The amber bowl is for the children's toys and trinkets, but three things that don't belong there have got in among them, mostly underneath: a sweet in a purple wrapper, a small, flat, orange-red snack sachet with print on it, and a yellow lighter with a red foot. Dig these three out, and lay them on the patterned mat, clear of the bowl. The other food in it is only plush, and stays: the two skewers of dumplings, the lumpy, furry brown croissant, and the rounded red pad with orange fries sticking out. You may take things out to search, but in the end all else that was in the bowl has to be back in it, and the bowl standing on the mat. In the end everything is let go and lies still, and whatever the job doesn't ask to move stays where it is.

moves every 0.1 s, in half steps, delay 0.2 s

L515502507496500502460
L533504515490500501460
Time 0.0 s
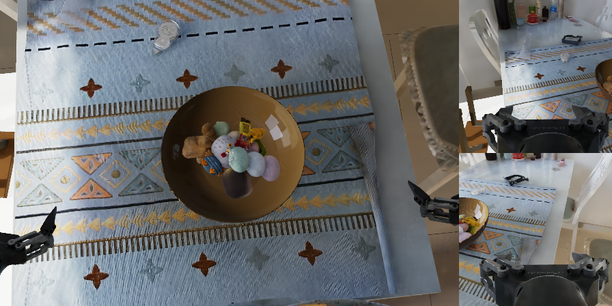C571 R587715316470561574593499538102e599672172 L419711301513556582599500484102e433666153

L556502527486500501460e441510529
L565502534484500502465e351446542
L569502531484502502477
L570512521480504504487
L547508511488504503500
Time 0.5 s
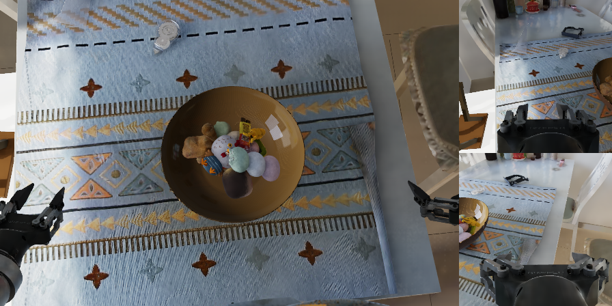C571 R587715316470561574593499538102e599672172 L428712307510565576599499487046e418663159

L518502504
L502500500
hold
hold
L514502523494500499500
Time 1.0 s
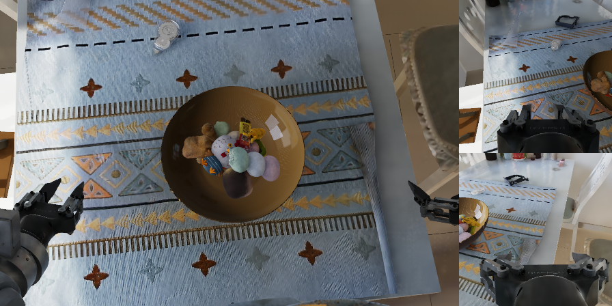C571 R587715316470561574593499538102e599672172 L436713309510570570599500486038e395653174

L526504547488498501500
L531504559484500504500e386466680
L532506561482500504500e398426705
L528504563484500504500
L527506557483500506500
L543508558482498504500e515580636
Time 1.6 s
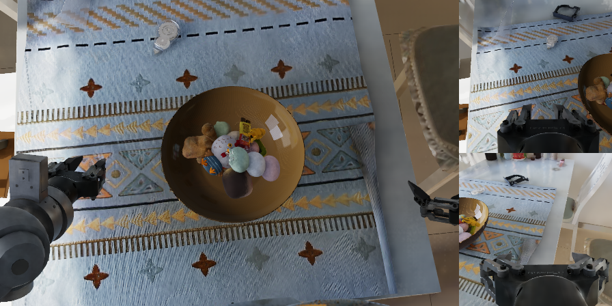C571 R587715316470561574593499538102e599672172 L444714321510579561599497487038e376647208

L556504566482500502500e518554654
L562504562480502504500e527532665
L565504558479502506500e539530660
L560504550484500504500
L557508536482498502500
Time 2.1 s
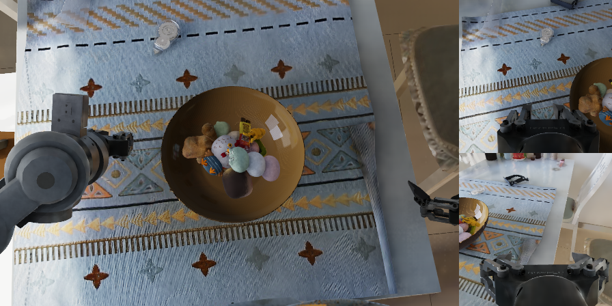C571 R587715316470561574593499538102e599672172 L453716331508587548599497489038e377656238

L564510528480498502500e554508610
L564508528482498502500e546472611
L560508522484498504500
L561508516484498504500
L563508512484498502500e548446587
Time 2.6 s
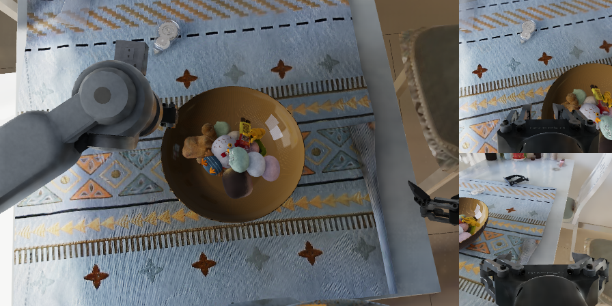C571 R587715316470561574593499538102e599672172 L472718339506595531599497490038e391659271

L561508514485498505500e553446581
L563508514485498505500
L565508512484498502500
L563510514484496502500e567464561
L563510516484496502500e571462557
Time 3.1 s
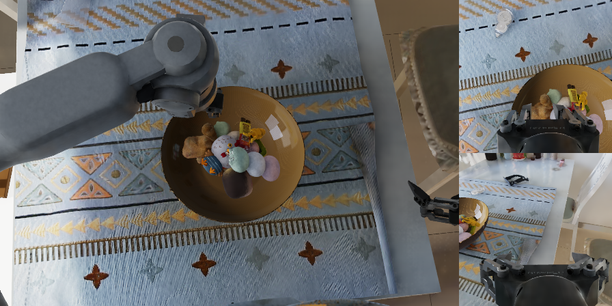C571 R587715316470561574593499538102e599672172 L490720341503599516600498491038e405648292

L559508514486498503500
L547518512488498503500
L537526510490498503500e551478529
L529528507492498501500e542484522
L515514509
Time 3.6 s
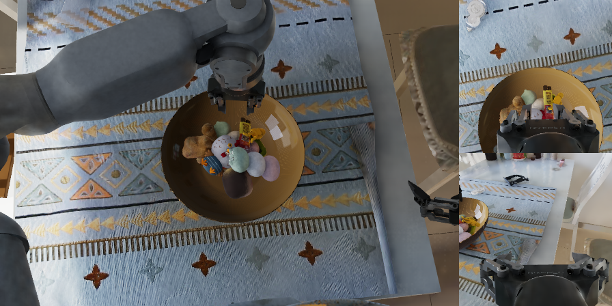C571 R587715316470561574593499538102e599672172 L506723343502600503600499492038e422643303

L508518505
L504524500
L502526496
L504520498e509480509
L504516498e509472509
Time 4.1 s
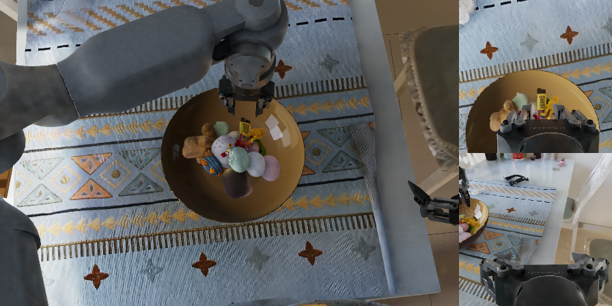C571 R587715316470561574593499538102e599672172 L509728344501600501600499493038e427642306

L500510504
L502512502
L504514500
L502514498
L500510498e506492505
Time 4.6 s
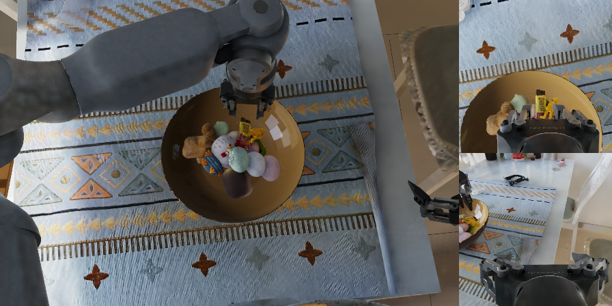C571 R587715316470561574593499538102e599672172 L509731344501600501600499493038e428640307

L502504498e506490505
hold
hold
hold
L500518502
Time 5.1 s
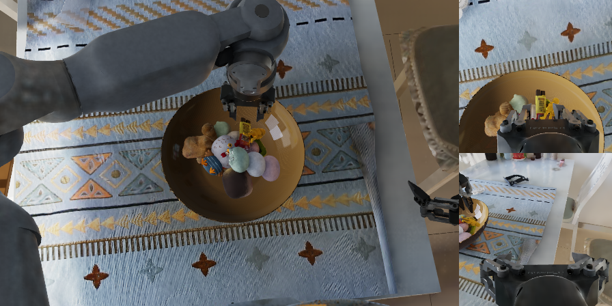C571 R587715316470561574593499538102e599672172 L509733344501600501600499493038e428639307

L500538502
L496548498
L498544498
L498532500
L498524498
L500514498498500502462
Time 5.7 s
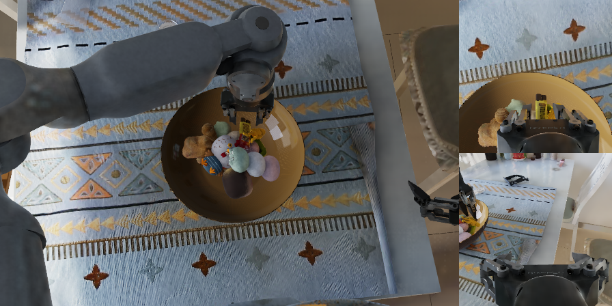C571 R587715316470561574593499538102e599672172 L509741345501600501600499493038e429643307

L500506498498500502462
L500502498500500500473
L496502500500500500480
L498502500500500500480
L500502498500500500480
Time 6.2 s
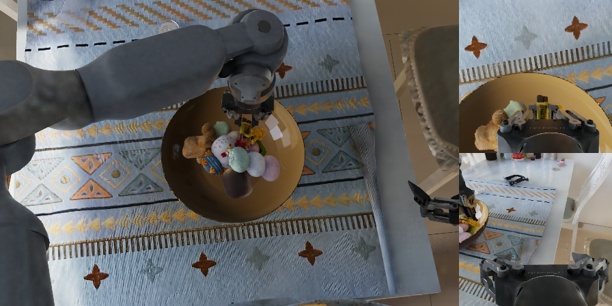C571 R587715316470561574593499538102e599672172 L510743345501600500600499494020e430644307

L495486508
L492470517
L492450523500510500490
L494442518500520500490
L491440511502528500490
L487438505502534500490
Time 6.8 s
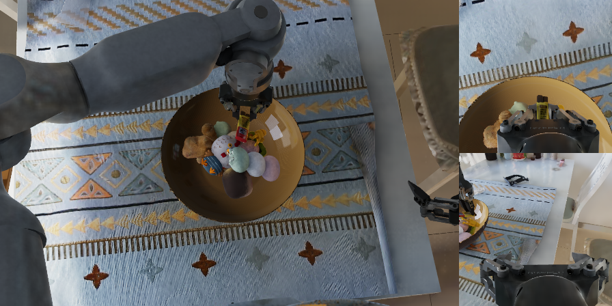C571 R587715316470561574593499538102e599672172 L509737347501600499599499488020e430638307

L470452499506532499490e524272506
L467472505506518501490
L466494503504506504490e513426495
L488502497
hold
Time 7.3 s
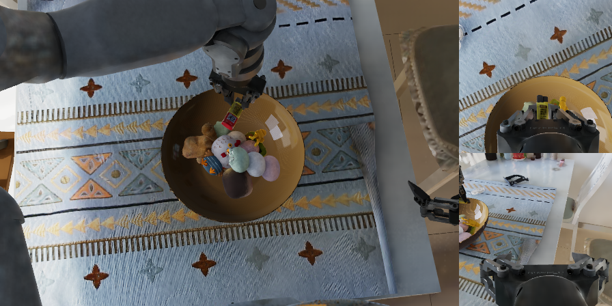C571 R587715316470561574593499538102e599672172 L505726348503600502595498468020e431611308

hold
hold
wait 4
R482500520499490494460 L474494500504512496490
R464502543497482488460 L446490497509524493490
R451498556497476486466 L422486493511524495490
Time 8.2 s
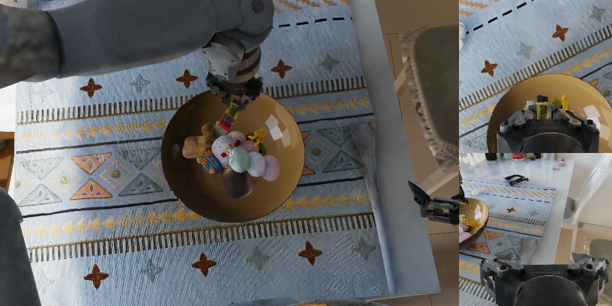C571 R587716317470561573592499539098e601672174 L504726347503600503594498465020e430607307

R448498557497474486485e613504597 L427490485511524495490e436462460
R457500550497478488495e637456597 L443494483507522493490
R454504544495478487500 L443496485507520493490
R448510539494474483500 L433500486509522493490e432486453
R454506536496476484500e610412637 L439502482509520493490e448480457
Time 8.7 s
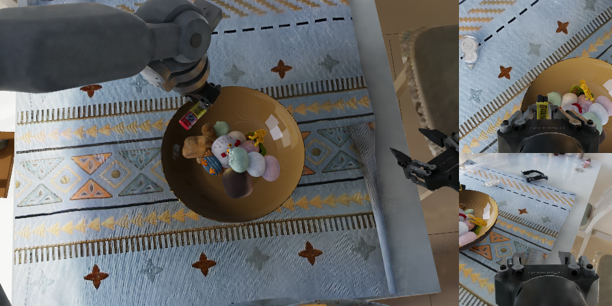C571 R575715330464566566583490555059e626670194 L488723347511599512584497445020e418595298

R453504530495478485500e581414636 L439500484509520493490
R443506527495476485500 L433502486509522493490
R443504525497478486500 L433504488509518493490
R458502518497480486500e527432615 L437502486507516493490e466478455
R467502511497480486500e517434600 L433500486507516495490e476468458
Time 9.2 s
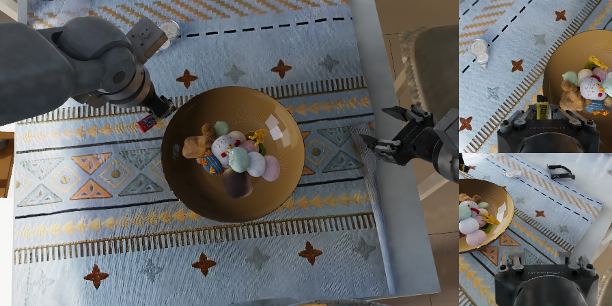C571 R561716338460573555569484571059e649651227 L471723345520596518571498429020e402593286

R473500509497480486500 L427500489506514497490
R471496507497480486500 L429502483504510496490
R471496505497478486500 L429500483502506496490
R471498505498476484500 L429500483502506496490e474490455
R481498506497482486500e491444571 L451500491e490486477
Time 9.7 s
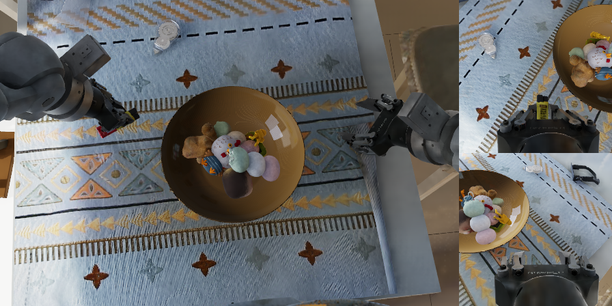C571 R552717339459579546554481582059e652638250 L454723341527594519560499420020e393590275

R474498504498480484500e484428589 L454520498502502500490
R466498501496474480500e474416604 L452538499504506498490
R466498501498474480500e468414603 L446546495502504498490
R466498497498472478500e458410603 L478556502
R464498497498474480500 L507564513
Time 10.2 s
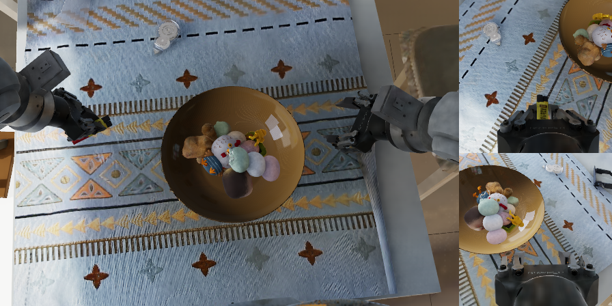C571 R544717338459584537539480590059e649628266 L442728339530593521556500417020e389591270

R461498492497478486500 L517568514e508552541
R451500487498474484500 L513556515e505548531
R441502482496470480500e410418600 L509548513
R435502484496466480500e392416598 L509536511
R437500486496466480500 L507528509
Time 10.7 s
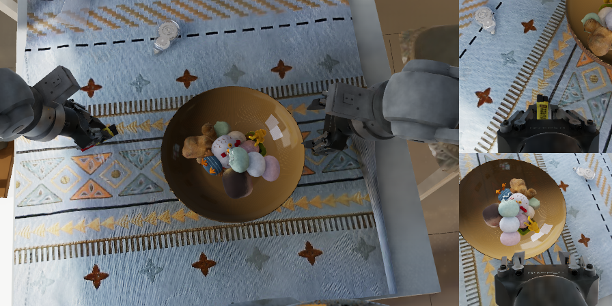C571 R532717334466591525514479597059e635611289 L443742341531593520555500417020e390601277

R437502486496468480500 L501516506500498500516
R433500486496468480500 L500506504500498500516
R431498485496468480500e362438555 L498502504500498500514
R431498487496468480500e355438543 L498502502500500500505
R435500490496466480500
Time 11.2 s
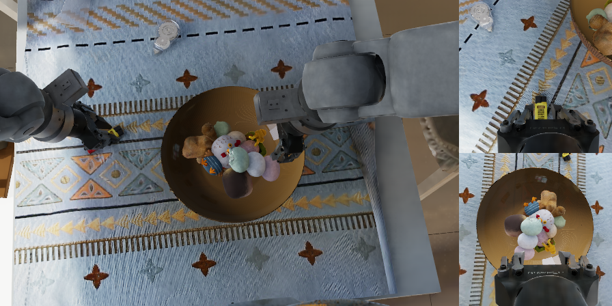C571 R516718328477597511481485597059e607596309 L444747342531593520556500417033e392604280

R435500490496468480500
R435500490498468482500 L496488498
R437500490498468482500e367470499 L490474495
R450508493497474486500e390482496 L487460493
R462514500499482488500 L485456489e474484457
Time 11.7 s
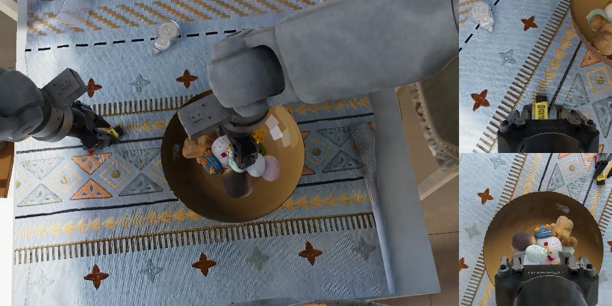C571 R500719323493600501452496587059e575586316 L444746342531593520555500417035e391603279

R480530502499492494500 L485450487e470484451
R486536501 L487452489
R496536500 L491458493
R496528498e501534514 L491468491
R498520498e503526512 L493478493
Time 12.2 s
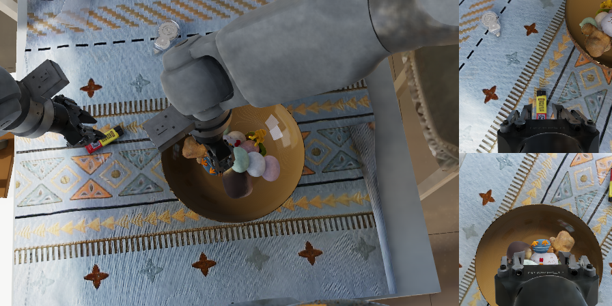C571 R493724323500600500442500582059e559587317 L440734340531593520556500417035e386599270

R496508500 L495482493
R498502502 L495482493
R498500502 L494484495
L494486497
L494488495
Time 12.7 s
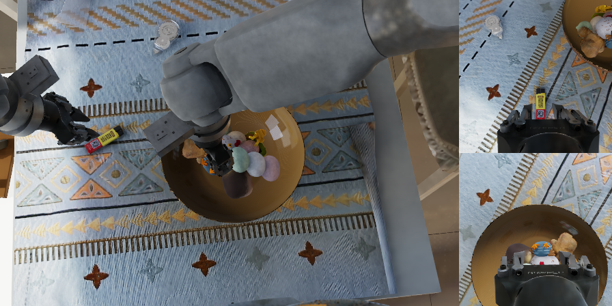C571 R493727322500600500442500582059e559591318 L438729339531593520555500417035e385596265

L496488498
L496490496
L496490498
L496494498
Le504490500
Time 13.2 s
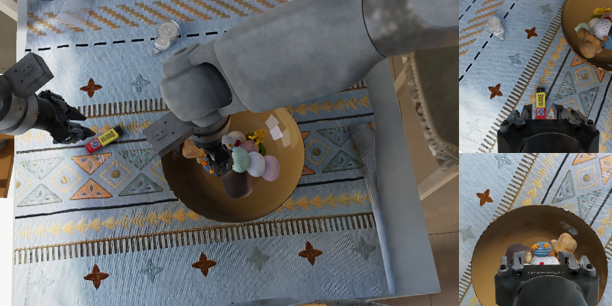C571 R493727322500600500442500582059e559591318 L437726338531593520555500417035e384595263

Le504492502
hold
hold
hold
R502514504500500500493
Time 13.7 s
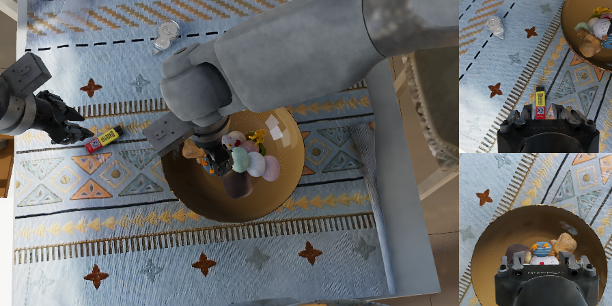C571 R493727322500600500442500582059e559592319 L437726338531593520555500417035e384594263

R503530506500500500493
R506542503500500500495
R504544496
R503540494e501540514
R502534496e501538512
R498524498
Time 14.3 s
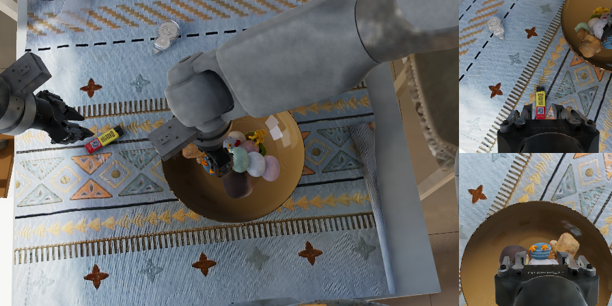C571 R493735323499600500442499582053e558597320 L437726338531593520555500417035e384593263

R498518500
R500512500500500500460
R502506498500500498460
R504502500500500498460
R502502498500500500465
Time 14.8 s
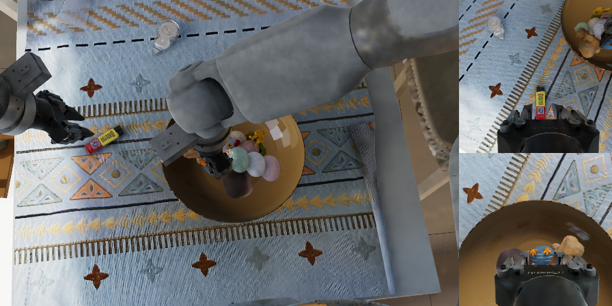C571 R493740323499600500442499582039e558602322 L437726338531593520555500417035e384593263

R502502498500500500466
R502502498500500500466
hold
R489486491
R477470486
R473450487
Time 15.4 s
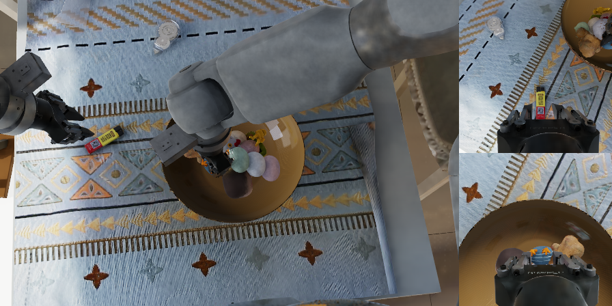C571 R493740323500600500443499582035e558602322 L437726338531593520555500417035e384593263

R479442492
R500424500
R518408502
R535430509
R541460508
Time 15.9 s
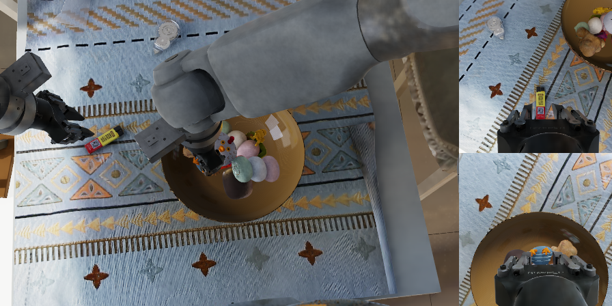C571 R490728320500600500443500582034e559596320 L437726338531593520555500417035e384593263

R560482506
R569486509
R575492509498504498490
R573496509498506500490
R573498509500508500490
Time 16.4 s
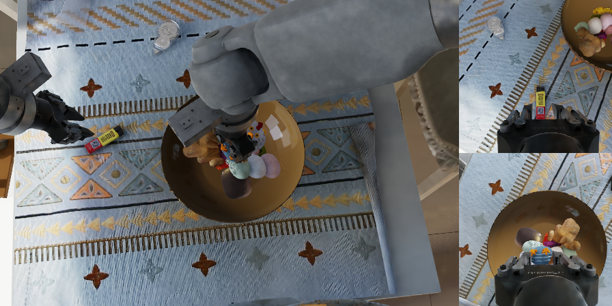C571 R504718323500600500443500582034e573586316 L437726338531593520555500417035e384593263

R546498506e526476482
R546498506500504500490e520474482
R561498510502506500490
R575500511500510500490
R544500504
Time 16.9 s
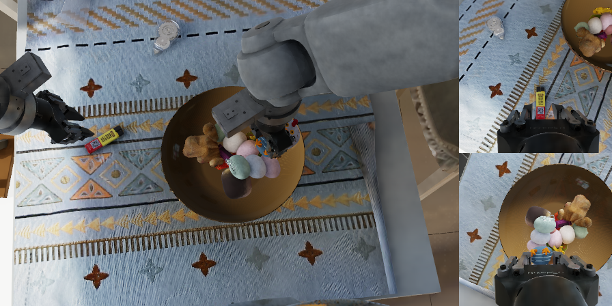C571 R519717325500600500447500585034e583581312 L437726338531593520555500417035e384593263

R546500506500504500490e518480482
R560500508500506500490e525474474
R577500511502510498490
R546498506
R544500504500504500490
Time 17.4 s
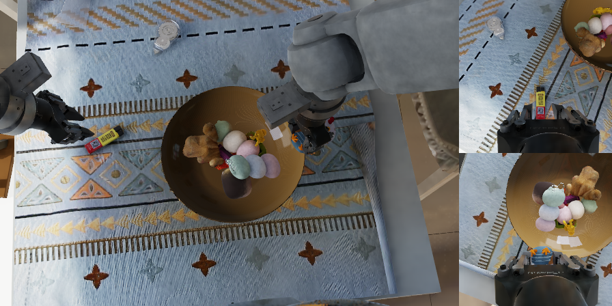C571 R534718327500600500453500588034e592578307 L437726338531593520555500417035e384593263

R557500509500506502490e530486477
R575500511500510500490e539486472
R547498509
R540500504500504500490
R546500504498504502490
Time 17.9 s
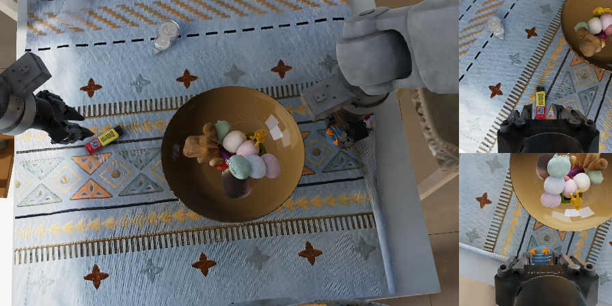C571 R548718330500600501458500591034e600575302 L437726338531593520555500417035e384593263

R552500507498506500490
R541498510502506500490
R529498509
R524498504500504502490
R520500502
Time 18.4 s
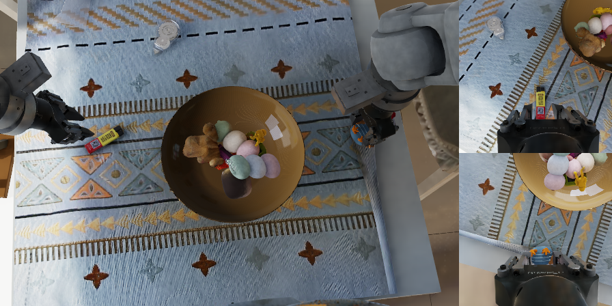C571 R559718331500600500461500592034e607575298 L437726338531593520555500417035e384593263

R518498506
R514498505
R512498505500502500490
R512498505
R512498505
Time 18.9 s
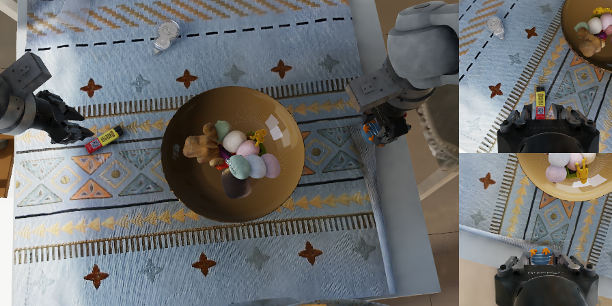C571 R563719331500600500462500593034e610575296 L437726338531593520555500417035e384593263

R512498505502502500490
R508498503
R504498502
hold
hold
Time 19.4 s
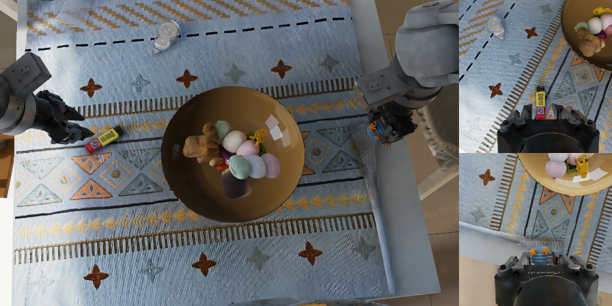C571 R565719332500600500463500593034e611575295 L437726338531593520555500417035e384593263

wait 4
L510492497500502502529
L519486494500506504529
L545488494497514510520
L565496496495518514505
L561500496495516512500
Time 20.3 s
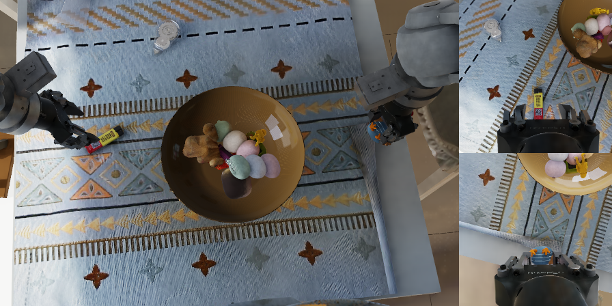C571 R566718332500600500464500593034e611575295 L439724337529594519553501415061e386592265

L557504493495516512500
L565504494495518514500e572468567
L573502493495520514500e584464568
L567502492495520514500
L567504492495520516500
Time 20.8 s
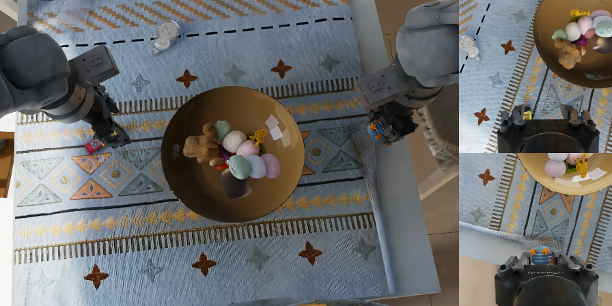C571 R566718332500600500464500593034e611575295 L456724337521597511540502408063e401585279

L569502496495518514500e597476555
L568502498495518514500e610474551
L564502500495520516500
L560500500495518514500
L538502500497510508500
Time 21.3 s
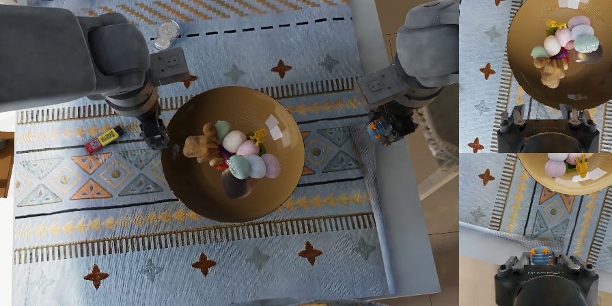C571 R566718332500600500464500593034e611575295 L473724335509600504523502403063e423579293

L530502501497508506500e557492513
L530504499497510508500e565492514
L532502501497512510500
L518500502499508506500
L512510501
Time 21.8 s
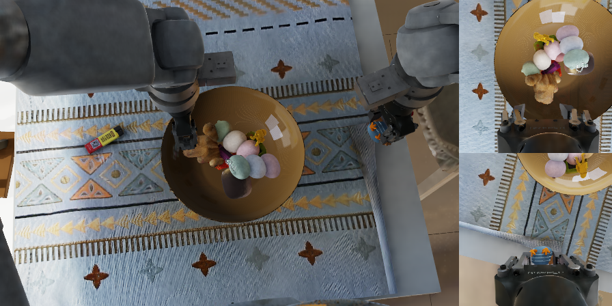C571 R566718332500600500464500593034e611575295 L483725334501600500513500401063e439578298

L506516501
L506518497
L506514501
L508512499
L508512499
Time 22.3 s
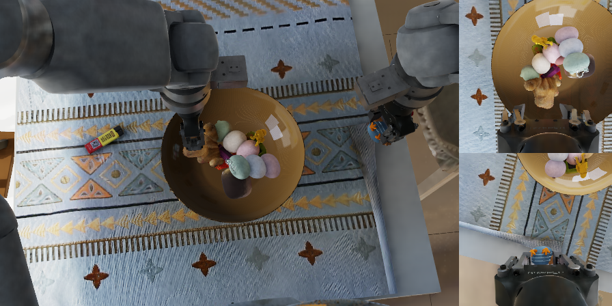C571 R566718332500600500464500593034e611575295 L485727334500600500510500401063e443579300

L506512501
L504510500
L504506500
L502504500
hold
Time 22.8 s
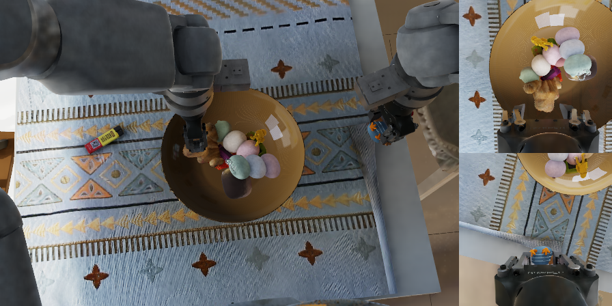C571 R566718332500600500464500593034e611575295 L486729334500600500510500400063e444582301

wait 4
L495518493
L489536489
L487546489
L493548493
L498536500
L498526500e491528511
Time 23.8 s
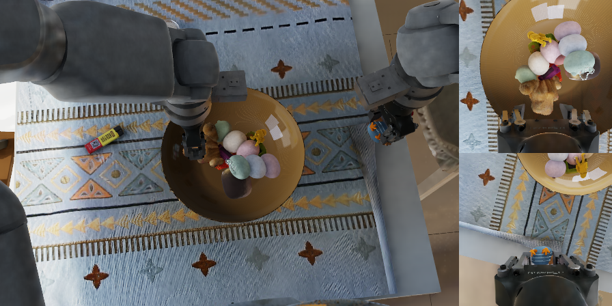C571 R566718332500600500464500593034e611575295 L485737333500600500510500400063e444586304

L498512504500498500460e489518505
L498504500498498500460
L500498502500500500460
L498500500500500500465
L498500500500500500477
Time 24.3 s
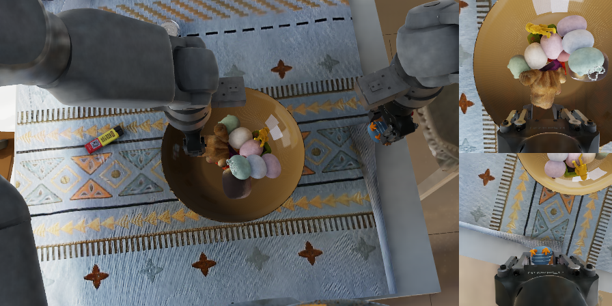C571 R566718332500600500464500593034e611575295 L485741333500600500510500401029e443591306

L498500500500500500491
hold
hold
hold
L492486501
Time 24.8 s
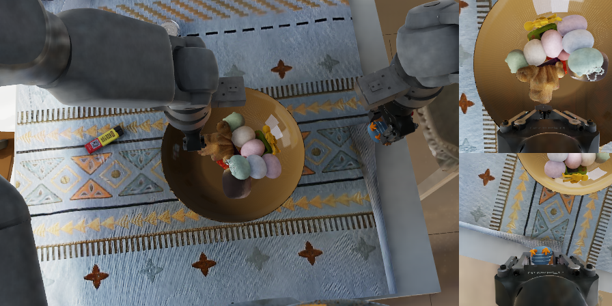C571 R566718332500600500464500593034e611575295 L485741333500600500510500401000e443590305

L484472502
L487454507
L495444506
L504450522
L507464537
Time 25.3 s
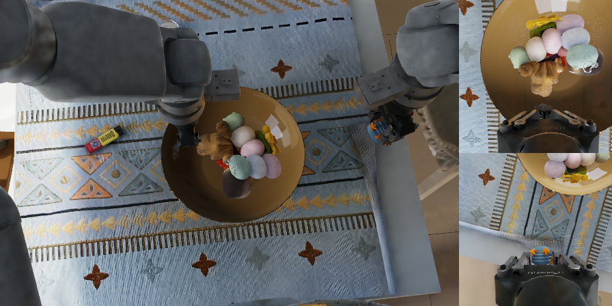C571 R566718332500600500464500593034e611575295 L483735334500600499510499401000e441586303

L505482531
L502490516
L502498502
hold
hold
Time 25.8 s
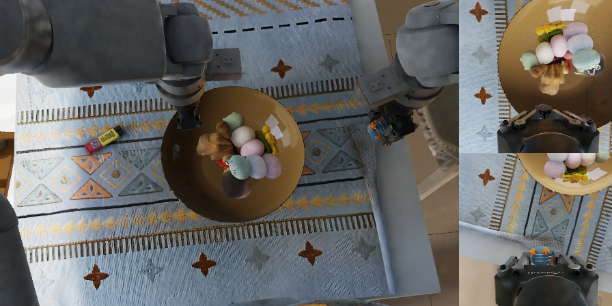C571 R566718332500600500464500593034e611575295 L484729338500600499510499401000e441583301

L511502495501498494540
L519504490503494486540
L524508482502492482540
L524510476500494482540
L524510480502494482534
L522510480502494482522
L522516480502494484509
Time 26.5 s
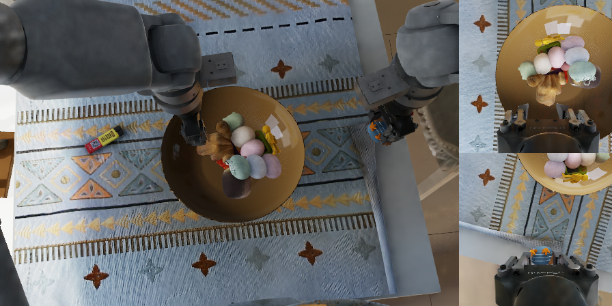C571 R566718332500600500464500593034e611575295 L488730336512599503515501401057e434584300

L522518482501494486500
L519532488499498492500
L515544493
L512546501
L510542503
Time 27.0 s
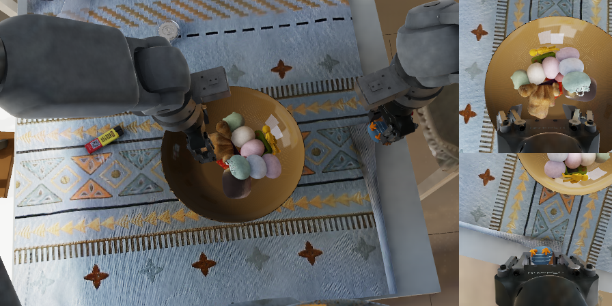C571 R566718332500600500464500593034e611575295 L493735333523597504519500402073e428589301

L508532505
L506524503e493530507
L504512502500500500460e490520503
L502506500500498498460
L502502502500500498460
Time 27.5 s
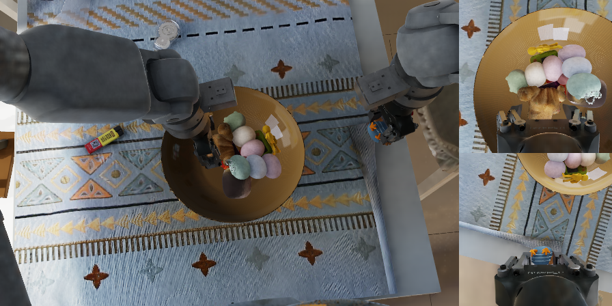C571 R566718332500600500464500593034e611575295 L495743333523597504518500402068e430597305

L500502500500500500460
L500502498500500500460
L500502498500500500460
L492484497
L484466496
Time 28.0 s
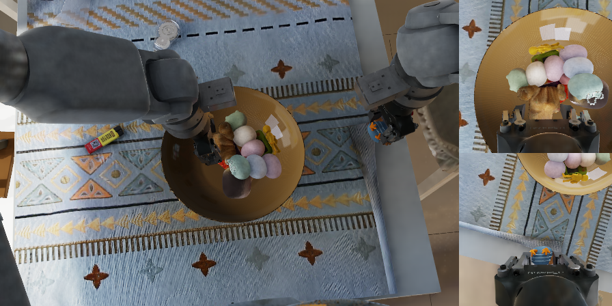C571 R566718332500600500464500593034e611575295 L496744334523597504519500402061e429597304

L473446493500500500460
L467438489500500500460
L467458485500500500474
L475482486500500502487
L500500500500500500500
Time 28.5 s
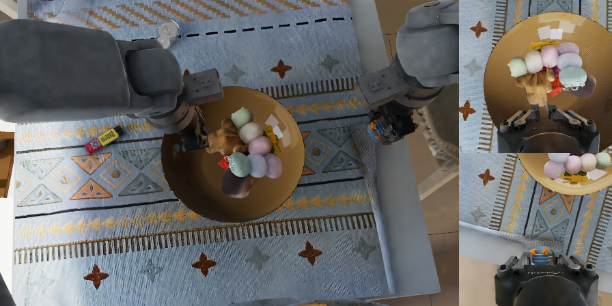C571 R566718332500600500464500593034e611575295 L490734332524597504519500402007e424590300

L500500500
hold
L494500495
hold
L500498504
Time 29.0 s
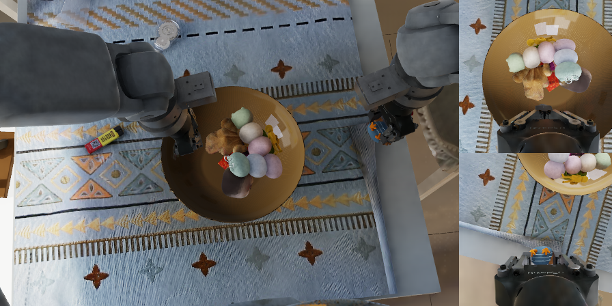C571 R566718332500600500464500593034e611575295 L489733330524597504519499402000e423589298

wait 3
L507498509500508502540
L517498516498514502540
L522498522500518500540
L522500522500518500540
L522502518500518500540
L522500520500518500539
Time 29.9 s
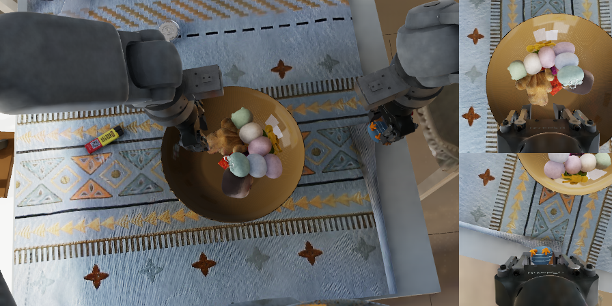C571 R566718332500600500464500593034e611575295 L491732334523597502508500400045e427588300

L520502518498518500524
L522502520500518500511e507526513
L521520514500510500500e495542516
L520538506
L514546497
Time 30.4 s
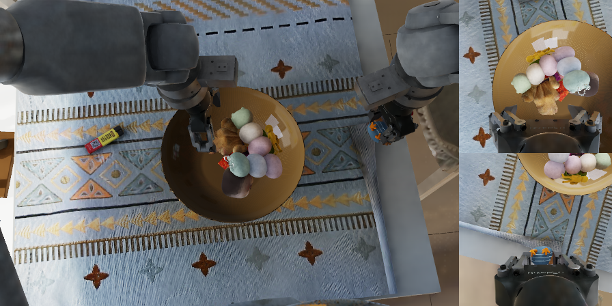C571 R566718332500600500464500593034e611575295 L497733339523597498492500400090e432591303

L512546499
L510536499e493546511
L508528499e485542509
L506514499498500500495
L504506498500500500495
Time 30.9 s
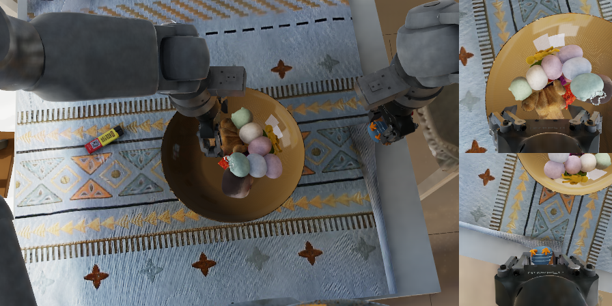C571 R566718332500600500464500593034e611575295 L499742339523597498491500400090e432601306

L502502498500500500493
L500502496498500500493
L500502496498500500493
L500502496500500500493
L500502496500500500493
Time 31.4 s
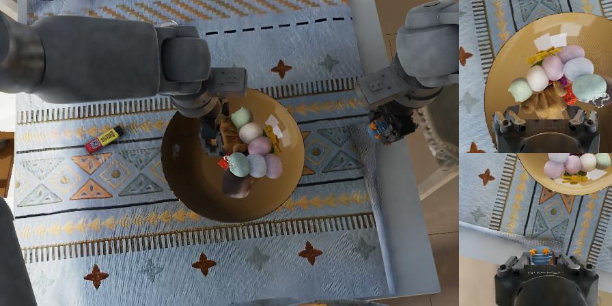C571 R566718332500600500464500593034e611575295 L500743339523597498492500400081e431603307

L500500498500500500493
L500500500500500500493
L500500500500500500493
L500500498500500500493
L500500498500500500493
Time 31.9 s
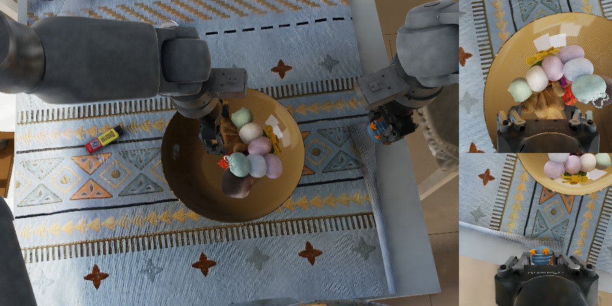C571 R566718332500600500464500593034e611575295 L500743339524597498492500400072e431603307

L500500500500500500493
L500500500500500500495
L500500500500500500506
L492482499
L484462498
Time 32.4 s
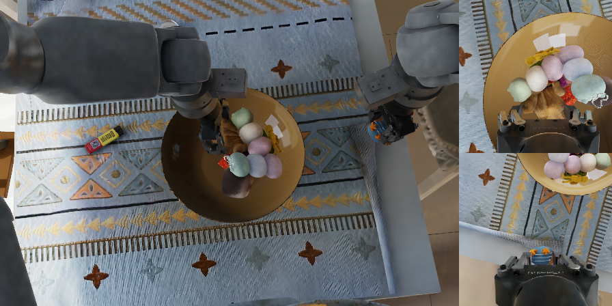C571 R566718332500600500464500593034e611575295 L500743339524597498492500400070e431603307

L474462502501510508500
L470474501503520514500
L468484499504528518500e518478500
L462488500506530521500e516482500
L468494497504528520500
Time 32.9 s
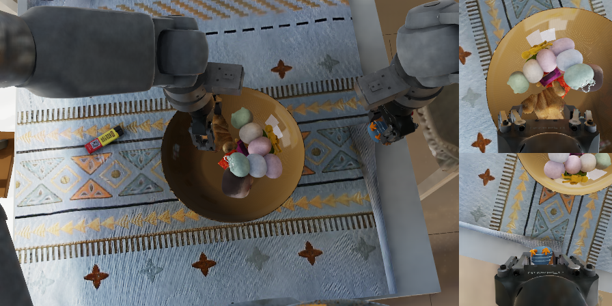C571 R566718332500600500464500593034e611575295 L494737339516599497482500402070e432597305

L470498499504528520500
L478512500505520515500e512506505
L484524498503510508500e495524508
L495518491500504502519
L500504498500502502519
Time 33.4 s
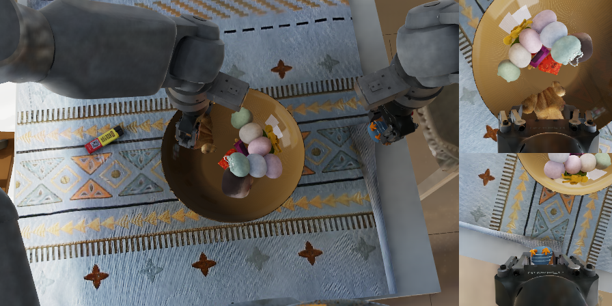C571 R566718332500600500464500593034e611575295 L487738339500600500461500408070e437594306

L500498502500500500514
hold
hold
hold
hold
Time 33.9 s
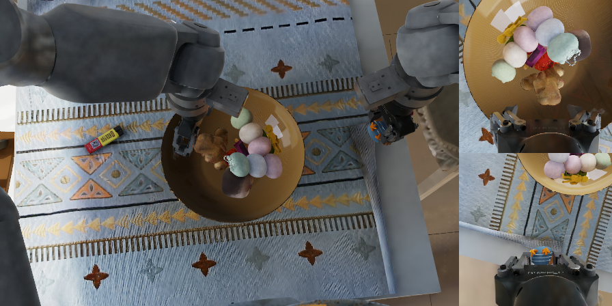C571 R566718332500600500464500593034e611575295 L486740338499600500460499408087e436596306

L500486502
L500474502
L502470500
L502472498e479494492
L500468498e475494490
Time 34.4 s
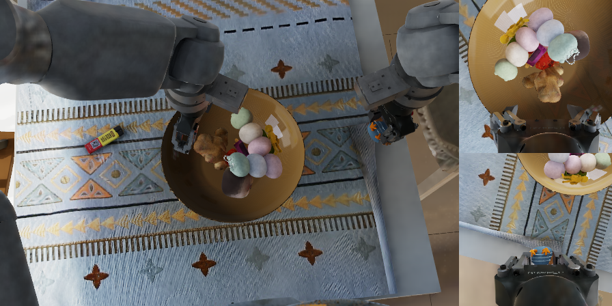C571 R566718332500600500464500593034e611575295 L486736339499600500460500408087e435594305

L502464498
L502476498
L500492500
L498500496
hold
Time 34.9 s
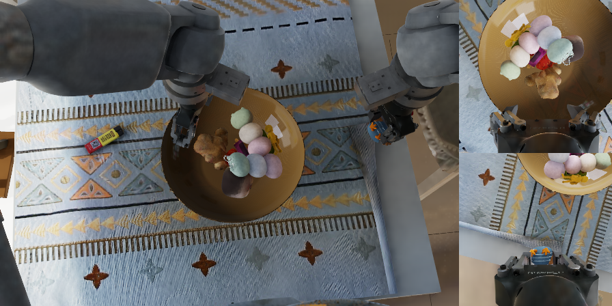C571 R566718332500600500464500593034e611575295 L486729339499600500459500409087e432591303

hold
hold
hold
L516498498498516498460
L531498495496532496460
L539496496496540496460
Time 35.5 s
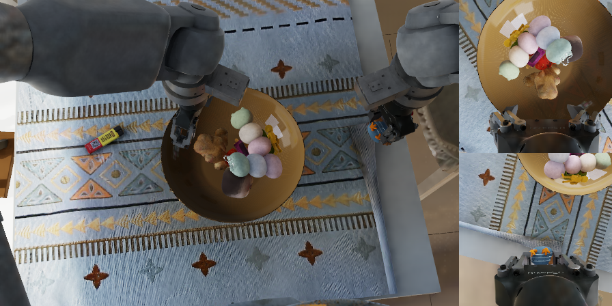C571 R566718332500600500464500593034e611575295 L487729338500600499458499409083e432592303

L538496498496538496468e499524510
L540494498495538493480e491534511
L545498492493536491490
L543496496495538493500
L541498496495540493500e507530513
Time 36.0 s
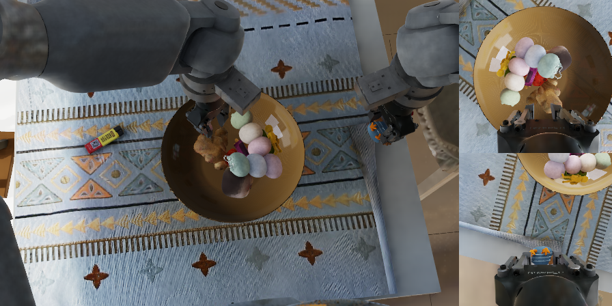C571 R566718332500600500464500593034e611575295 L496729336503600494430498429029e434595305

L532502497497536494500e495540512
L529506495495534493500
L520512496496520496500
L514518499e493536507
L508518499e485542507
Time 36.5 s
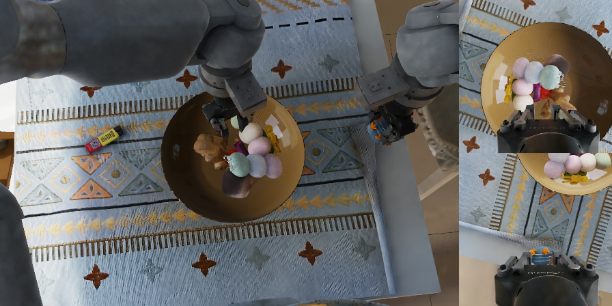C571 R566718332500600500464500593034e611575295 L504729335505599488411499455028e436601307

L508514497
L506512499
L506512499
L508514499e494532503
L506514501e490536503
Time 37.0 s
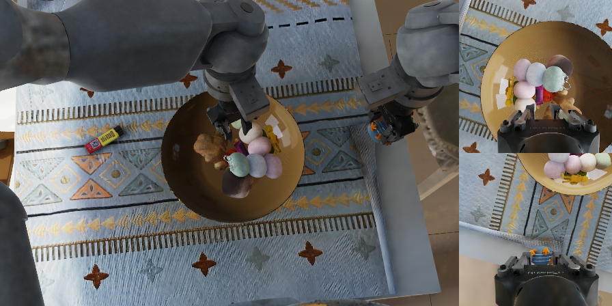C571 R566718332500600500464500593034e611575295 L505732334506599488410500456028e434606309

L504508498
hold
hold
hold
hold
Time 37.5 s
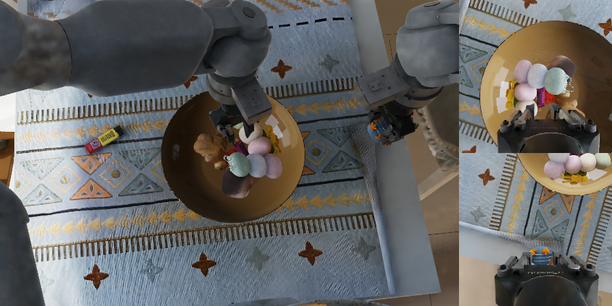C571 R566718332500600500464500593034e611575295 L506734334506599488410500456028e432611309

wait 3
L496506498507500489500
L495512493512498475500
L491522485508498477500
L502528480506500482500e450532481
L507532485503500490500e478534494
L509534489
L511528495
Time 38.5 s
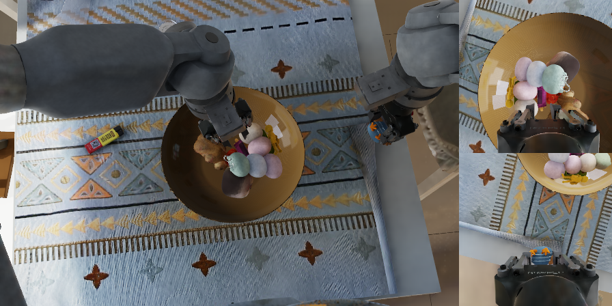C571 R566718332500600500464500593034e611575295 L505739334521598496412517455028e421615305

L506522499
L504510500500500500472
L502504500500500500472
L502502500500500500483
L502500500500500500485
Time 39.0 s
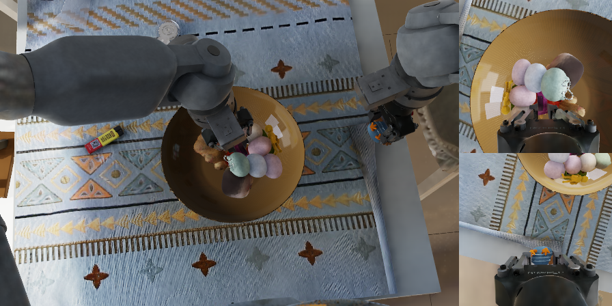C571 R566718332500600500464500593034e611575295 L507744333522597496412518455017e421618306

L502500498500502500485
L500500500500502500485
L495482506
L489462511
L481436512
L479422506e458470476
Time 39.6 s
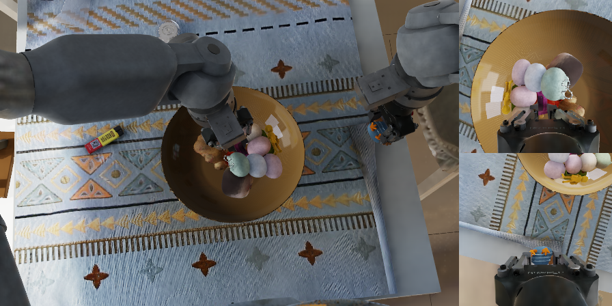C571 R566718332500600500464500593034e611575295 L506742333522597496412518456016e420617305

L452424493e436474460
L427436483
L437462482
L467484487
L481496488
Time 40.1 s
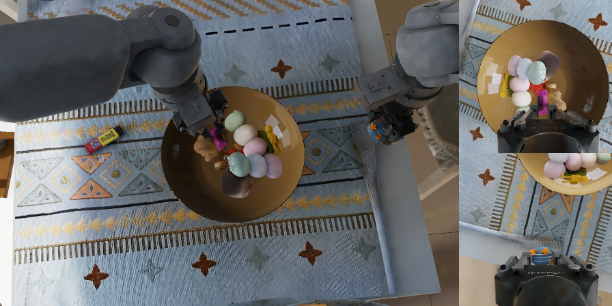C571 R566718332500600500464500593034e611575295 L494726333522597497413518455016e408610297

L482496494
L484494495
L486494495e485506489
L486496497e485508489
L490498495
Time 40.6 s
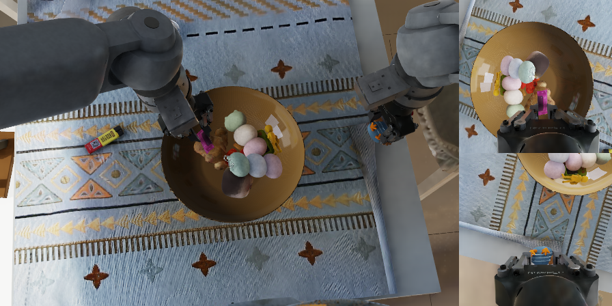C571 R566718332500600500464500593034e611575295 L489724331522597496412518456016e404609293

L491498493
L494498495
L496498498
hold
hold
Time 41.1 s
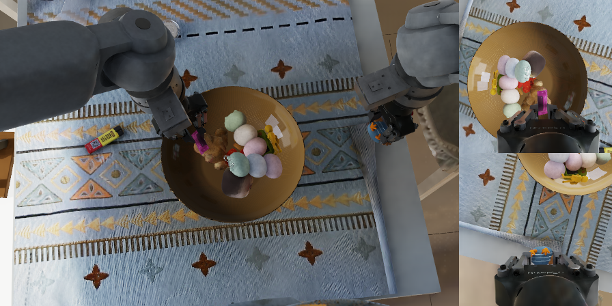C571 R566718332500600500464500593034e611575295 L487724331522597496412518456016e401610291

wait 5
L477500492500492504490
L453500484499486508490
L438500476499482510490
L436500474499480510490
L434500474499480510490e460510458
L436500474499480510490e460514458
L438500472499480510490
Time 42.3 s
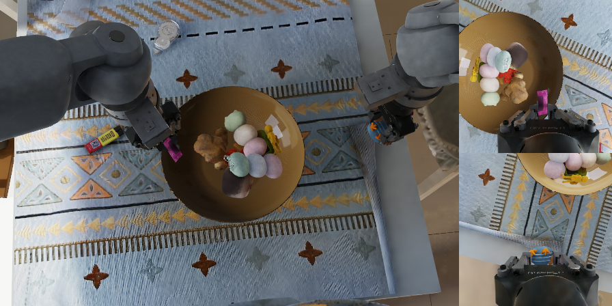C571 R566718332500600500464500593034e611575295 L473723326515599499418511444016e394608284

L436500472499480510490
L434502476501478512490
L434506476501478512490
L448506477499482510490e477514468
L456528482499486508490e482526478
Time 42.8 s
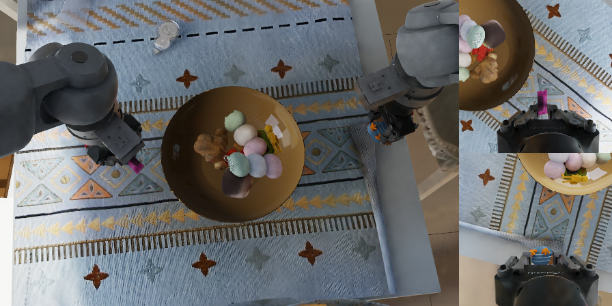C571 R566718332500600500464500593034e611575295 L456724320504600501430504429016e386610274

L462550482500490504490
L473542483498494502490
L489548493
L498564504
L496566496
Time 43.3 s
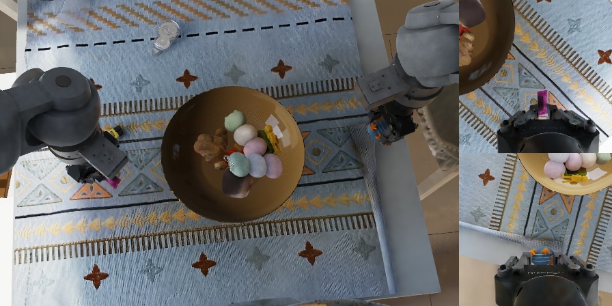C571 R566718332500600500464500593034e611575295 L446732316499600500437500423016e382614269

L498550498
L500542502e503530508
L498536500e501528506
L500530500
L500516504500498500516
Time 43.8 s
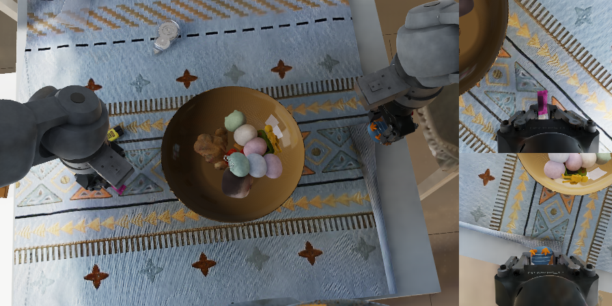C571 R566718332500600500464500593034e611575295 L446745316499600500437500423016e384620273

L500506502500500500516
L500504500500500500513
hold
hold
hold
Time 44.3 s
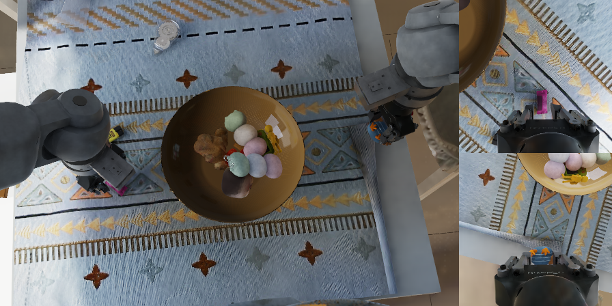C571 R566718332500600500464500593034e611575295 L445747316499600500437499422030e384622274

hold
L500486500
L500468500
L502446502
L502432502
L518414506
L533402509e497480492
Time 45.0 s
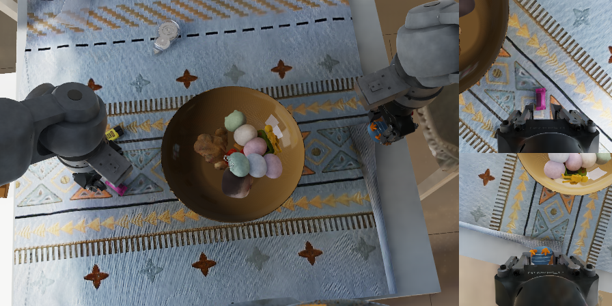C571 R566718332500600500464500593034e611575295 L445742316499600500437499422030e383620272

L557432517500506496479e514492521
L568470521497510494479
L571486519494514495485
L539492514496508498500
L541498514496506498500
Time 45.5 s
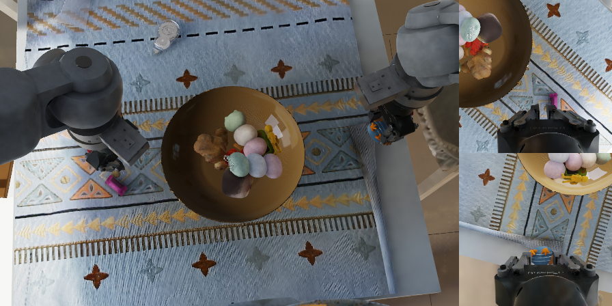C571 R566718332500600500464500593034e611575295 L457725319501600498433499425012e386615276

L555502515494506497500
L572498521496510496500
L541498514498506498500
L543500514496506498500
L559500516494508495500
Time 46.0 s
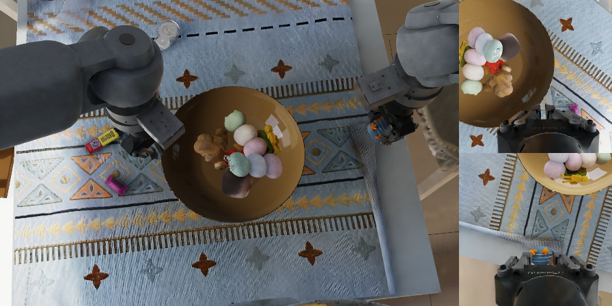C571 R566718332500600500464500593034e611575295 L471724323504600495428499430010e395616287

L572498521496510496500
L541500516
L543500514496506498500
L557500515494508495500
L572498521496510496500
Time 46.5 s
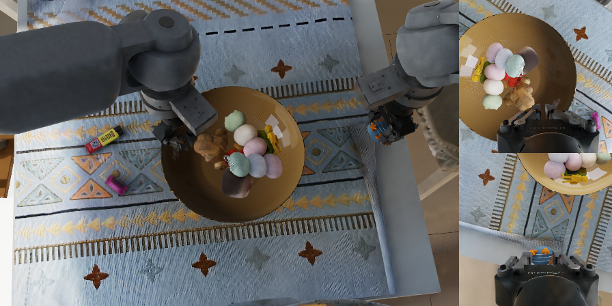C571 R566718332500600500464500593034e611575295 L484724327506599491424499435010e405617296

L541500516e538494524
L539516512496504498500
L547530516496506496500
L551532511496506496500
L527542507
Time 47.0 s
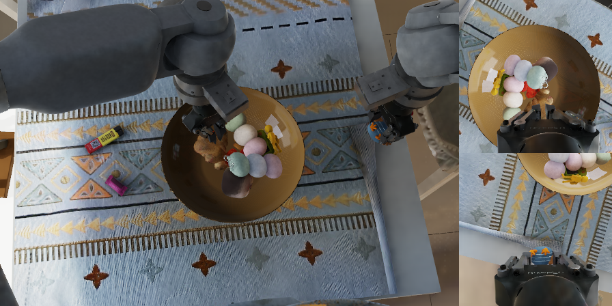C571 R566718332500600500464500593034e611575295 L497727330508599488419499441010e416619303

L514552503
L504554496
L502528498
L502520498
L502524500
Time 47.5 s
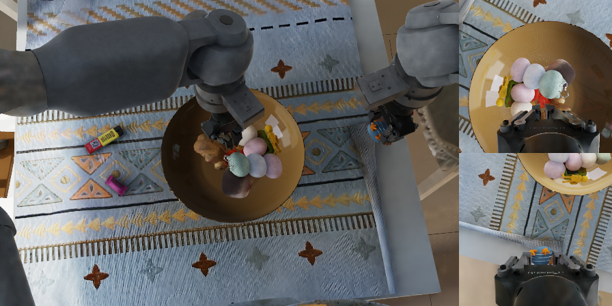C571 R566718332500600500464500593034e611575295 L503738331509599486418500442010e422625306

L500520496
L498516496
L500516498
L498514496
L494506497500502500519
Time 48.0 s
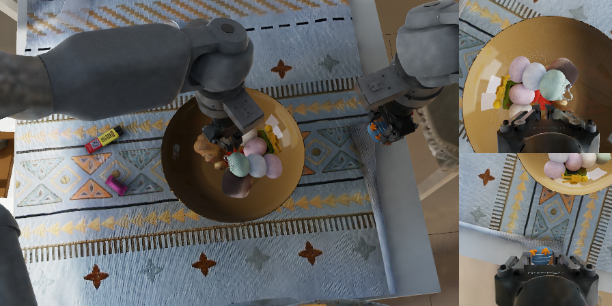C571 R566718332500600500464500593034e611575295 L503742331509599486418500442010e423628306

L490500497500502500519
L488500495500500500514
L490498495500500500524
L488498497500500500521
L490496499500500500515
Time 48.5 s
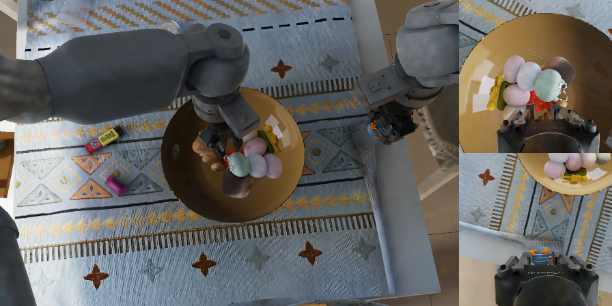C571 R566718332500600500464500593034e611575295 L502744329509599486418500443030e422629306

L494496499500500500505
Le494506497
Le494508497
hold
hold
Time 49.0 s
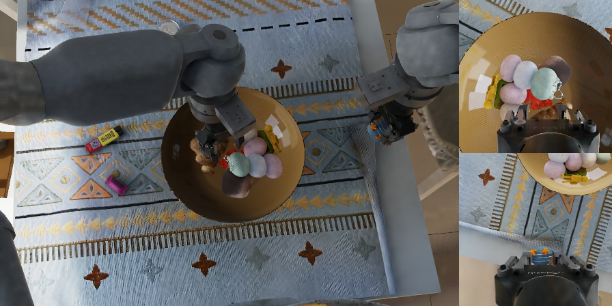C571 R566718332500600500464500593034e611575295 L500743329509599486418500443049e421629305

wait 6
L500510498
L500518498
L502522496
L502520498
L502512500502500500495
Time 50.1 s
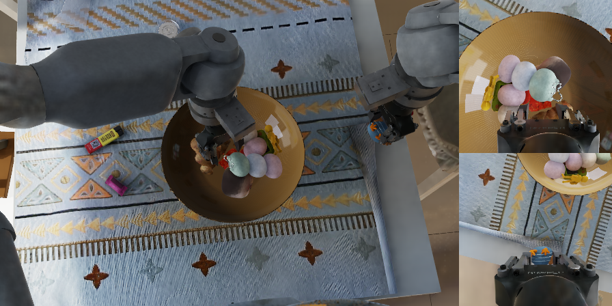C571 R566718332500600500464500593034e611575295 L500745328509599486418499443049e420630305

L500506502502500500495
L502502500500500500490
L502500500500500500490
L502500500500500500490
L500500500500500500490
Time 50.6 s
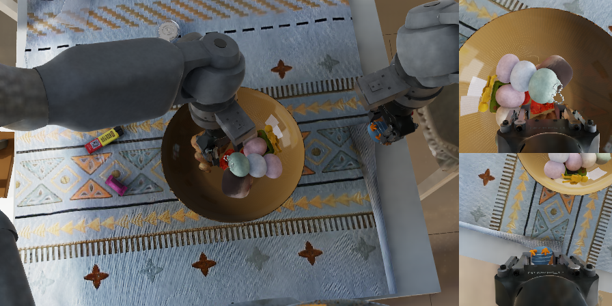C571 R566718332500600500464500593034e611575295 L500747328509599486418500442041e421631305

L500502500500500500490
L500502498500500500490
L500502498500500500490
L500502498500500500490
L500502498498500500490
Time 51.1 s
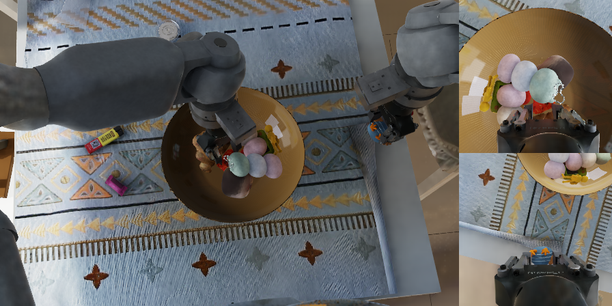C571 R566718332500600500464500593034e611575295 L501747329509599487418500442034e421631305

L498504498498500500490
L498504498500500500490
L498504496500500500490
L498504496500500500495
L498506496500500500495
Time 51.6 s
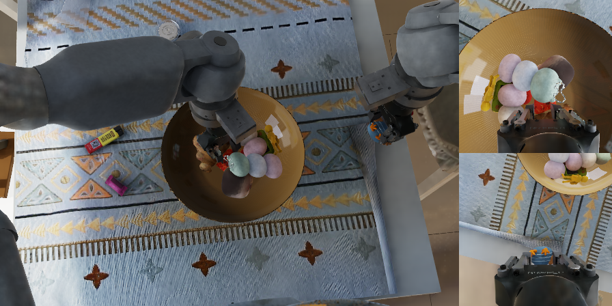C571 R566718332500600500464500593034e611575295 L501747329510599487418500442029e421631305

L498488500498500502495
L496470504498500502505
L499454514
L502444522502502498505
L496436522
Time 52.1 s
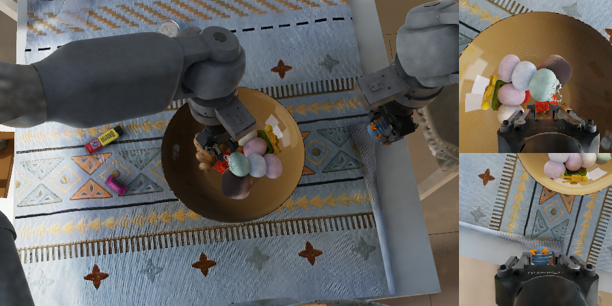C571 R566718332500600500464500593034e611575295 L500743329509599486419499442024e420629305

L490430519500500500505
L469426509
L452424497502500498505
L455452492
L475480490500502500505
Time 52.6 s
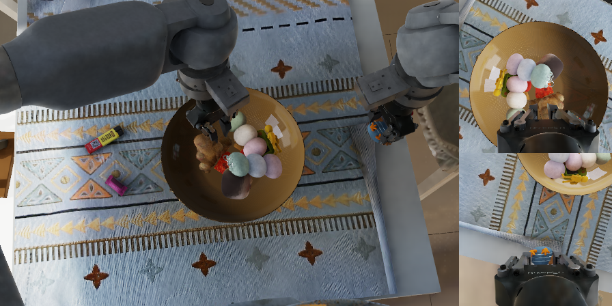C571 R566718332500600500464500593034e611575295 L497729332509599486418499443018e417622303

L483494490
L484494496500500500505
L486494497e495474493
L488496497500502500505e498470496
L490494499
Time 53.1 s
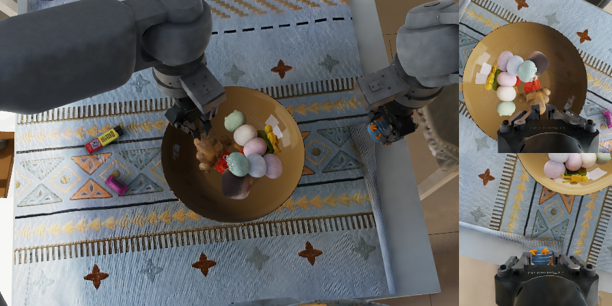C571 R566718332500600500464500593034e611575295 L489722330509599486419499442011e409617299

L490496497500500500505
L492496497
L496496500500500500505
Le502488498
L500498500500500500505
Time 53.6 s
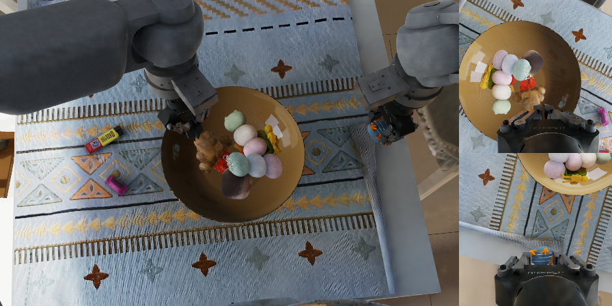C571 R566718332500600500464500593034e611575295 L486722330509599486418499442005e408614297

hold
L502498502502500498505
hold
L500500500500500500505
hold
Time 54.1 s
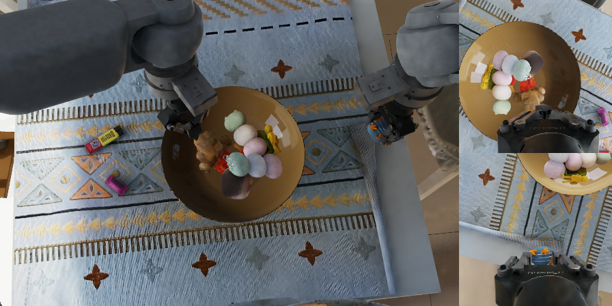C571 R566718332500600500464500593034e611575295 L486721330509599486418500442000e408613297

hold
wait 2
L514510503494494499540
L530520505486488499540
L536530505482484498540
L535530507484484498522
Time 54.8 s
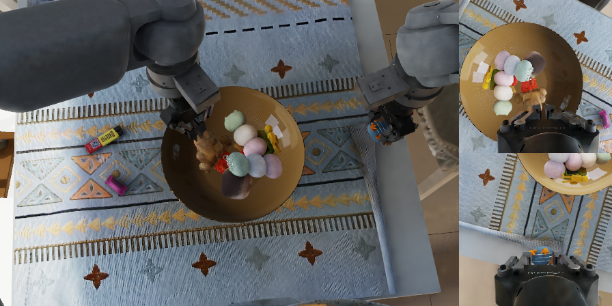C571 R566718332500600500464500593034e611575295 L489722330510598483420498440018e410614299

L532536505486486501510
L530542501488488501500e540524522
L519546494492492499500e527518515
L509544493
L505538490
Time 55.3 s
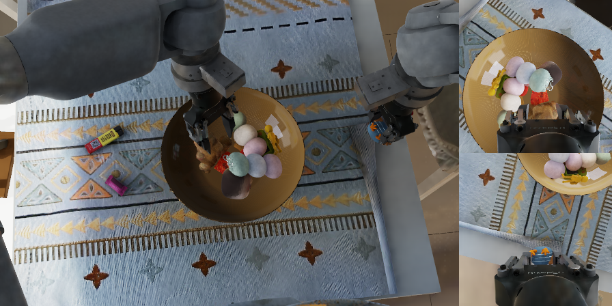C571 R566718332500600500464500593034e611575295 L497731330513595472427491432049e419621305

L505526492
L503522494
L503520494
L503518492
L503516494
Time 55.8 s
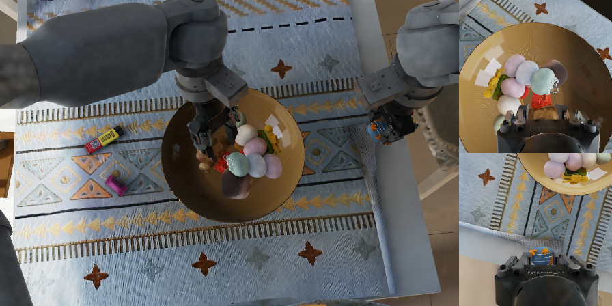C571 R566718332500600500464500593034e611575295 L498738328514595472428490432049e421624306

L503516494
L503516494
L502514496
L502512496
L502508498
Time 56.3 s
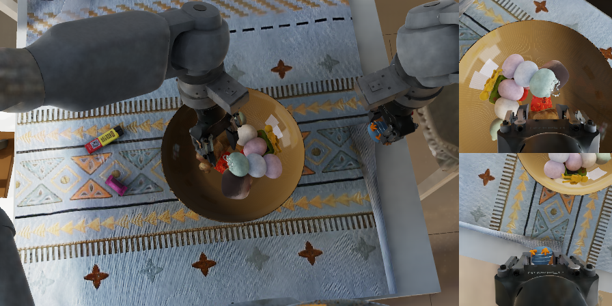C571 R566718332500600500464500593034e611575295 L499741327514595472428490432049e422626306

L500506498
L500504498
L500504498
hold
hold
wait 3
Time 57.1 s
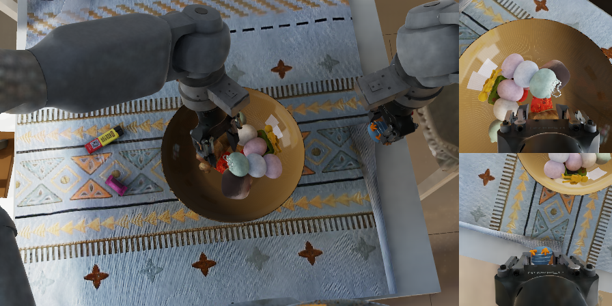C571 R566718332500600500464500593034e611575295 L499742327514595472428490432049e422626306

L502506496507498493500
L503512494513496487500
L497510488507498491500
L501508486
L505508494
L502508496
L502508496
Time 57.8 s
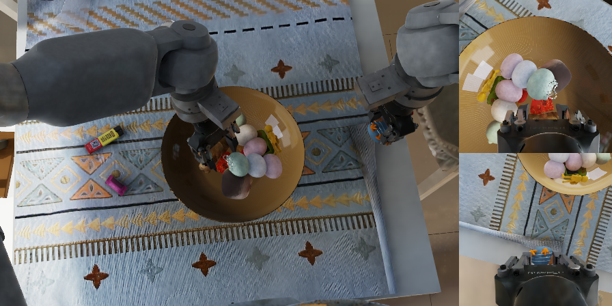C571 R566718332500600500464500593034e611575295 L499745326520595478429499430049e417627303

L502510498
L502510498
L502506500500500500460
L500500500502500500460
L500500500502500500461
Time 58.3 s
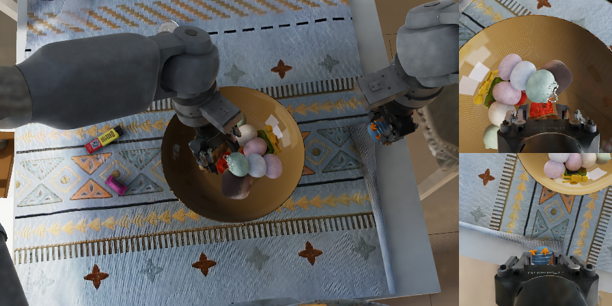C571 R566718332500600500464500593034e611575295 L500747325520595477428499430044e417629304

L496506498500500500473
L492508495498500500478
L492508495498500502478
L492508495498498502479
L492508495
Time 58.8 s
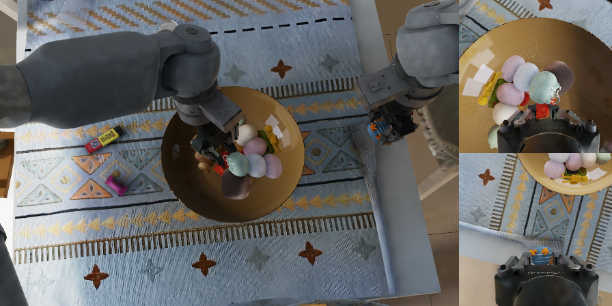C571 R566718332500600500464500593034e611575295 L501746326521595478428500430022e417628304

L492508495
L492510495
L490510495500500502482
L490510495500500502483
L492508495498500502488
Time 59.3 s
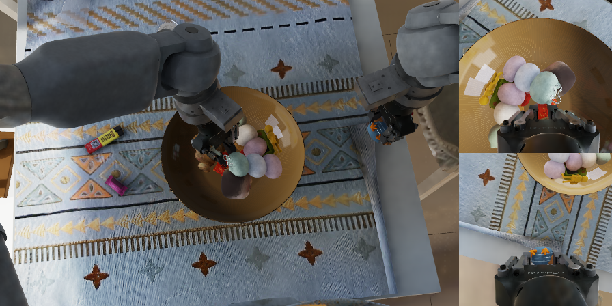C571 R566718332500600500464500593034e611575295 L501746326521595478428500430015e417628304

L492508495
L492506495
L492506495
L492506495
L492502495
L490498497
L488496497498496504540
L486494499498494504540
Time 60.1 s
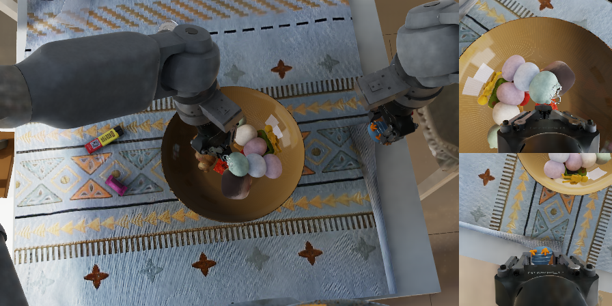C571 R566718332500600500464500593034e611575295 L501746326521595478428500430000e417629304

L488494499496494504540
L488494499495494506526
L494496503498496504513
L498496502500500500505
hold
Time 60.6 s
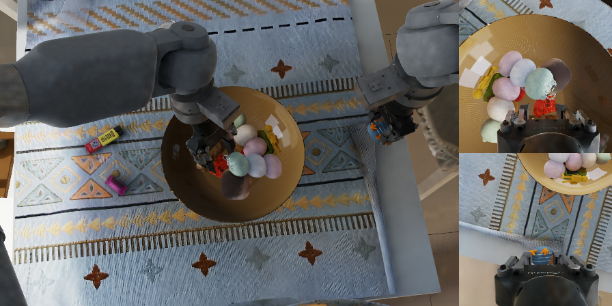C571 R566718332500600500464500593034e611575295 L498746325519595476432495427048e417628303

hold
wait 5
L496500498
L492502495502498500500
L492502495504496502500
L496504496
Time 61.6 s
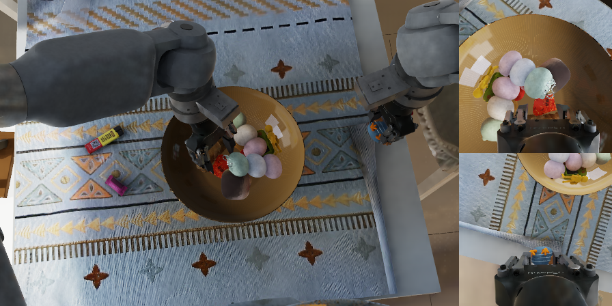C571 R566718332500600500464500593034e611575295 L497745325519595477432496427051e416628303

L500504496
L500508498
L502508496
L503510494
L502510496
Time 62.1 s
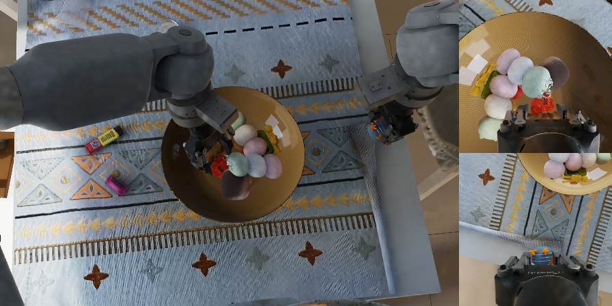C571 R566718332500600500464500593034e611575295 L497746325519596479433497426051e415627303

L500510496
L500510498
L502510498
L502510496
L502510496
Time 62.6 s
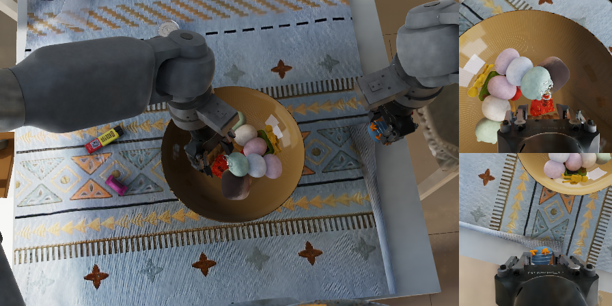C571 R566718332500600500464500593034e611575295 L497748325519596478433496426051e416628303

L502512496
L500500500
L500500500
hold
hold
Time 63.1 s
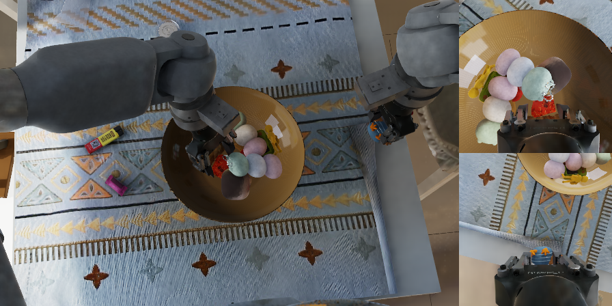C571 R566718332500600500464500593034e611575295 L498748325519596479433497426051e416629303

L500502500500500500460
L500502500500500500460
L498502498500500500460
L498502498500500500462
L498502498500500500462
L498502498500500500462
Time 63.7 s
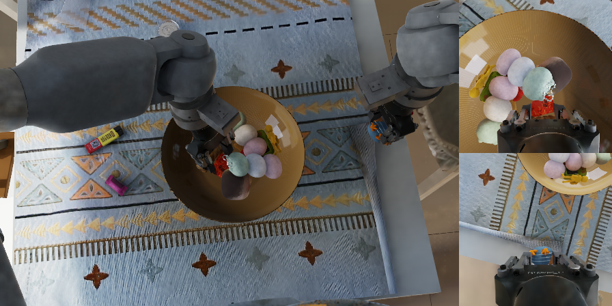C571 R566718332500600500464500593034e611575295 L498748325519596479433497426039e416628303

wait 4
L498488504
L497474510
L498458518
L504448526
L501442528
L499440530
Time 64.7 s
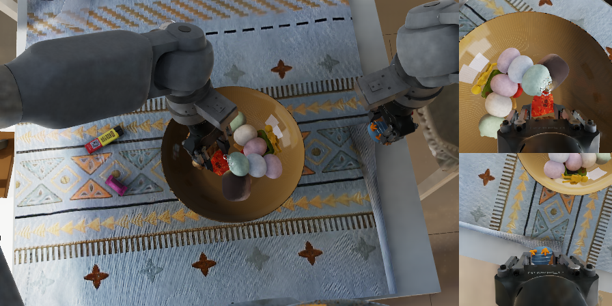C571 R566718332500600500464500593034e611575295 L496744326518596478433496426039e415626302

L490426523
L483416512e468470479
L466434497506498503490e455476470
L461464486510496505490
L464476478508498505490
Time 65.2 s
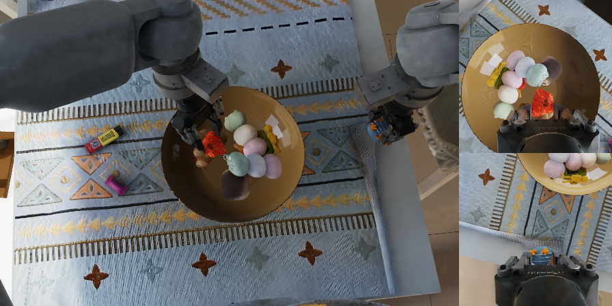C571 R566718332500600500464500593034e611575295 L492728330518596479434496425039e411619300

L473480483508498503490
L486486495
L488490495504500500490
L488490497
L486490497504498500490
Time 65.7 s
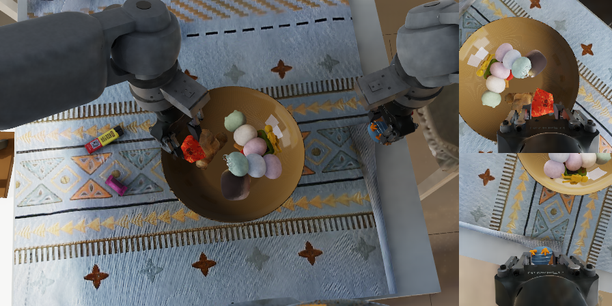C571 R566718332500600500464500593034e611575295 L483724326515598484436497423038e402616293

L490490499506498501490
L492490499
L494490497504500500490
L494492499
L494492501504500500490
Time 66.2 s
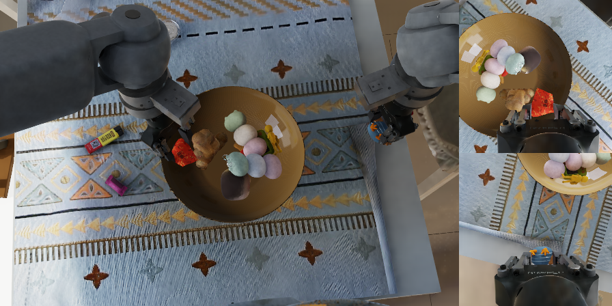C571 R566718332500600500464500593034e611575295 L480724324514598487437498422038e399615290

L496492504
L500492504
L504492504
L503492506
L503492506
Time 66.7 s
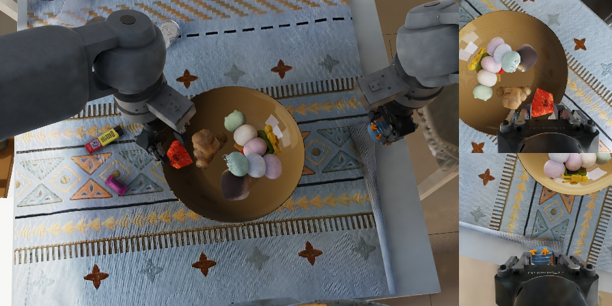C571 R566718332500600500464500593034e611575295 L478724323513598488437499422038e397614289

L503492506
L504494504
L504496502
hold
hold
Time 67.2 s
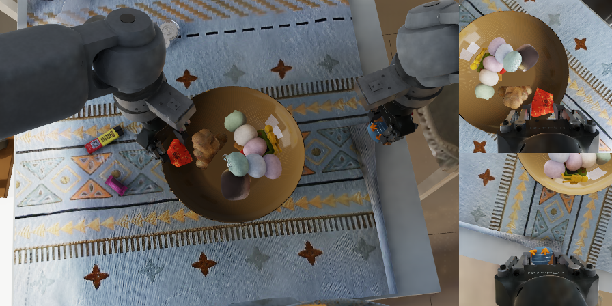C571 R566718332500600500464500593034e611575295 L478723324513599489437500422038e397614288

hold
R478500496498498502490 L479500488
R459500490 L456500476
R441498486498494504490 L439502466498498500490
R431498483497492506490 L437502462496500498490
R427498483497492506490 L436502460
R455500488498494504490 L460502474
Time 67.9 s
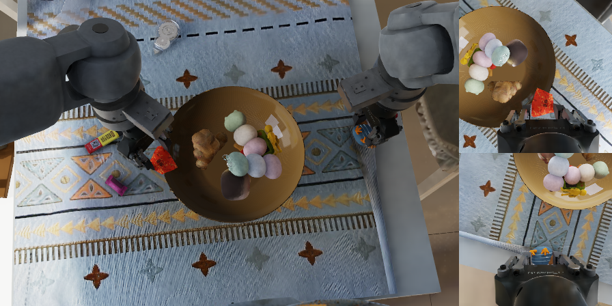C571 R557718330497600499462500592034e608575297 L469722319514598489438500422038e391613281

R455500488498494504490 L462500472498500500490
R439498484498492504490 L447500469498502498490
R425498483497490506490 L431502461
R451500489498494504490e482510516 L458502474496500500490
R453500491498496504490 L460502472e476514454
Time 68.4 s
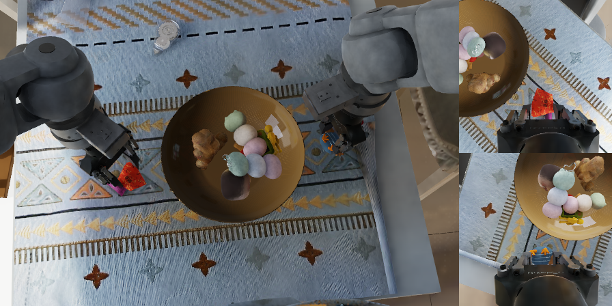C571 R542718326493600496456501590034e602576302 L456722312516598488437500422038e381614267

R439498488498494504490 L447502469498500498490e472518435
R425496483497492506490 L436504460
R449498491500494504490 L458504472
R451500491500494504490 L472520475498500498490
R439498488498494504490 L471540471
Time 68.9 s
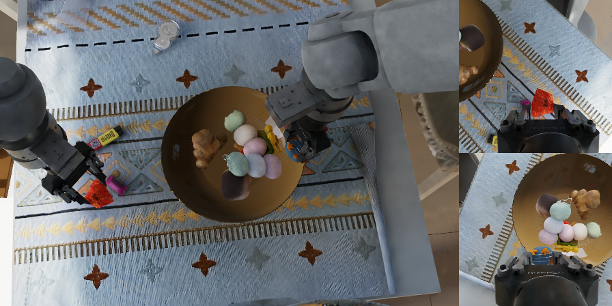C571 R528717322490599493451501587034e595579307 L443723305517598486438500422038e374617252

R427498483497492506490 L463552462
R451498491498496504490 L476536474
R451500489498496504490 L496540484
R439498488498494504490 L509556489
R425498483497492506490 L510568483
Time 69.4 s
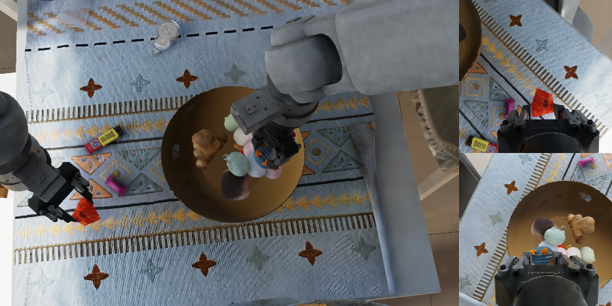C571 R514717319486599490447501585034e588581311 L437731299518597486437501422038e372620246

R451498491498494504490e480520516 L503546486
R451498489498494504490e484526517 L499530490
R437498486497494506490 L500528496
R425498483497492506490 L501530492
R451498489 L499520494
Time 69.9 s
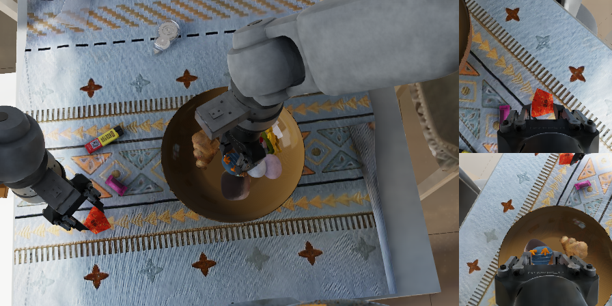C571 R500716316483598487443501582034e581585315 L440742297519597486437501422038e374622250

R455516492498496504490e478536518 L499518494
R449536489498496504490e473556526 L500520496
R445542485496496504490 L501522492e501516506
R467552493 L498514496498500500516e500514502
R488566503 L496506496498500500516
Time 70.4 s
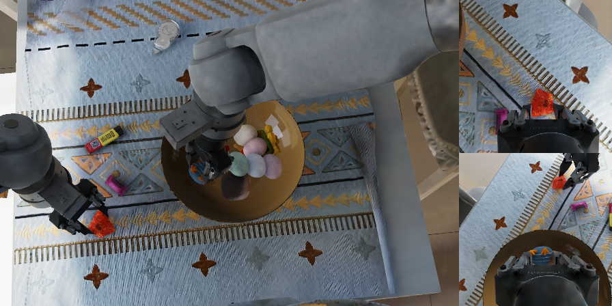C571 R486720312481597484439501579034e573594319 L441747296519597486437501422038e374623253

R504572500e504572520 L494502497498500502514
R504562500e510570517 L496502496498500502505
R498548498
R498536502
R500530500
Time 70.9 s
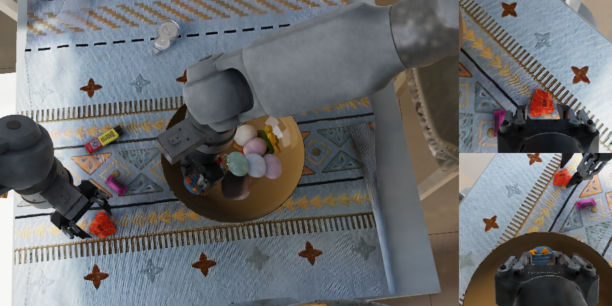C571 R484735312480597484438500579034e570607323 L440748296518597485437500422053e374624253

R500518500500500500521e508526505 L496486502
R498508500500498500521e512522503 L494472503
R498500500500500502518 L493454511
R498498500500502502506 L493446509
L491436513
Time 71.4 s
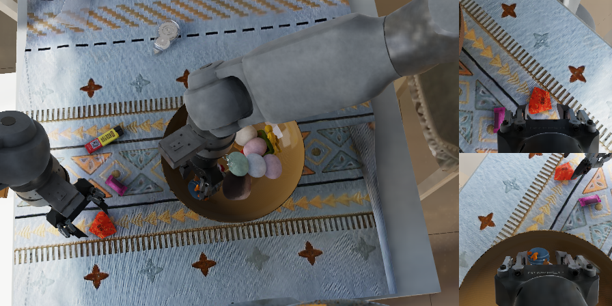C571 R484740312480597484438500578050e571613324 L439744296518597484437499422053e374624251

L489430513
L491438513
R502484502 L493446513e494502475
R506468505 L493446509e496502478
R507450509 L497468506
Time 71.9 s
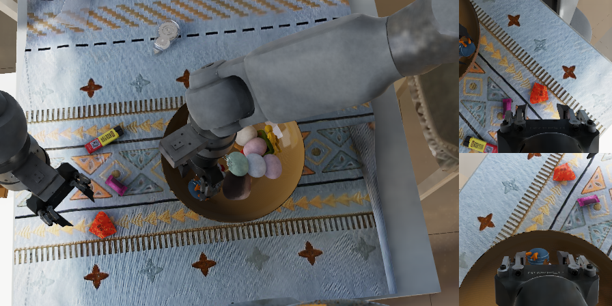C571 R484739312479596484438500579053e572613324 L436729299518597484437499422053e372621245

R507442509e527472492 L500490504
R513434511e535468491
R521430512
R523430512
R543452514502502498500
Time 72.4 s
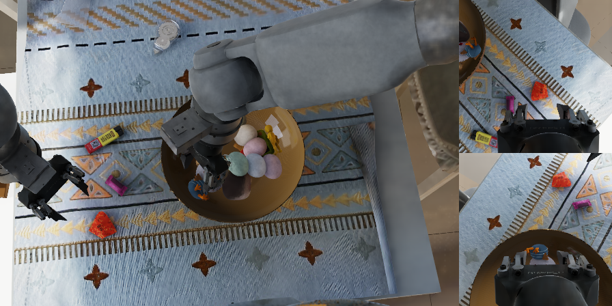C571 R487727314479596483438500579053e578606322 L435724300518597485437499422053e372621243

R561474518505504494500
R573486517505506492500
R573490515503506494500
R575496515503506494500 Le502488502
R575500515503506494500 Le502486504
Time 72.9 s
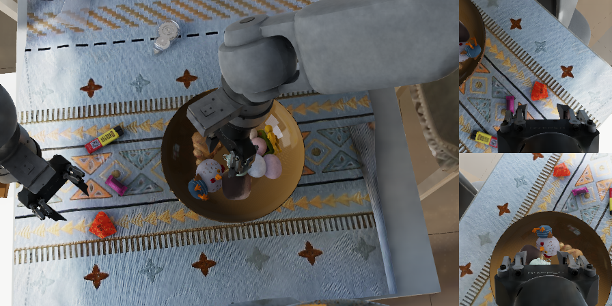C571 R499717318482597487441500581053e588597318 L435724300518597485437499422053e372621243

R547500509
R547500509502504498500e520470480
R561500512502506496500e529466475
R579498518503506494500
R547498511
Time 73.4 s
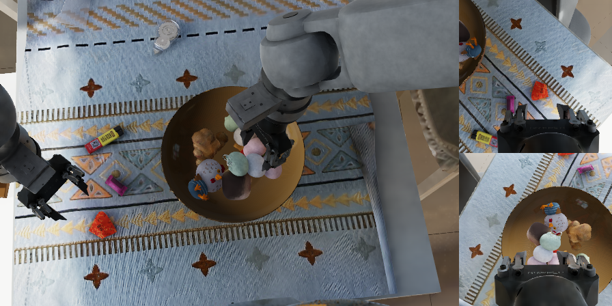C571 R514717321485598489444500583053e597593313 L435724300518597485437499422053e372620243

R547500509502504496500
R561500512502506496500
R575500515502508496500
R545498508e518482480
R542498506502502496500e514482481 Le502486504
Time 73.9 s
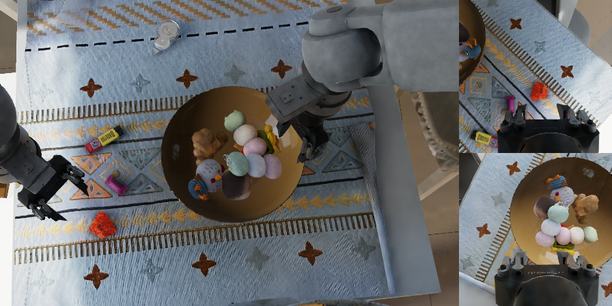C571 R529717325488599492448500585053e606589308 L435724300518597485437499422053e372619243

R549498511502502496500 Le502486504
R551500509500504496500
R543500508502504498500
R531500507502504498500
R526500504
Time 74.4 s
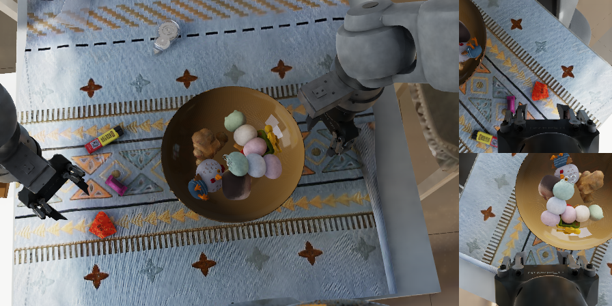C571 R541717327491599494450500587053e612587303 L436724300518597485437500422053e372618244

R522500504
R520500502
R516498502500502498500e499488494
R514498501e496486496
R512498503 Le502486504
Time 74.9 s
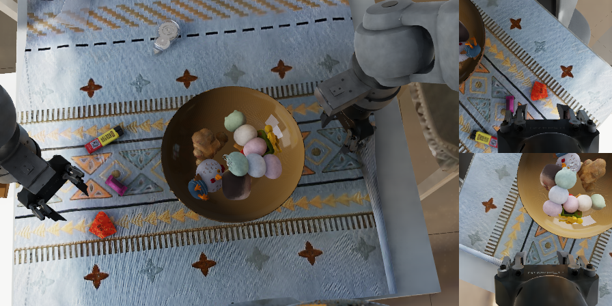C571 R546717328491600495452500588053e615586300 L435724300518597485437499422053e372618244

R512500503 Le502486504
R512500503
R510500503
R506500503
hold
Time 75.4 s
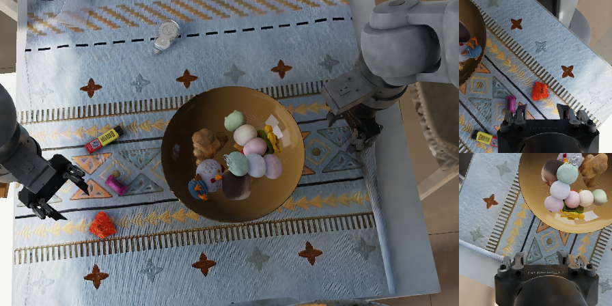C571 R549717328492600495452500588053e615585299 L436724300518597485437500422053e372616244

hold
hold
hold
hold
hold
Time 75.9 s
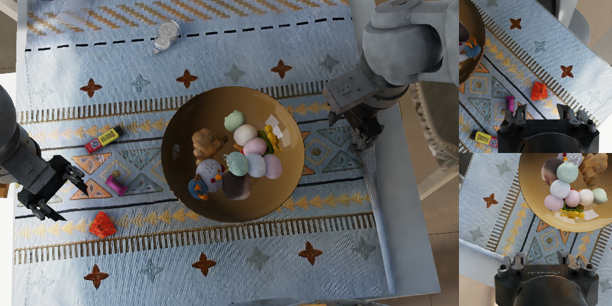C571 R549717329492600495452500588053e615585299 L435724300518597485437499422053e372616244

hold
hold
hold
hold
hold
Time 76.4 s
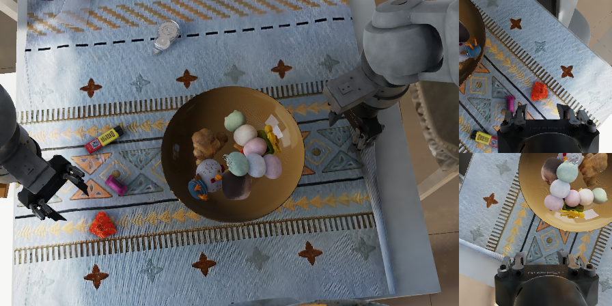C571 R549717329492600495452500588053e615585299 L435724300518597485437499422053e372616244

hold
hold
hold
hold
hold
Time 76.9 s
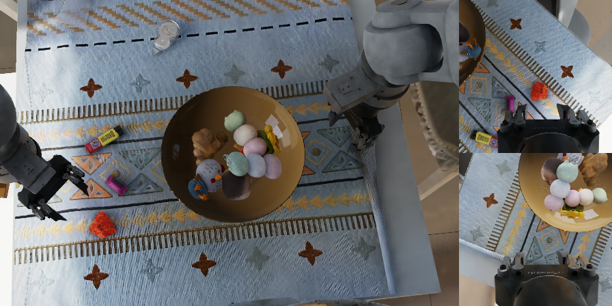C571 R549717329492600495452500588053e615585299 L435724300518597485437499422053e372616244

done
